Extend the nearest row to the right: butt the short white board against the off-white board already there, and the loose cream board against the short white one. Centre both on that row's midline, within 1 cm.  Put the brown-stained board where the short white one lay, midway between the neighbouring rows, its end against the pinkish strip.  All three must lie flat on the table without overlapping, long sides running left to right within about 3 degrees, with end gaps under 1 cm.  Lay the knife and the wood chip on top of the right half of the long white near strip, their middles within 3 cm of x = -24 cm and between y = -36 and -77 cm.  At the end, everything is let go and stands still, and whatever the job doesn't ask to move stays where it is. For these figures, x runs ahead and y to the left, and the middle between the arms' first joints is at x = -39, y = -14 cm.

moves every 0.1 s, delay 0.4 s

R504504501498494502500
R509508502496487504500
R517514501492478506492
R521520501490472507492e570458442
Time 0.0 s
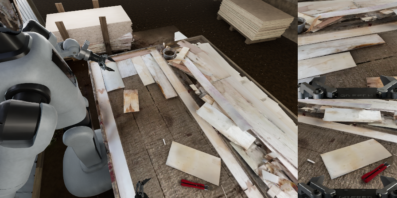C554 R515677260562558553566498425102e384646239 L443675450582557508509500400102e304628398

R525522500488469507489e582447445
R524524499486469507494
R525523499485469505491
R525522499485469503494e592434486
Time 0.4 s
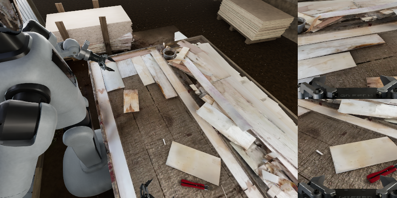C554 R519681262544565561582498443098e398640227 L443675450582557508509500400102e304628398

R525521497485469501491e583462505
R525522493483467500494e572503525
R530520497484465498491e569517536
R536517504484462496494e572504538
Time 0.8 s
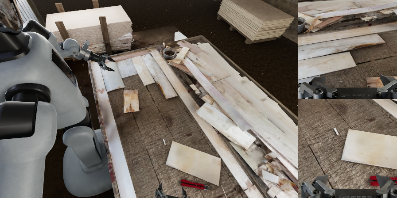C554 R528689265511578561599497485088e431621213 L443675450582557508509500400102e304628398

R538515505484460493491e568492537
R538514503484460492494e558489535
R535512503486464491491
R529513504489468491494
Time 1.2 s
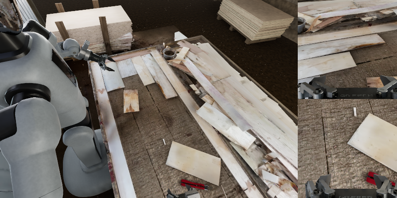C554 R535698263490588546597498525078e455616218 L443675450582557508509500400102e304628398

R526514505491469490491
R525515507493469489494e516491511
R522512507495472490492e520454503
R518510502494474491495
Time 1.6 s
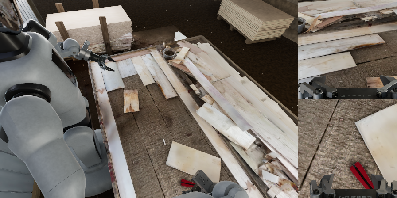C554 R548704263483597518570499571068e475614230 L443675450582557508509500400102e304628398

R516507492494478492495e530418516
R513507486494479492500e524433517
R508503483495485495500e515452513
R503499483496492498500e507472507
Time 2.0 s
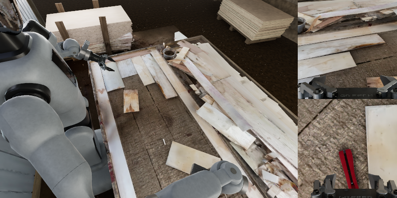C554 R558710268493600506539497592059e483608235 L443675450582557508509500400102e304628398

R500498490497498500500
hold
hold
hold
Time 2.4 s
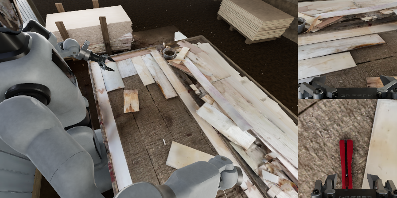C554 R562712267500600501521499598056e490591239 L443675450582557508509500400102e304628398

hold
R500510501
R500521500
R499527498
R499526497
R500520498
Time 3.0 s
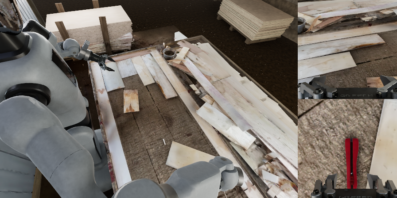C554 R562712265500600500520500598056e490589239 L443675450582557508509500400102e304628398

R500516498
R500509498500500499460
R500504498500500499460
R499501499500500500466e502497502
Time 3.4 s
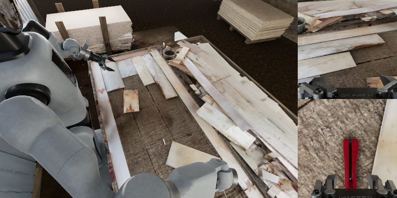C554 R562721266500600500519500598056e492593243 L443675450582557508509500400102e304628398

R500500498500500500485e502497503
R500501498499500500485
R500501499500500500485
R500492500
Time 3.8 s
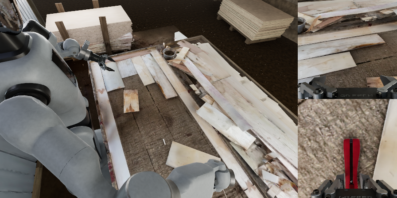C554 R562724266501600500519499598028e493595244 L443675450582557508509500400102e304628398

R500484500
R501476500
R501473500
R500482501
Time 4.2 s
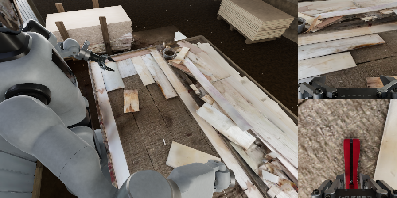C554 R562724266501600500519500598028e493594244 L443675450582557508509500400102e304628398

R500493501
hold
hold
hold
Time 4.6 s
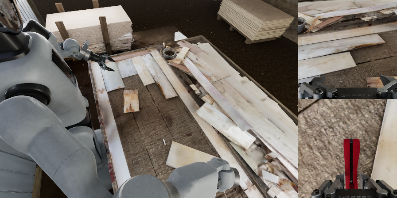C554 R562716266501600500519500598028e491590241 L443675450582557508509500400102e304628398

R485500499500505500490
R472499499500509500490
R451499499500513501490
R438499501501517501490
R428499502501519501490
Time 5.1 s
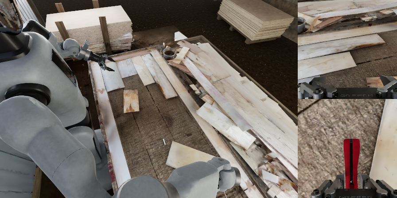C554 R561715266501600500521500598028e490589239 L443675450582557508509500400102e304628398

R425499502501519501490
R425499504501519501490e449507463
R425499503501519500490e447508467
R425498503502519500490
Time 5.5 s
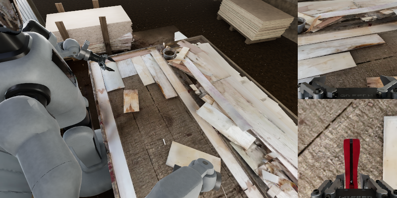C554 R542714264501600499542500591028e479587228 L443675450582557508509500400102e304628398

R424498502502519501490
R425499502501520501490
R425500502501520501490
R431505503501516501490
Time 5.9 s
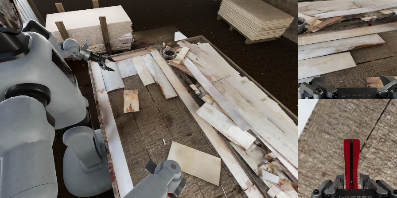C554 R514714264502600499566500575028e459588214 L443675450582557508509500400102e304628398

R438511502501513501490
R457516501500507501490e496491499
R471519500e510494502
R487517500
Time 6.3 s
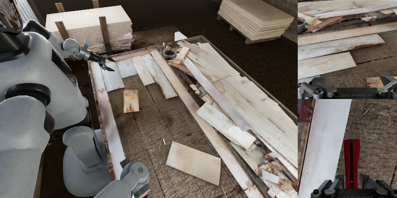C554 R489714263502600499583499556028e442587207 L443675450582557508509500400102e304628398

R493514499
R498508499500500501518
R499503499500500501518
R499501500500500500515
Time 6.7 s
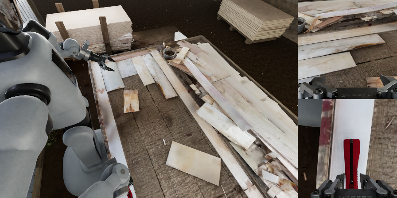C554 R472719264502600500589499545028e437584206 L443675450582557508509500400102e304628398

hold
hold
hold
hold
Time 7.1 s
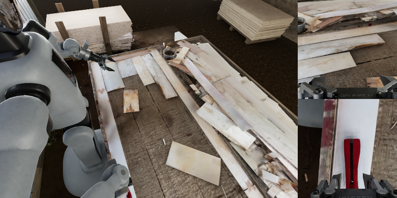C554 R470722264501600500589500545040e440585207 L443675450582557508509500400102e304628398

hold
hold
hold
hold
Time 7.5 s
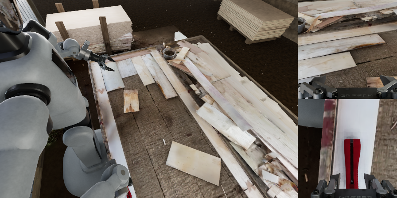C554 R470722264501600500589499545044e439585206 L443675450582557508509500400102e304628398

R501487501
R501473501
R520473521501503499496
R536481539501505499500
R549491552501505499492
R551498552500506499494
R554500552500506498492
R553500552500506498494
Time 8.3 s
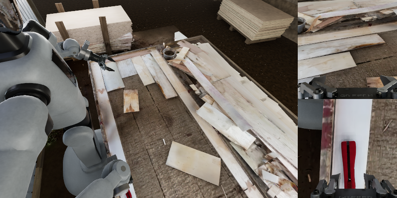C554 R473715268499600499591501542043e439585207 L443675450582557508509500400102e304628398

R553500552500506499491e578474561
R554500551499506499494e579458577
R560498545496506497492
R559499547498506497494
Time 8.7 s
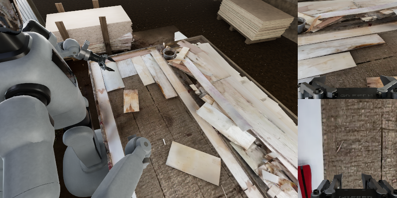C554 R489714287499600500594501534035e463590216 L443675450582557508509500400102e304628398

R548504545499505498493
R542508541500505499500e525502551
R530512528500503499500
R522514516
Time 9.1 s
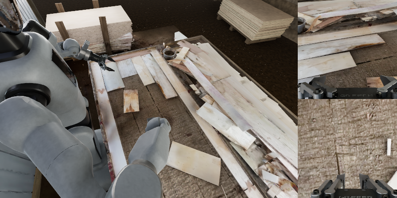C554 R511714311499600500597501524025e493580244 L443675450582557508509500400102e304628398

R509510506
R504503503e503497510
R502500502e502494506
R503499500
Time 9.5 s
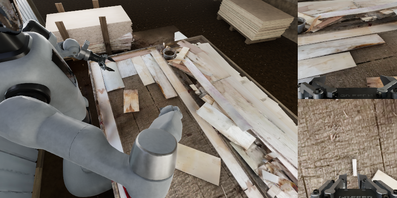C554 R525716324500600500598500519020e502581261 L443675450582557508509500400102e304628398

R502499500
R502499501
hold
hold
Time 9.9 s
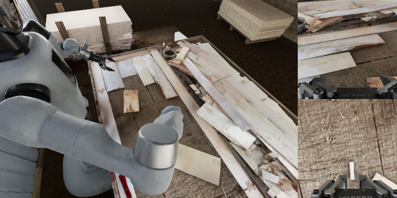C554 R526719326500600500598500518019e503582265 L443675450582557508509500400102e304628398

hold
hold
hold
R500502500
R499505500500499500500
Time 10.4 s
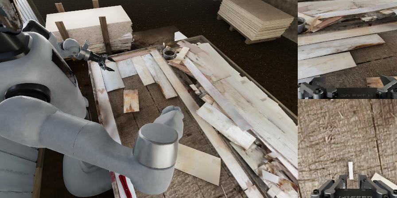C554 R527719326500600500598500518019e503581265 L443675450582557508509500400102e304628398

R499505500e503492513
R498506500499498500500e504489518
R502505499499497499500
R501505499
R500505499e502494513
R499507499499499500500e503492517
R501504498
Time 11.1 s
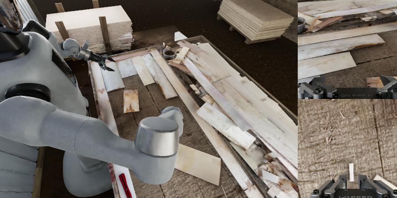C554 R526721326500600500598500520019e504579269 L443675450582557508509500400102e304628398

R501505499
R500506500
R499505500e502494515
R498504500e502491518
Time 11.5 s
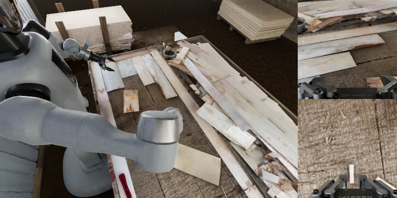C554 R526723326500600500598500521019e505578273 L443675450582557508509500400102e304628398

R501503498
R501504498
R500504500
R499505500e501496513
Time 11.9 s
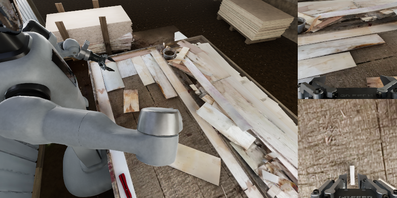C554 R526725326500600500598500521019e505577276 L443675450582557508509500400102e304628398

R499505500e501495515
R500500500500500500500
R500500500
hold
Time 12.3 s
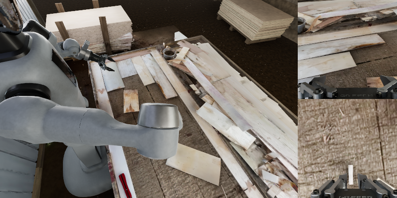C554 R526726326500600500598500521019e506576279 L443675450582557508509500400102e304628398

hold
hold
R500501499500500500481
R500501499500500500481
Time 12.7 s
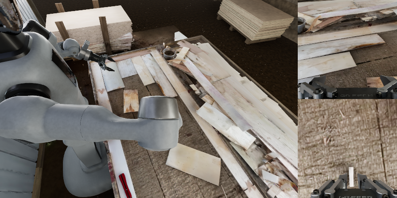C554 R526726327500600500598500521019e506575282 L443675450582557508509500400102e304628398

R500500499500500500489
R500500500500500500494
R500500500500500500494
R500500500500499500494
R500492500
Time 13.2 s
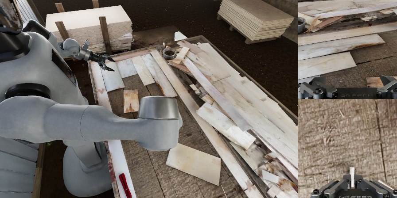C554 R526726327500600500598500521006e506575282 L443675450582557508509500400102e304628398

R499484500
R500477500
R500475500e495476501
R500484500e497483504
R500494500
hold
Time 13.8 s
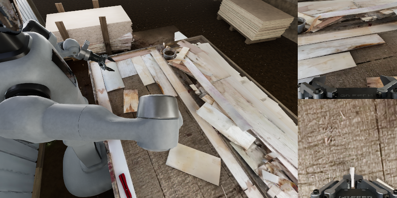C554 R526722327500600501598500522006e506572281 L443675450582557508509500400102e304628398

hold
hold
hold
hold
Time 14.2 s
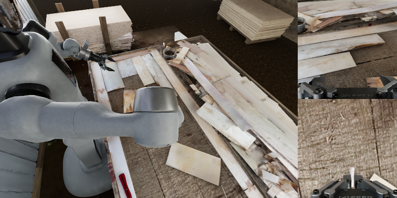C554 R527717326501600500598499521006e504567281 L443675450582557508509500400102e304628398

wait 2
R488500494
R477500488
R457499477
R445498471e493489477
R434498468e492489476
R433498467
R432498466
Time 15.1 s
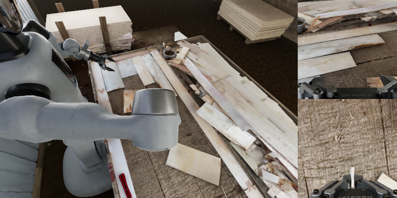C554 R521717324501600501597499522006e504566278 L443675450582557508509500400102e304628398

R432498467
R432498468499501502494e495501484
R432498468e497503490
R440503471
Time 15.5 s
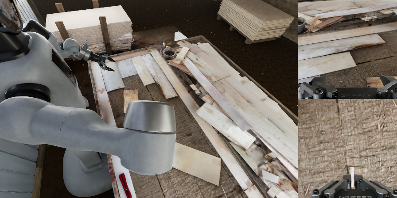C554 R497717312502600501598498522006e501562268 L443675450582557508509500400102e304628398

R446508474
R463515483e509523509
R475519490e512522520
R492517494
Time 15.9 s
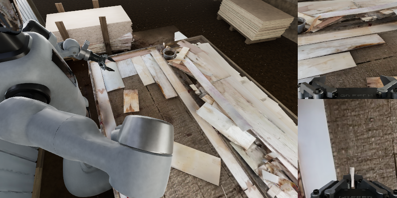C554 R473717300502600500598499521006e499564262 L443675450582557508509500400102e304628398

R497513496
R501507499e504506511
R501503500e503502510
R501501500500499499517
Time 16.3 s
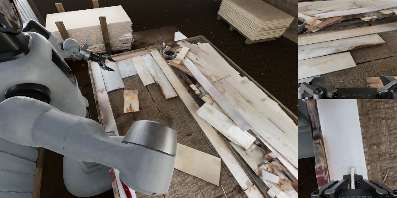C554 R460722294500600500598500521006e501571263 L443675450582557508509500400102e304628398

R501501501500500499517
R501501500500500500514
R503501501500500500505
R505501501
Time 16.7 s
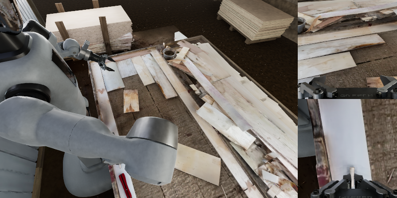C554 R459725293500600499598500521007e503574266 L443675450582557508509500400102e304628398

R505501501
R505502501
R505502501
R505501501
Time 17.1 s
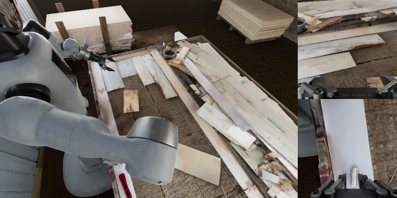C554 R458724293499600499598501521021e503574267 L443675450582557508509500400102e304628398

R505492501
R505483501
R507473503
R510469504
R513475504e491465507
R511483503e494473510
R507491501
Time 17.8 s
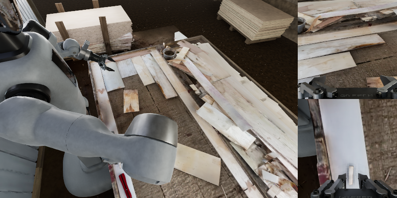C554 R459721294500600499598500521022e502570266 L443675450582557508509500400102e304628398

R503497501
hold
hold
hold
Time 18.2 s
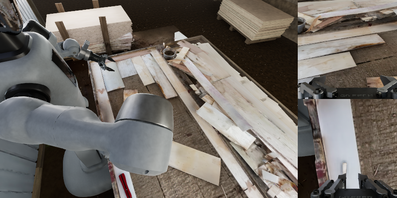C554 R463712295500600499598500521022e499557268 L443675450582557508509500400102e304628398

R514500499502506500500
R528501498503513500500
R554502495505523499511
R568502495507529499511
R579502493508532496516e472506441
R580502493508533496510e472517440
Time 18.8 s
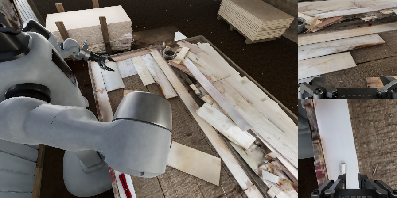C554 R465711295499600501599501516022e497555265 L443675450582557508509500400102e304628398

R578502493508534496514
R580502493507533495510
R577502492506532494514
R576502491506532494509e493527480
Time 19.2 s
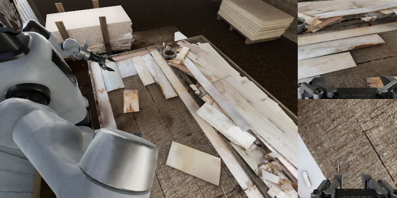C554 R490712293501599510597501476037e489554249 L443675450582557508509500400102e304628398

R575502491506532493513e497529485
R575503490505533493509
R574503491504532492514
R575502491503532492510e514525509
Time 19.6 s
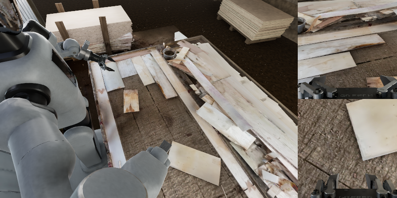C554 R520713291514598517576500434052e484562238 L443675450582557508509500400102e304628398

R574502492502531492514e516527514
R574502493501532491509
R574502493500532491513
R573501494499531491509
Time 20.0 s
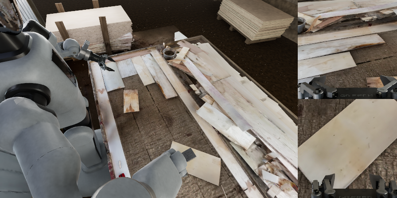C554 R549714287531594513537500407067e486572237 L443675450582557508509500400102e304628398

R567504493498526492511e519538533
R560507494498522494507e514545531
R541513493500515496505
R527515496500506498500
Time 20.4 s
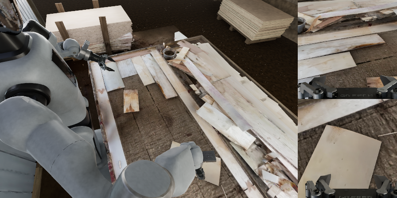C554 R577715284544590496491500400082e494582247 L443675450582557508509500400102e304628398

R512510496
R505503497e499509500
Re498505496
R500500498
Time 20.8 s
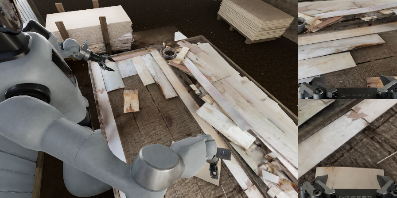C554 R597718282548586483466500406091e500595258 L443675450582557508509500400102e304628398

R499500495
R500500496
R500500498
hold
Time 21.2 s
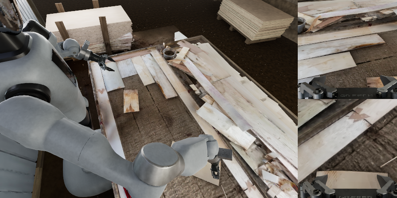C554 R600719282548586482465500406091e501599260 L443675450582557508509500400102e304628398

hold
hold
R502501499
R504503498
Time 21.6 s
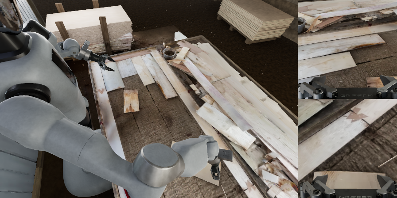C554 R600720281547586482465500406091e501599260 L443675450582557508509500400102e304628398

R505503498
R504503501e498511499
R505503501e497513499
R504505499
R505504496
R505503499
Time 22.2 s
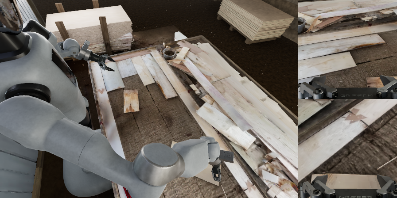C554 R601720280548586482465499406091e501600261 L443675450582557508509500400102e304628398

R505503501
R505503501
R505504500
R505503501e499510502
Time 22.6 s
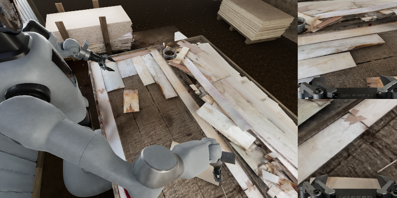C554 R603722279547586482465500407091e500603261 L443675450582557508509500400102e304628398

R505503500e498511502
R504504500
R505504499
R505503501
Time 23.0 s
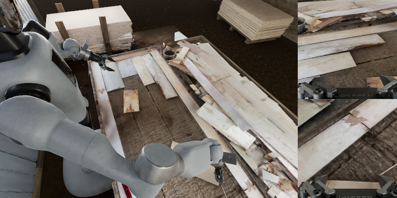C554 R605723279547586482465499406091e500605263 L443675450582557508509500400102e304628398

R503504502
R501506502
R500507502
R500507502
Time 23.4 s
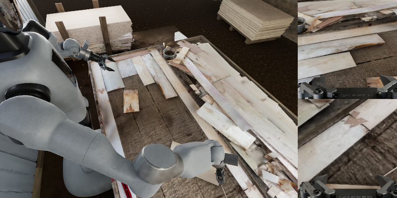C554 R606724278547586482465500406091e500608264 L443675450582557508509500400102e304628398

R500506502
R500505503
R500504503
R500504503
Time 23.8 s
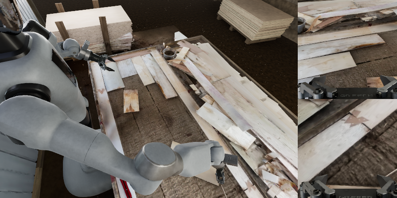C554 R607726278547586482465500406091e500610265 L443675450582557508509500400102e304628398

R500504502
R500504502
R499505503
R498506503
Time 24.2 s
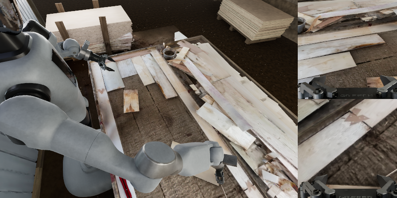C554 R607728278547586482465499406091e500611266 L443675450582557508509500400102e304628398

R500500500
R500500500
hold
hold
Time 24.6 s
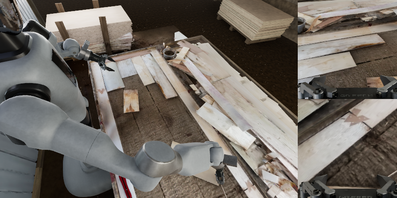C554 R608728277548586481464500407092e500612267 L443675450582557508509500400102e304628398

hold
R496501504500501499500
R493501506
R487501508
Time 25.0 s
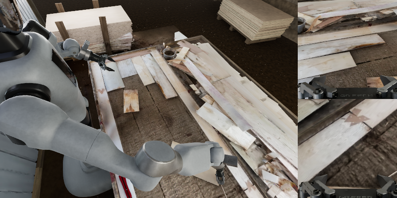C554 R608728277548586482465500406092e500612267 L443675450582557508509500400102e304628398

R483501508501501502500
R474501509502503504500
R467501510503504505500
R462502512503504505500e491499477
R462502513503504505500e490503479
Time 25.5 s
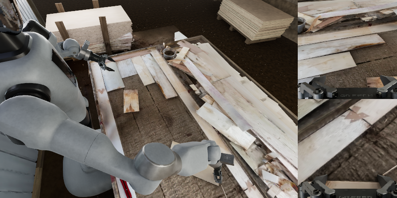C554 R605728279548586481463499407092e500610264 L443675450582557508509500400102e304628398

R463503516504504506500
R463503515503504506500
R464502514503504505500
R464501514503504505500e490506485
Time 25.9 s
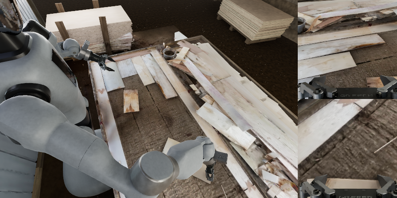C554 R593728281542589480458499409092e498608258 L443675450582557508509500400102e304628398

R464501514503505505500e489510485
R465502516504505505500
R465501517504504505500
R465501516503504505500
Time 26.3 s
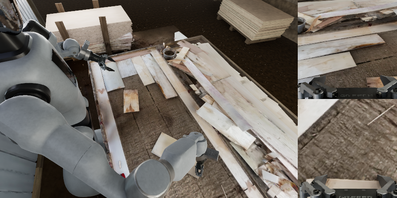C554 R579728286534592481452500412092e495608252 L443675450582557508509500400102e304628398

R465501516503505505500e490511491
R466501516503505505500e489515490
R466501517504505504500
R467501518504505504500
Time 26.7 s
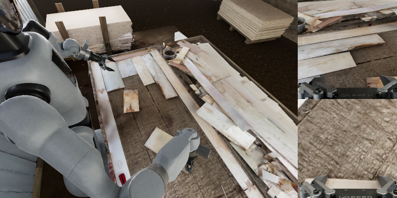C554 R565728291526595483445500416092e491610247 L443675450582557508509500400102e304628398

R466501519504504505500
R466501519504504505500e490514495
R466501518503505505500e488518495
R467501519504505504500
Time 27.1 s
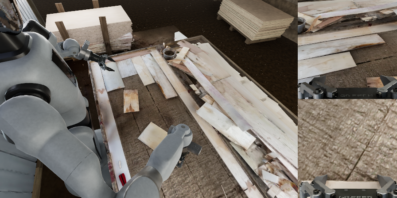C554 R553728297519597485439500421092e488614244 L443675450582557508509500400102e304628398

R472501518504504503500
R475501514503504503500
R481501510502503503500e493512498
R485501508501502502500e492513499
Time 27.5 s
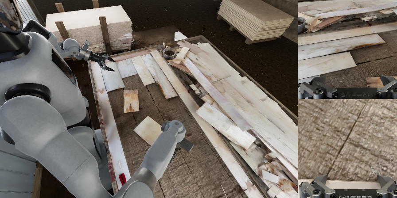C554 R540728304512599489434500425092e485618242 L443675450582557508509500400102e304628398

R491501506
R495501505
R498501502
R498501502
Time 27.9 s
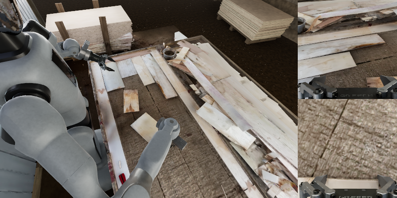C554 R532728309509599492430500428092e483621242 L443675450582557508509500400102e304628398

R498501502
R498501501
R498501501
R498501501
R501490498 L507511496500496503500
R504480496 L513522492499492507500
R507469502501492500500 L526534481497488510500e513515538
R507463511501483499500 L533544478496485513500e521502595
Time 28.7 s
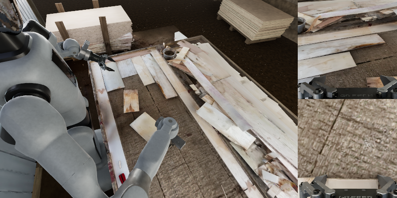C554 R531728310508599492430500429092e482622241 L443675450582557508509500400102e304629398

R503475521501475499500e504497503 L529553461494488519500e543499629
R502489526500469499500e505503508 L522562451493490525500e574511632
R498498528500467500500 L505563435494499531500e592506628
R498498529500467500500 L489560424495508536500e604503614
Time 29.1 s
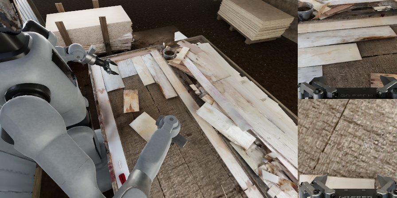C554 R530721311507599493436499423092e483620240 L449685448574565518524500403102e309634406

R500497528500467499505 L475552421497515537500e610502591
R500498529500467499505 L472540427499518534500e608507560
R500498527500468500505 L480532441500515525500e589515528
R500497527500468500500 L491527452500512517500e568521504
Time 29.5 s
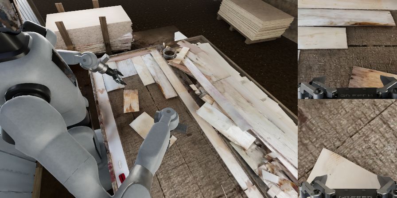C554 R530717321509600497475499403092e485619243 L459699431559579515531494405102e327637439

R501497527500467499500e521475519 L498523467499506509500
R501498528500467499500e537435532 L502519482500502503500
R504501524499471499500 L501512494e514498504
R507504519497474498500e531434552 L500505497e515489512
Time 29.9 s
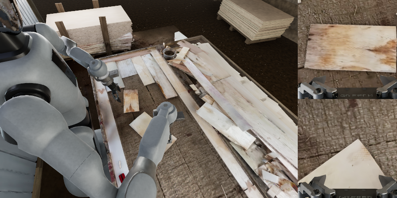C554 R529716332510600502523500403097e490617249 L451714404526597504514500401102e362641460

R507510513497484498500 L501501503
R506513510498493498500
R504509505e504495515 Le507492508
R502503502e503493509 Le507492508
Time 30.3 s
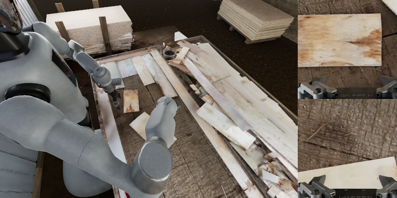C554 R527717345507599509559503419098e500601259 L451720396521598502510499401102e372646458

R505498499 L500500502
R505497500
R503498500
R503498500
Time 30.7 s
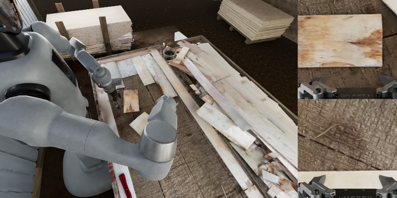C554 R527722349506600507570501429098e505594272 L451720396521598502510500401102e375643461

R502499500
hold
hold
hold
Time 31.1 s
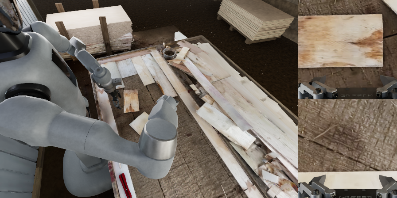C554 R528721349507600507570500429098e505593272 L451720396521598502510500401102e375642462

R502502501
R502504502
R502505503e503489514
R500506504e504486519
R504504502
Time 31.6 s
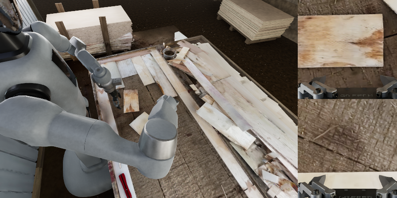C554 R529721349507599507570500429098e505592273 L451720397521598502510500401102e376642462

R503504502
R501505503e502490516
R500507504e503487520
R503505502
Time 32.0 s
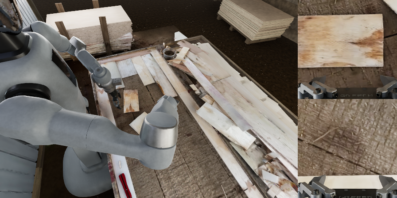C554 R529723350507599507570500429098e506590277 L451720397521598502510500401102e376642462

R503505501
R501506501e501493514
R499506501e501490517
R501505499
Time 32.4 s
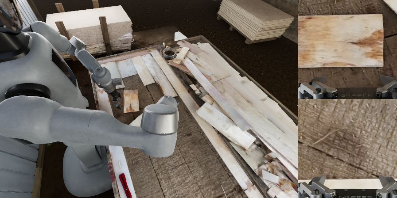C554 R530725352507599507570500429098e507587283 L451720397521598502510500401102e376642462

R501505500
R499505500
R498505500e500494513
R498504500e500492515
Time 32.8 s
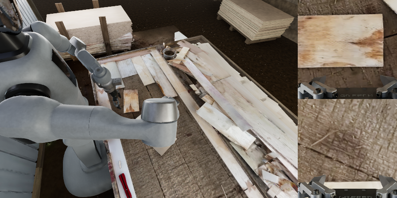C554 R531727352507599507570500429098e507585287 L451720397521598502510500401102e376642462

R501503500
R500504500
R499505500
R500500500
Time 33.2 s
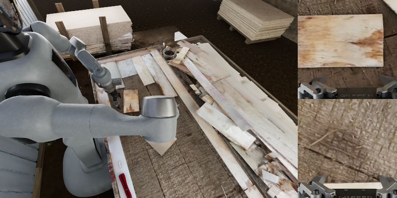C554 R531729352507599508570500429098e507585290 L451720397521598502510500401102e376642462

R500500500
hold
hold
R498501500
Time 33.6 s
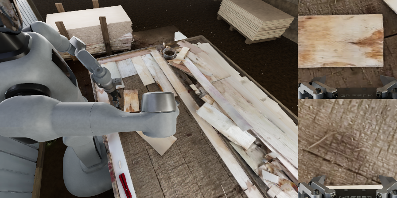C554 R532729352508599507570500429099e507583292 L451720397521598502510500401102e376642462

R498501500
R494501498
R490501495
R487501490
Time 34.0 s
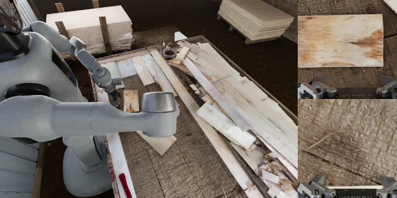C554 R532729352508599507570500429099e507583292 L451720397521598502510500401102e376642462

R488501486499502501500
R485501480499506502500e499492493
R482501475499509502500e499491489
R480501471498509502500
R478501473498510502500
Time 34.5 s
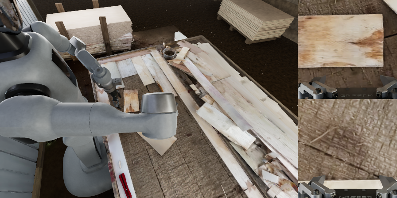C554 R529729350508599507570500429099e507583290 L451720397521598502510500401102e376642462

R477501475498510503500
R476501475498509503500
R476501476499510502500
R474501477499510502500e496507470
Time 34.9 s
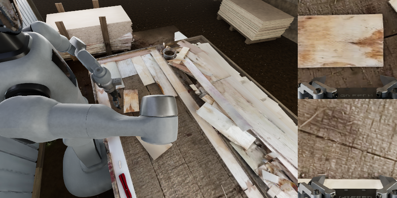C554 R523729342507600505561500421099e507580286 L451720397521598502510500401102e376642462

R472501477499509503500e495510468
R471502481499509504500
R473501484499508503500
R476501486499506502500e494510477
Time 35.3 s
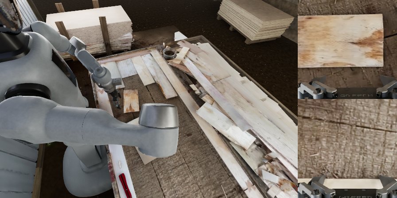C554 R516729334505600503551500414099e506579280 L451720397521598502510500401102e376642462

R479501489499503502500e494511478
R482502494
R489502496
R494501497
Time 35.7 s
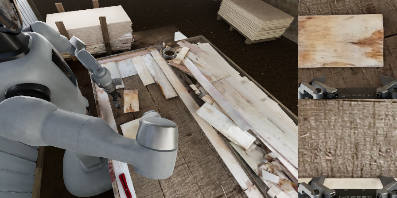C554 R506729326502600500539499408099e504582270 L451720397521598502510500401102e376642462

R496501497
R497501497
R497501498
R498501498
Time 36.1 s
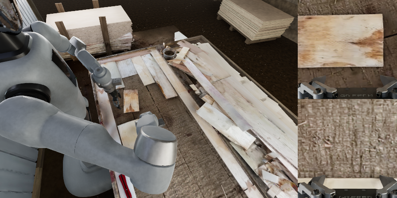C554 R501729324501600500537500407099e503584265 L451720397521598502510500401102e376642462

R498501498
R498501498
R498501498 L500503500
R498501498 L501505500
R499501498 L501506501e511492507
R499501499 L501507500e514489510
R499501499 L502507502
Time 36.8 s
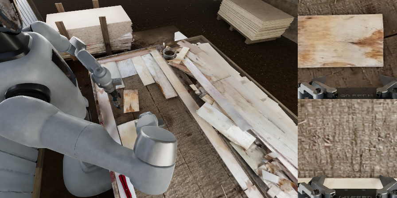C554 R501729324501600500537500407099e503584265 L451720397521598502510500401102e376642462

R499501499 L501507501
R499501499 L501506500e511492506
R499501499 L501507499e515490507
R499501499 L501506502
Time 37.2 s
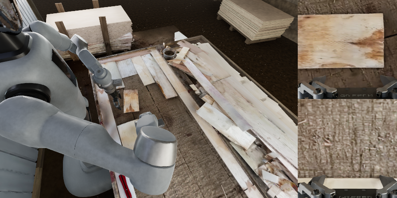C554 R501729324501600500537500407099e503584264 L452722396521598502510500401102e379639464

R499501499 L501507502
R499501499 L501507501
R499501499 L500506500e511492505
R499501499 L499505498e513491506
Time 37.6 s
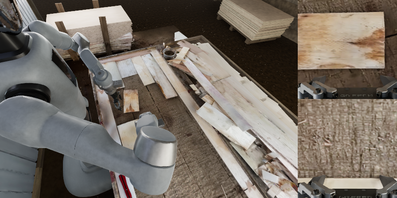C554 R501729324501600500537500407099e503584264 L452725396521598502510500401102e383637466

R499501499 L501504501
R499501499 L500504502
R499501499 L501504501
R499501499 L500500500
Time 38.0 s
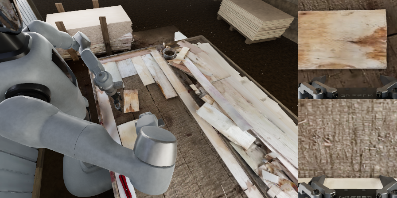C554 R501729324501600500537500407099e503584264 L452727396521598502510500401102e385636467

R499501499 L500500500
R499501499
R499501499
R499501499
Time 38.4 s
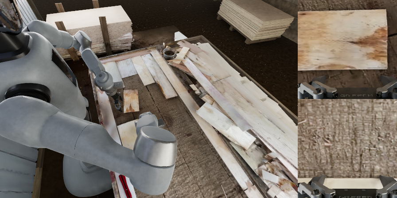C554 R501729324501600500537500407099e503584264 L452728396521598502510500401102e386634467

R502491500 L502500500
R506480501 L504499500
R507467498501492500500 L511499500500498500500
R505461494501484500500e487478472 L517499500500496500500e517499499
R499474484501476500500e487484472 L525500500500493499500e522501497
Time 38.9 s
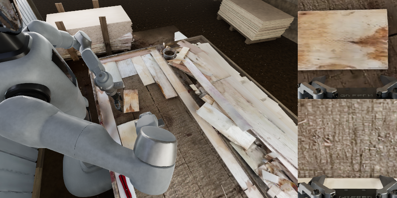C554 R500729323500600499537499407099e503583264 L452728396521598502510500401102e386634467

R496489480502470500500 L527500501500490499500
R493497474500468500500 L527501501500489500500
R493498473500468500500 L530500503500488500500
R493497474500468500500e494479496 L527500503500490500500
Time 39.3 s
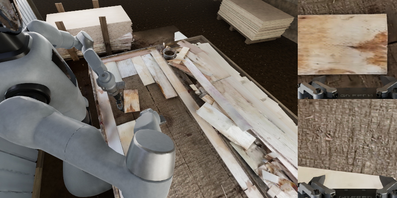C554 R501718320500600499553499415099e500577258 L457728396520598503515500401102e390635466

R494497473500469500500e496474504 L523500503500491499500
R495497474499467500500 L518500503501493499500e517498497
R495497473499467500500 L515500503500494500500e517495499
R495498474500468500500 L509500502500497500500
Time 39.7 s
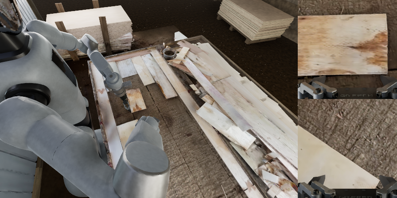C554 R499716310500600500586500449099e496572251 L467728396519598506529500404102e398638463

R494498473500468500500e500473520 L504500501
R494502473500471500500e503479522
R495505472499475500500 Le509491503
R495511477499485500500 Le510489504
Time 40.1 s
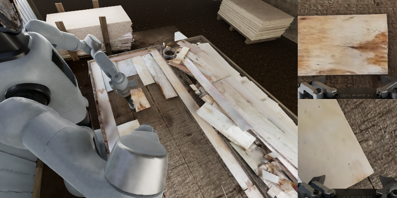C554 R496716301500600500599500489099e495564252 L473728397519598508538500407102e403638461

R497513484499493500500
R499509492e500509491
R502503498e498505491
R503500502
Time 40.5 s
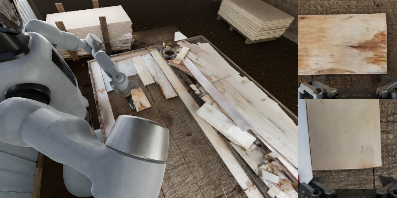C554 R493718289500600500595500533099e495558258 L474728397519598508539500408102e405637462

R503499502
R502499502
R502499502
R502499501
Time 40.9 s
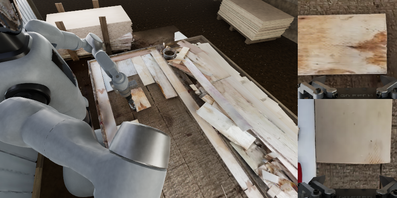C554 R492721286500600499593500537099e495560257 L474728397519598508539500408102e406636462

hold
hold
hold
hold
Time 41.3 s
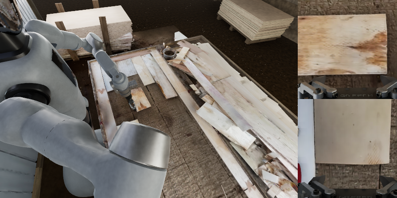C554 R493721286500600499593500537099e495560257 L474728397519598508539500408102e406635463

L496489498
L493479497
L495468503500508500500
L499462510500516499500
L501474523500525498491e487460526
L500489526499532499491e482458525
L496499534501533501488
L498500534501532500493
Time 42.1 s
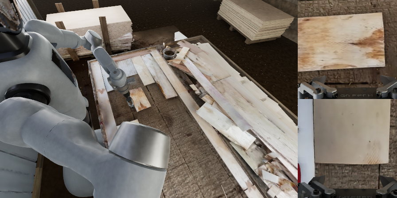C554 R493721286500600499593500537099e495560257 L471721397518598507535500406102e405632465

L498500536501532500490
L496499541502535501493e525407506
L494500546503536501490e512432501
L495500545503536501493e504455499
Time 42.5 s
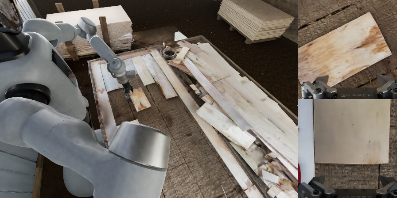C554 R493721286500600499593500537099e495560257 L472714408521598496488499401091e399613475

L496501541502534501490
L499500537501533501493
L500502535501529500492
L500504535502525500495
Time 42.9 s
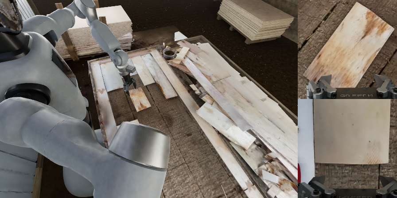C554 R493721286500600499593500537099e495560257 L472714421518598487443499418080e405585478

L499508529501515500500
L501510524501508500500
L500507514501503500500
L499504505
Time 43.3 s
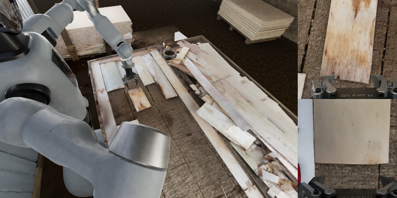C554 R493721286500600499593500537099e495560257 L471714434510598481412500453070e407576477

hold
hold
L500511498
L501520497
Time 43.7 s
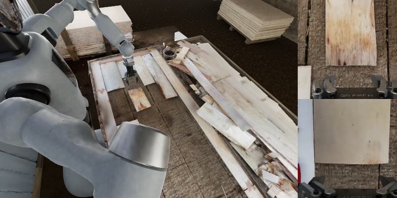C554 R493721286500600499593500537099e495560257 L471717442508598481407500462069e408575476

L500520496
L502516497
L505509493
L506504490
L511500480
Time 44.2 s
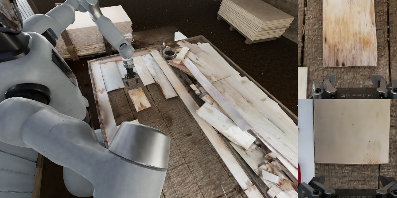C554 R493721286500600499593500537099e495560257 L470722441508598481407500462069e411577476

L513500472e512510496
L515500462e516512494
L516500458
L517499456
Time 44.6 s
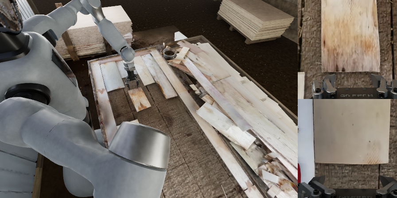C554 R493721286500600499593500537099e495560257 L472725439508598481407500462069e415580475

L517499457
L517500458
L517500458
L518500459
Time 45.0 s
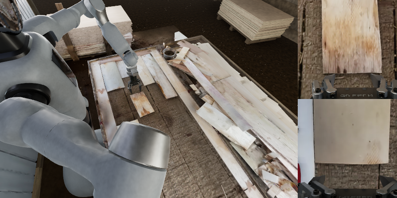C554 R493721286500600499593500537099e495560257 L478725425508598481408500462069e422584471

L518500460
L518500460
L518500462e530500474
L516500469500501500500e528495474
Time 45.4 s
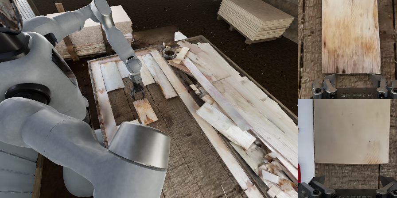C554 R493721286500600499593500537099e495560257 L485725408508598481407500462069e432587465

L514499479501502500500
L510500487
L508500488500501500500
L504500492e511491488
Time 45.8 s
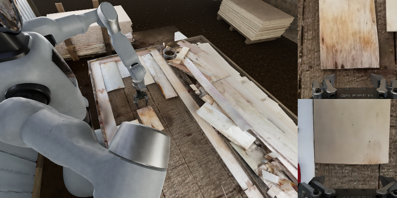C554 R493721286500600499593500537099e495560257 L491726394508598480408499462069e441590458

L502500497e508490491
L502500503
L501500502
hold
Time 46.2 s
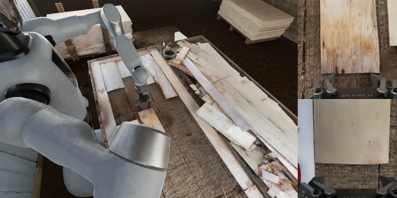C554 R493721286500600499593500537099e495560257 L495725386507598481407499464069e447589451

hold
hold
L498489503
L497478507
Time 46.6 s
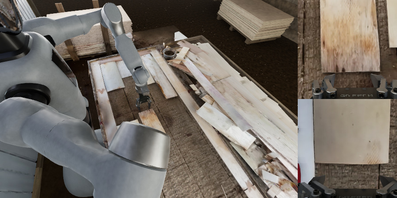C554 R493721286500600499593500537099e495560257 L495726386507598481407500464069e448586450

L491472523501495499500
L484473536501490499500e476467521
L475485550502485500500e469473526
L473495558503483500500
L469502562503481501495
L471500561503481501495
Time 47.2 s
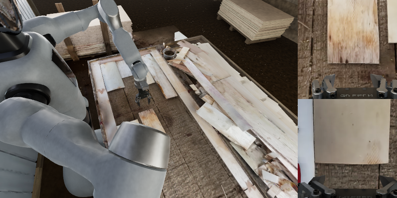C554 R493721286500600499593500537099e495560257 L494717393509598482409501459069e443581455

L473499560503481501494e461491521
L473500561503480501500e462490518
L474499562503481501500
L473500563503481501500
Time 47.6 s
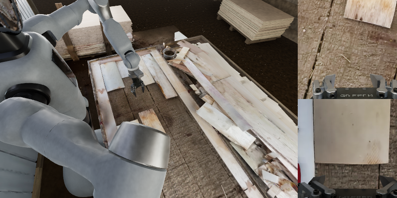C554 R493721286500600499593500537099e495560257 L484715417514598489422504438066e428574466

L474500563504480501500
L475500564504480501500
L476499564503481501500e470495506
L475499565503480502500e475495504
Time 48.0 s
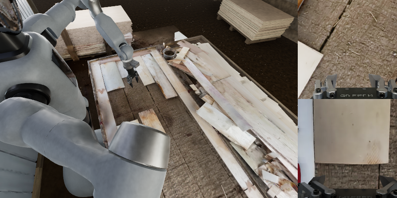C554 R493721286500600499593500537099e495560257 L474714442514599497442506419062e412571474

L476499566503480502494
L475499566503480502494
L475499567503480502495
L475499567503480502500
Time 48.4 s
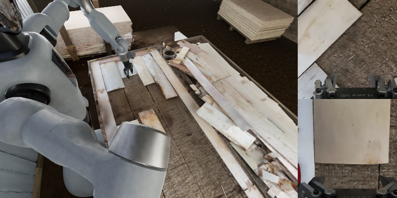C554 R493721286500600499593500537099e495560257 L465714464513599504463509407062e398571479

L475499568503480503500e498500500
L475499568503480503500e508497499
L476498569503481503500
L475498569503481503500
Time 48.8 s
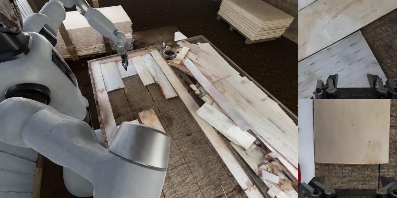C554 R493721286500600499593500537099e495560257 L454714493507599511493512401056e389572480

L475503562503483503495
L479506556503487503495
L486511539502493502500e528512497
L492513527502497501500e527511496
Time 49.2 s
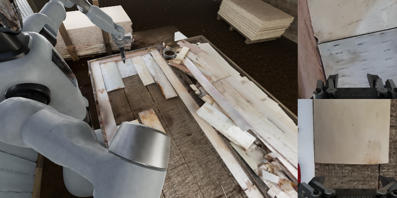C554 R493721286500600499593500537099e495560257 L444714518499599514520514403056e391573480

L495508513
L496503506
hold
hold
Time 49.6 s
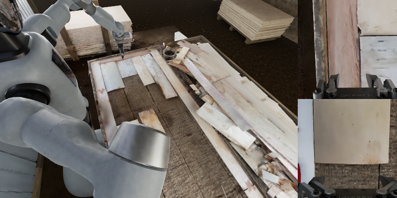C554 R493721286500600499593500537099e495560257 L438718536494599515535516408052e399577479

hold
hold
hold
hold
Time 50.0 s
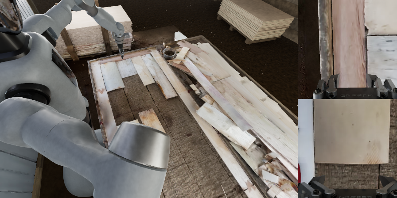C554 R493721286500600499593500537099e495560257 L437719538493598516535518408052e402578479

hold
L500502500
L500505499
L499506499
L500506499e516499495
L501505501e520499494
L498504502
L496504502
L497504501
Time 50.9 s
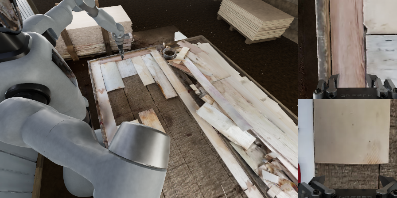C554 R493721286500600499593500537099e495560257 L437721537494599516535517408052e404579478

L499503501e511501496
L501503500e512500496
L499502501
L497504500
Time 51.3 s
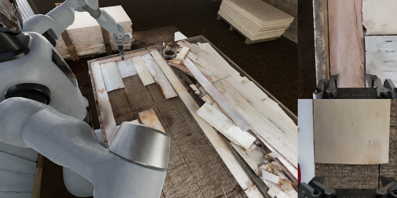C554 R493721286500600499593500537099e495560257 L437723538493598516535517408052e409580477

L500500500
L500500500
L499502499
hold
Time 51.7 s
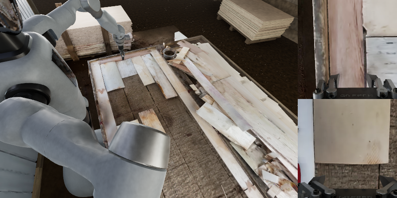C554 R493721286500600499593500537099e495560257 L438724538494598517535518408052e411580476

hold
hold
L502500493
L504499487
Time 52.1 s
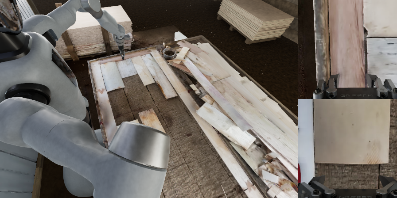C554 R493721286500600499593500537099e495560257 L438724538494598517535518408052e412580476

L507499481
L507500481
L504491489500502499500
L502481496500503499500
L500484500499515497508
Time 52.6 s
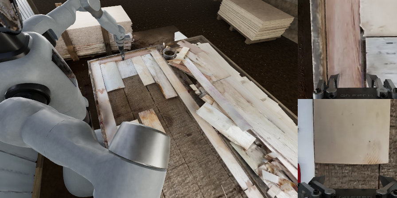C554 R493721286500600499593500537099e495560257 L438724537493598517535518408052e412579476

L498493497497527496508
L494499494496531496515
L497500495496533496510e474500507
L498500495495534496515e472506509
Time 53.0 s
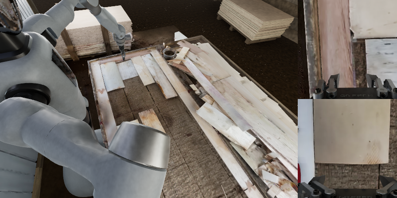C554 R493721286500600499593500537099e495560257 L441719533496598517529518406052e409573476

L501500496494533495510
L503499499495534496515
L499500501495534498510e494516504
L497501502495534499515e496520503
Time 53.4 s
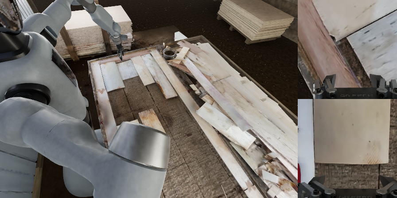C554 R493721286500600499593500537099e495560257 L440719531508599510483512402067e404571477

L502499503495533498511
L500499503496531499513
L502499503497528500508
L501499504498520501508
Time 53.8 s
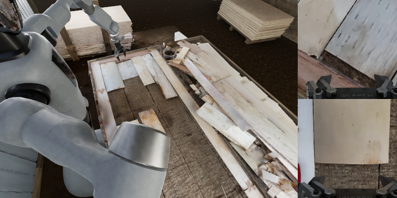C554 R493721286500600499593500537099e495560257 L440719528514599495437505423084e401576479

L501499504499514501505e500515500
L501499504500507500500e494509502
L503499503
L498499503
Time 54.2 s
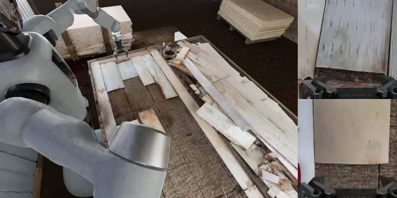C554 R493721286500600499593500537099e495560257 L440720527510598482411501455098e404584478

L498499502
hold
hold
hold
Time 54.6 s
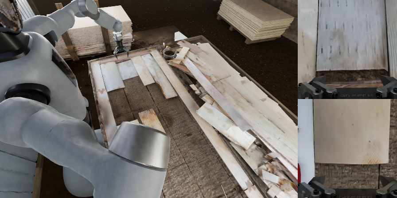C554 R493721286500600499593500537099e495560257 L441720527507598481407500464101e405588478

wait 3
L501509500
L501518500500501500500
L500521499
L502516499
L504509495e494506501
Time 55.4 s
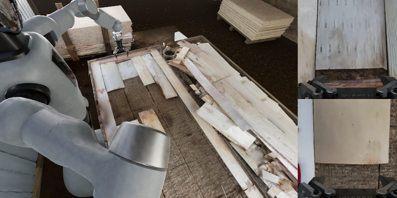C554 R493721286500600499593500537099e495560257 L440720528508598481407500463101e405589478

L506505489e491498503
L512502477
L512501468
L515501458
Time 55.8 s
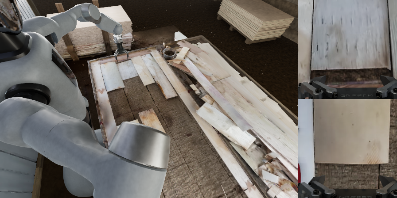C554 R493721286500600499593500537099e495560257 L440726528507598481407500464101e407594477

L514502453
L515503451e487487503
L514503451e486492503
L516502449
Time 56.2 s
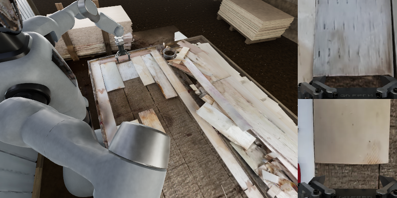C554 R493721286500600499593500537099e495560257 L445726520508598482407501464101e403589479

L517502447
L515502447
L514503447498502500500
L500500500500500500500
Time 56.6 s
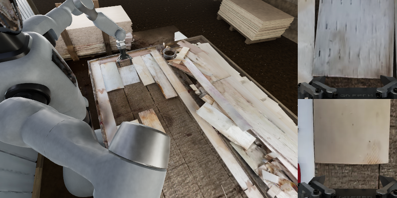C554 R493721286500600499593500537099e495560257 L450727506507598483407501463102e399583480

L500500500500500500500
L498506495502498501500
L500503492
hold
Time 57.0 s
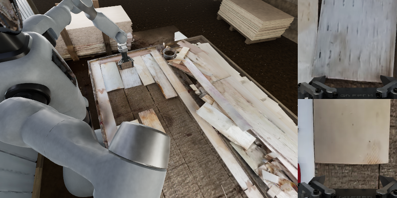C554 R493721286500600499593500537099e495560257 L454726499509598484408502462102e399581480

L498501499
L498501499
hold
L498499501
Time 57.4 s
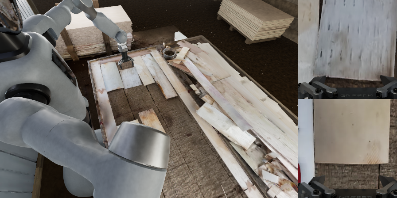C554 R493721286500600499593500537099e495560257 L454726499509598485408503461102e399581480

L498496504
L497496508499503501500
L497497512498507501500
L498501512499509501500
L501503509499509500500
L502502505499505500500
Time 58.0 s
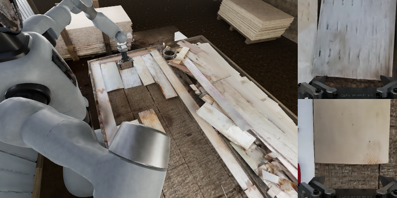C554 R493721286500600499593500537099e495560257 L454726499508598484407502462102e399581480

L501501504
hold
L502500499
L502500499
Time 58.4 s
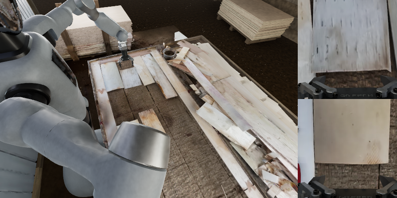C554 R493721286500600499593500537099e495560257 L453726502505598480404500473102e402583479

L502500499
hold
hold
hold
L501500500
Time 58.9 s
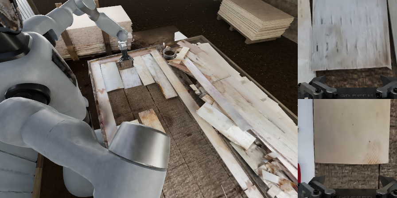C554 R493721286500600499593500537099e495560257 L452726503505598481404500474102e403584479

L502501500
L502502500
L501503500
L500503500
L500503500
L500504500
L500504500
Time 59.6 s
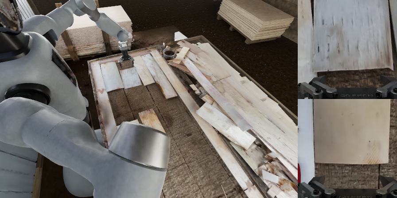C554 R493721286500600499593500537099e495560257 L453727503505598480404500474102e403584479

L500500500
L500500500
hold
L499500500
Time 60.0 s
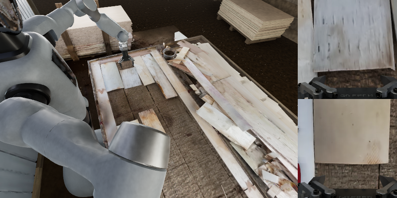C554 R493721286500600499593500537099e495560257 L454728503506598480404500474102e404585479

hold
hold
L499499498500499500500
L499498496500498500500
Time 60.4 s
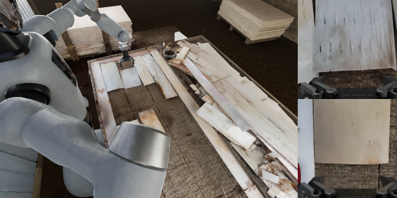C554 R493721286500600499593500537099e495560257 L454728503505598480404500474102e404585478

L500498490
L502499485500498499500
L503500478499497499500
L502500474499496500500
L503500472499495500500
L504499472499495500500
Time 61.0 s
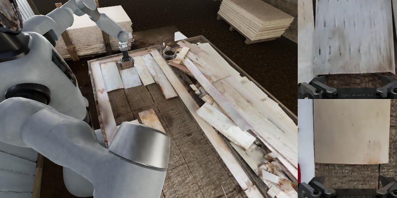C554 R493721286500600499593500537099e495560257 L455727501506598481404500471102e403584479

L503500476499497500500e490500502
L504500478499498500500e491501502
L503500487
L501500493
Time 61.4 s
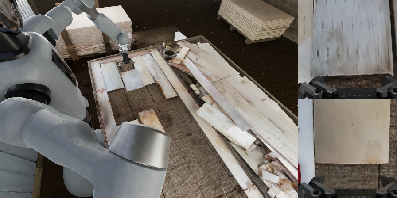C554 R493721286500600499593500537099e495560257 L456727492507598481406500465102e401582479

hold
hold
L503500492
L507500484
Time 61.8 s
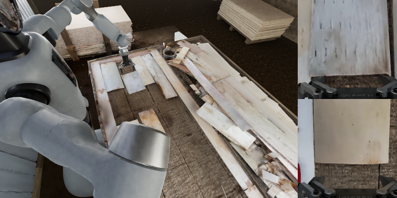C554 R493721286500600499593500537099e495560257 L457727485507598481407500463102e399582480

L512500473500502499500
L517499467
L516499463
L515499463
L515499464e505505499
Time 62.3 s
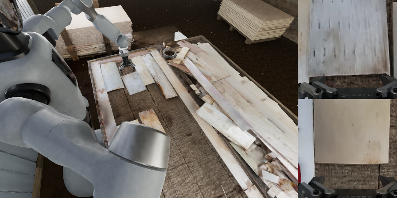C554 R493721286500600499593500537099e495560257 L458728482508598481407500462102e399581480

L515499464e505507499
L514499463
L513500464
L512500468
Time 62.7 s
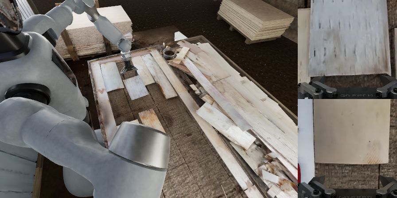C554 R493721286500600499593500537099e495560257 L464728469508598482407501463102e403581479

L509500474499502500500
L506500481
L507500485e503506499
L504500491e500506500
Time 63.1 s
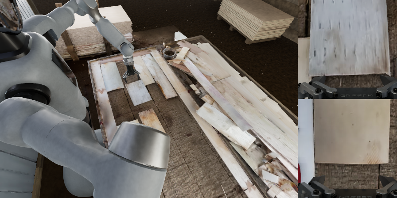C554 R493721286500600499593500537099e495560257 L469727457508598482407501463102e406582478

L501500496
hold
hold
hold
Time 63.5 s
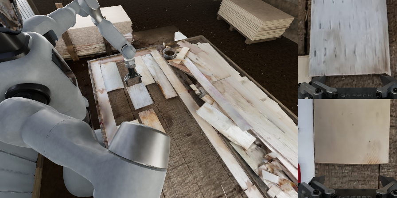C554 R493721286500600499593500537099e495560257 L472727448508598481406501465102e409584477

L498490504
L497479507
L505468503501492500500
L510465495502483500500
L517477485501475500500
L521490482501470500500
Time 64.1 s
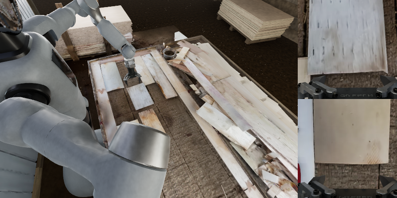C554 R493721286500600499593500537099e495560257 L471726448507598480406500465102e408584477

L520499482501468502500
L520499481501469502500
L522499481501469501500
L520499486502469502500
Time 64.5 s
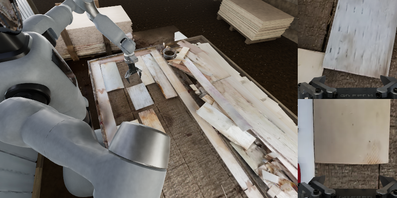C554 R493721286500600499593500537099e495560257 L476715447512598486421501439102e404580478

L519499487502468503500e531496487
L521499487502468503500e530500486
L524499486501469502500
L523500486501468501500
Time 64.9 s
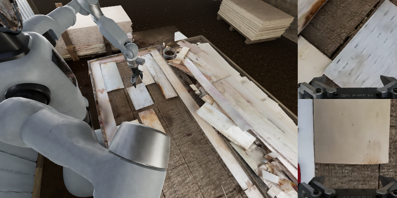C554 R493721286500600499593500537099e495560257 L484714440515599493459500409102e412581476

L523504487501471501500
L523508485500475502500
L519512490500484501500
L517514493501493500500
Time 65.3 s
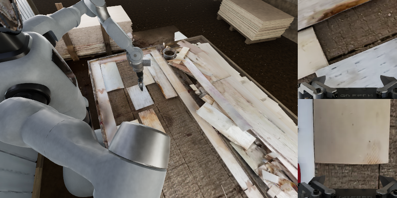C554 R493721286500600499593500537099e495560257 L492714434512599501506500400102e424582470

L508510498
L504503499e500507500
L502499501e497504502
hold
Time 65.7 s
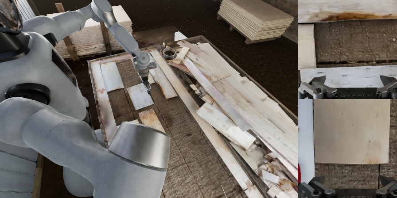C554 R493721286500600499593500537099e495560257 L499718428509599504535500406102e432586465

hold
hold
L508507504
L516514508500499500500
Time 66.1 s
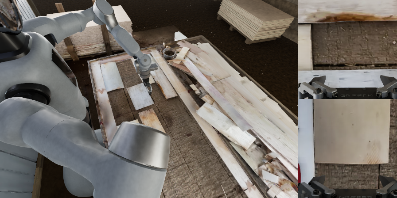C554 R493721286500600499593500537099e495560257 L501719427509599504536501407102e434589464

L512518506
L505518503e500519499
L497513498e495517503
L491508495
L485502493499502500500
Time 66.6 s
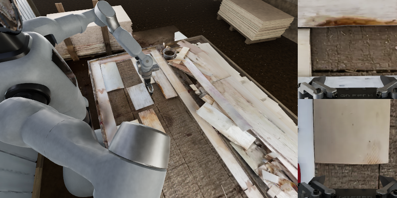C554 R493721286500600499593500537099e495560257 L504723429509600504537501407102e436591462

L478501487499504501500
L471501485499503502500
L468500484499502503500
L467499485499502503500e482507511
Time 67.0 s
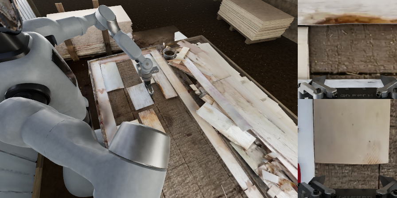C554 R493721286500600499593500537099e495560257 L503727429509599505537501407102e435596463

L466499485499501502500e480509512
L465500484498500502500
L465500483498501503500
L466500485498499503500
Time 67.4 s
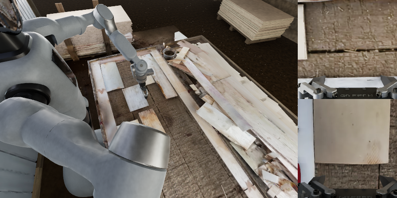C554 R493721286500600499593500537099e495560257 L493728425507600503534501406102e432595465

L464501486498498503500e481510509
L467501488499499503500e481512508
L473500487
L481499489
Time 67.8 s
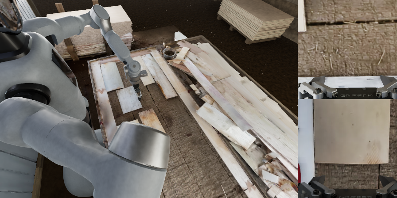C554 R493721286500600499593500537099e495560257 L481727420504600502533501406102e425597469

L484500492499500501500
L491500495
L495500498
L498500499
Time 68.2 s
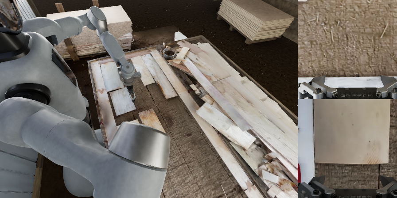C554 R493721286500600499593500537099e495560257 L468728415501600501536501407102e419600472

hold
hold
hold
hold
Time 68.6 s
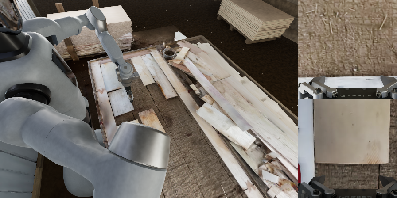C554 R493721286500600499593500537099e496560257 L465728414500600500536500407102e418600472

R498509500 L502490501
R497518501500501500500 L506480502
R495520501 L509467510500507499500
R497517501e504518497 L507460517500513498500
R497510505e503513499 L503472531500522497492e470484513
R496505509 L500487539500530497492e468489512
R493502518 L496495544500532498488
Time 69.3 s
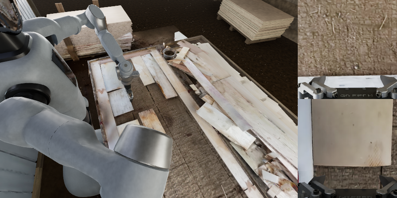C554 R492725286500600500593500536099e497564257 L465723415499600500534501406102e416598473

R490501525 L498494545501531498493
R487500531 L497493552502533499490e515433488
R486500533 L495494553502532499493e499459493
R488500530 L496495551501531498490
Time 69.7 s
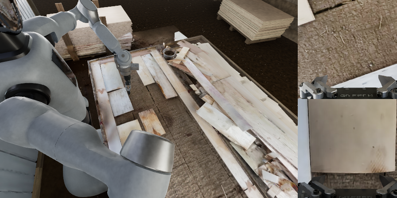C554 R491728289501600499594500535099e498569258 L466714427503600499499499400095e407589477

R490500525501498501500e509501527 L497495548500531498493
R493500518e508497529 L498495548499531499490e501478494
R494500513 L499494548499530499493e504481493
R497500507 L500494546501527498492
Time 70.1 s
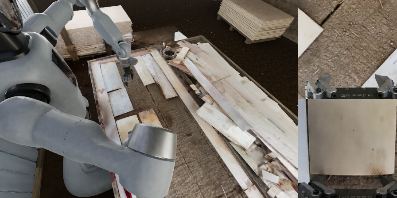C554 R487729300501600499594500535099e501572263 L465712445505600497452500412084e409568475

R498500503 L500495541501523498495
Re503494518 L500496529500517499495
Re503493522 L502496523500512500500
L502497513501506500500
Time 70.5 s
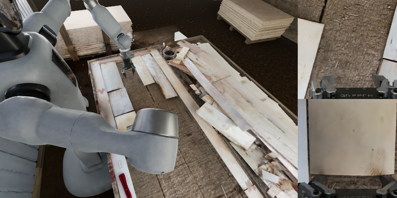C554 R485729307500600500593500536099e504572271 L464710461505600492418499443073e408561473

L503498508
L501499503
L502499501
L502499501
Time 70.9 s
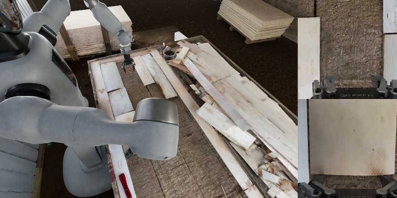C554 R485729307500600500593500536099e504570276 L463709471504599490407500463068e408560473

L502499501e497502501
L501499501e497502502
hold
hold
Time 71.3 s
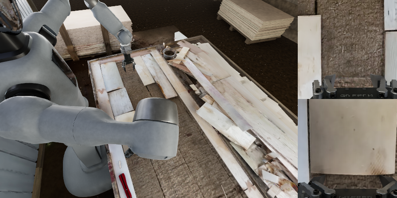C554 R485729307500600500593500537099e504570276 L463709472504599490407500463068e408560473

hold
R501490497
R502480494
R511469501501499500500
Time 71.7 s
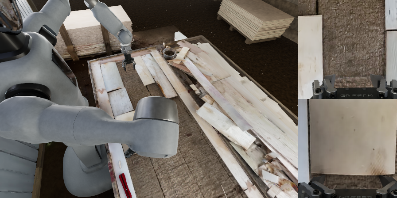C554 R485729307500600500593500537099e504569276 L464709472504600491407501463068e408560473

R517463509503499500500
R536475525506499501487
R547490535508499503487
R560498540509499501478
R559499540509499501485
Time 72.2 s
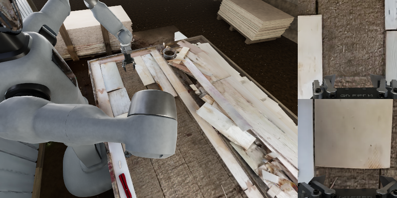C554 R486720307499600501593501538099e502562275 L464709472504600491407501463068e407560473

R551502534507499502484e506519499
R546504530506499501491e507523499
R532508521504500500494
R522510513
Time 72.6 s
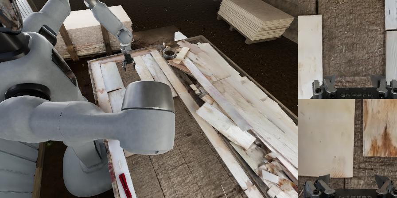C554 R503715320494599512592501539080e501558275 L464709472504600491407501463068e407560473

R510507506
R505502503
hold
hold
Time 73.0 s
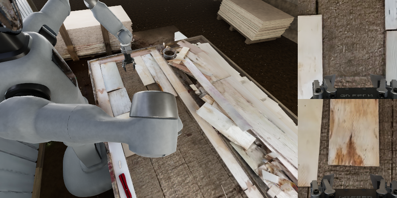C554 R518717331492598519591500541068e503565276 L464709472504600491407501463068e407560473

hold
R498510500
R496519500
R495521500
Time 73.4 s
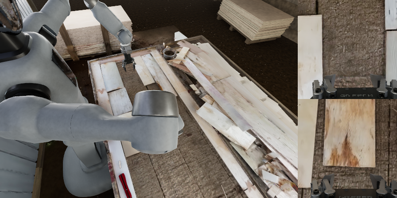C554 R519718332492598519591499541067e504567278 L464709472504600491407501463068e407560473

R497517501500501500500
R497510507
R495504511
R491501521501500501500e501508501
R487500529502501501500e502511501
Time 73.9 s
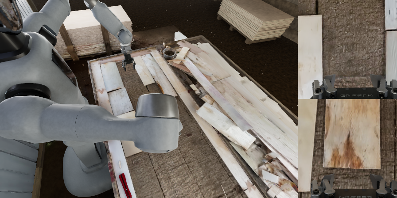C554 R518724332492598519591500540067e505571279 L464709472504600491407501463068e407560473

R482500538504501502500
R479500543504501502500
R477500547504501501500
R477500547504501501500e502518511
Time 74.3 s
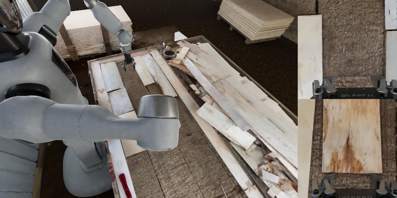C554 R516726338492598520592500540067e506574282 L464709472504600491407501463068e407560473

R477500546503500502500e502521510
R479500547504500502500
R481500548504501502500
R481500547503501501500
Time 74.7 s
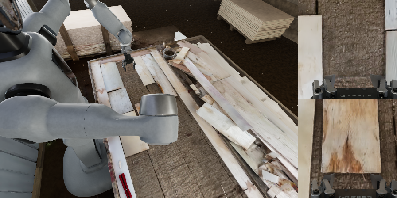C554 R508726355491596525593499537067e507579286 L464709472504600491407501463068e407560473

R481500547504500501500e499523516
R481500547504500501500e498526514
R482501544504501502500
R483500544504500502500
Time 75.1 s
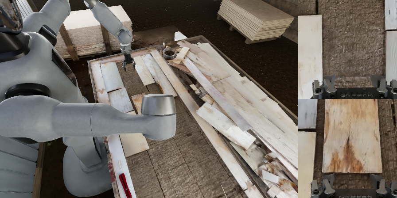C554 R501726372488595530593500537067e507585291 L464709472504600491407501463068e407560473

R488500534
R492500525501500500500
R495500517e498513504
R496501513501500500500e498513501
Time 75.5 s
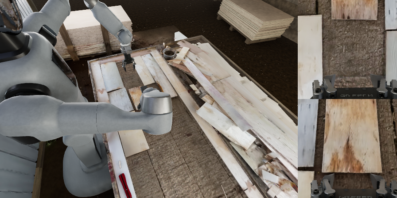C554 R492726393486593535593500536067e507594300 L464709472504600491407501463068e407560473

R497501508
R501500502
hold
hold
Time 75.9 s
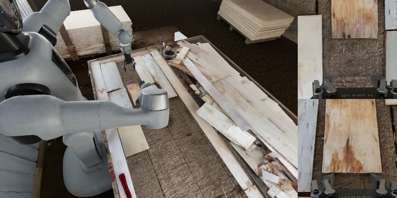C554 R489726402486592537593499537067e506598305 L464709472504600491407501463068e407560473

hold
R501488496 L505501489
R503476493 L509502477
R513470474 L517503457
R519472456 L521503445
R525482439 L523504436e523511494
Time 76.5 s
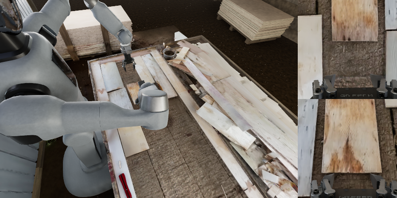C554 R488725403486592537593500537067e506599304 L464709472504600491407501463068e408560473

R525490434 L523505436e524515494
R527495430e493489436 L523505434
R527494430e489493435 L524504435499500500500
R527493432 L524505436
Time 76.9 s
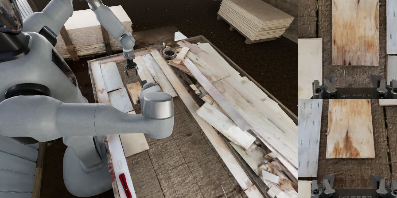C554 R493715392486591538593499537067e507590292 L470710455504600492407501462068e416561470

R527493433 L524505438
R526495437 L521506445
R524496443e479501453 L520507453
R518497458e482505463 L515509468e528504475
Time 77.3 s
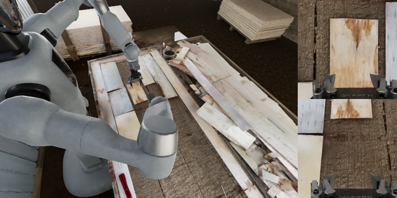C554 R503712365485592537593500537067e504585269 L480712430504600491408500462068e427567465

R514497471 L511510479e524499476
R506498486 L506507495
R504499494 L504502501
L502501502
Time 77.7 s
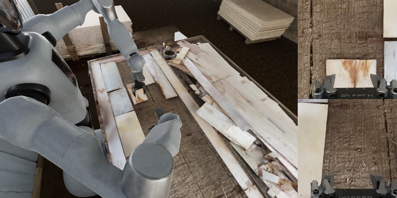C554 R512710341485592537593500538067e498582252 L487715408504599490407500462068e440572457

hold
hold
hold
hold
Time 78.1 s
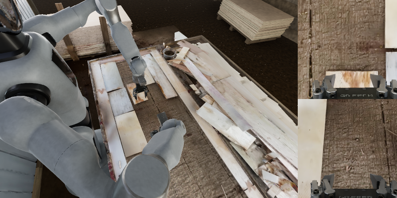C554 R514710336486592538593500537067e495582247 L489717405504599490407500462068e445572452

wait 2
L504507493
L509514487500499500500
L507517490
L505517498e513503485
L500512505e509496487
L498506511
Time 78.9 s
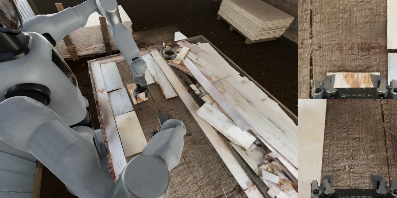C554 R515710336486592538593500537067e495582246 L489718404504600491407500462068e446572451

L496501519
L492500523501501500500
L486499531
L484499533501502500500
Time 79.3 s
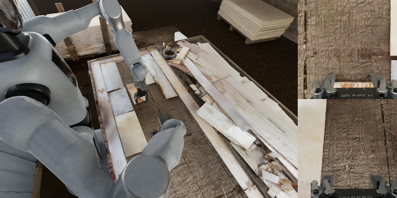C554 R515710336486592538593500537067e495582246 L490725401503599490408499462068e451576446

L483499536e489488510
L483499534502501501500e489489509
L483499537
L484499536501501501500
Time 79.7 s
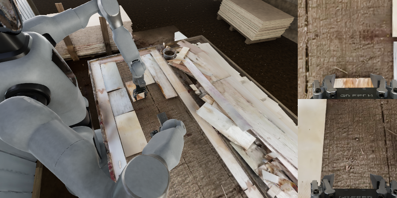C554 R515710336486592538593500537067e495582246 L487726412504600491407500463068e447574449

L485499536
L486499536502501500500
L486499538
L486499537502500501500e479500518
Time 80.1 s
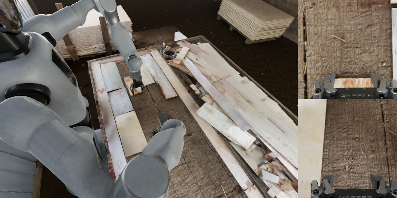C554 R515710336486592538593500537067e495582246 L481726424503600493406500465068e443570454

L487499538e478501518
L489499537
L488499537502499500500
L487499539
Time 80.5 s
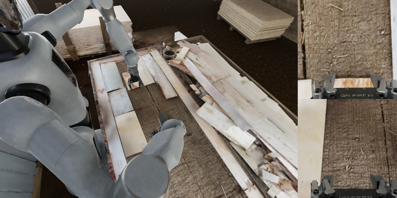C554 R515710336486592538593500537067e495582246 L475726440502600495406500467068e437568459

L487499538502499500500e480501513
L487499540502498500500e479502514
L488499538
L488498538502499501500
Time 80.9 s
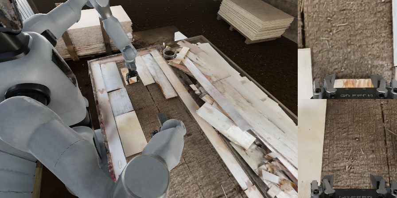C554 R515710336486592538593500537067e495582246 L470726454501600497406500466068e429568465

L488499533
L491499526501501500500e486502508
L493499519e486502507
L495499515501500499500
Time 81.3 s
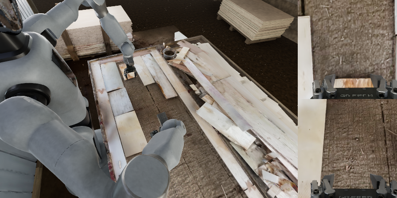C554 R515710336486592538593500537067e495582246 L465726467501600498406500465068e423569468

L498499507
L499499504
hold
hold
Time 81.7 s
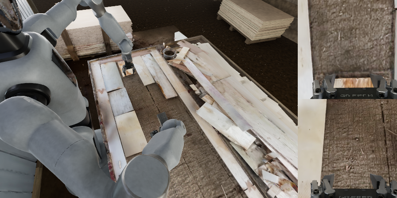C554 R515710336486592538593500537067e495582246 L460725478500600500406500466068e419569471

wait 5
L501491497
L502483493
L500469499500501500505
L495460507499501501505
L490458524499500500519
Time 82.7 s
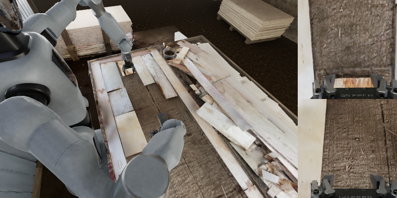C554 R515710336486592538593500537067e495582246 L460725480501600501406501466068e417568471

L486461534500500500516e460484508
L484469535501499500521e461491508
L490473530500499499513
L494479521500499500513
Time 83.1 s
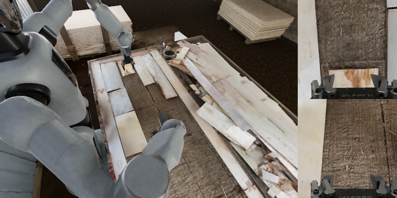C554 R515710336486592538593500537067e495582246 L460711482500600500406500467073e411560472

L495485517500499500507
L498493508e488503503
L498498504e491504503
hold
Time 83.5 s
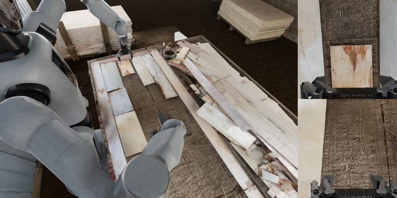C554 R515710336486592538593500537067e495582246 L455700493500600500406500467095e399555474

hold
hold
hold
hold
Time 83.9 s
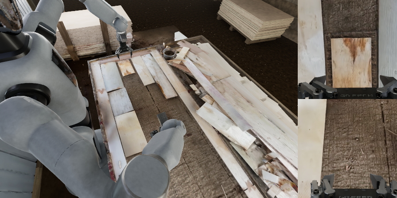C554 R515710336486592538593500537067e495582246 L453697497500600500406500466101e394555475

hold
hold
hold
hold
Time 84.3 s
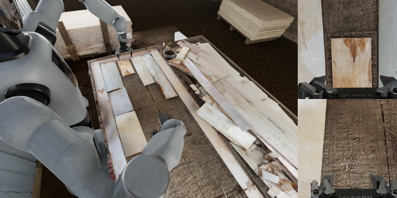C554 R515710336486592538593500537067e495582246 L453697497500600500406500466101e394555475

hold
hold
hold
hold
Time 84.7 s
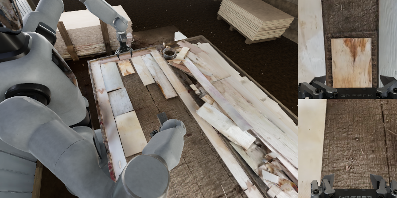C554 R515710336486592538593500537067e495582246 L453697497500600500406500466101e394555475

done
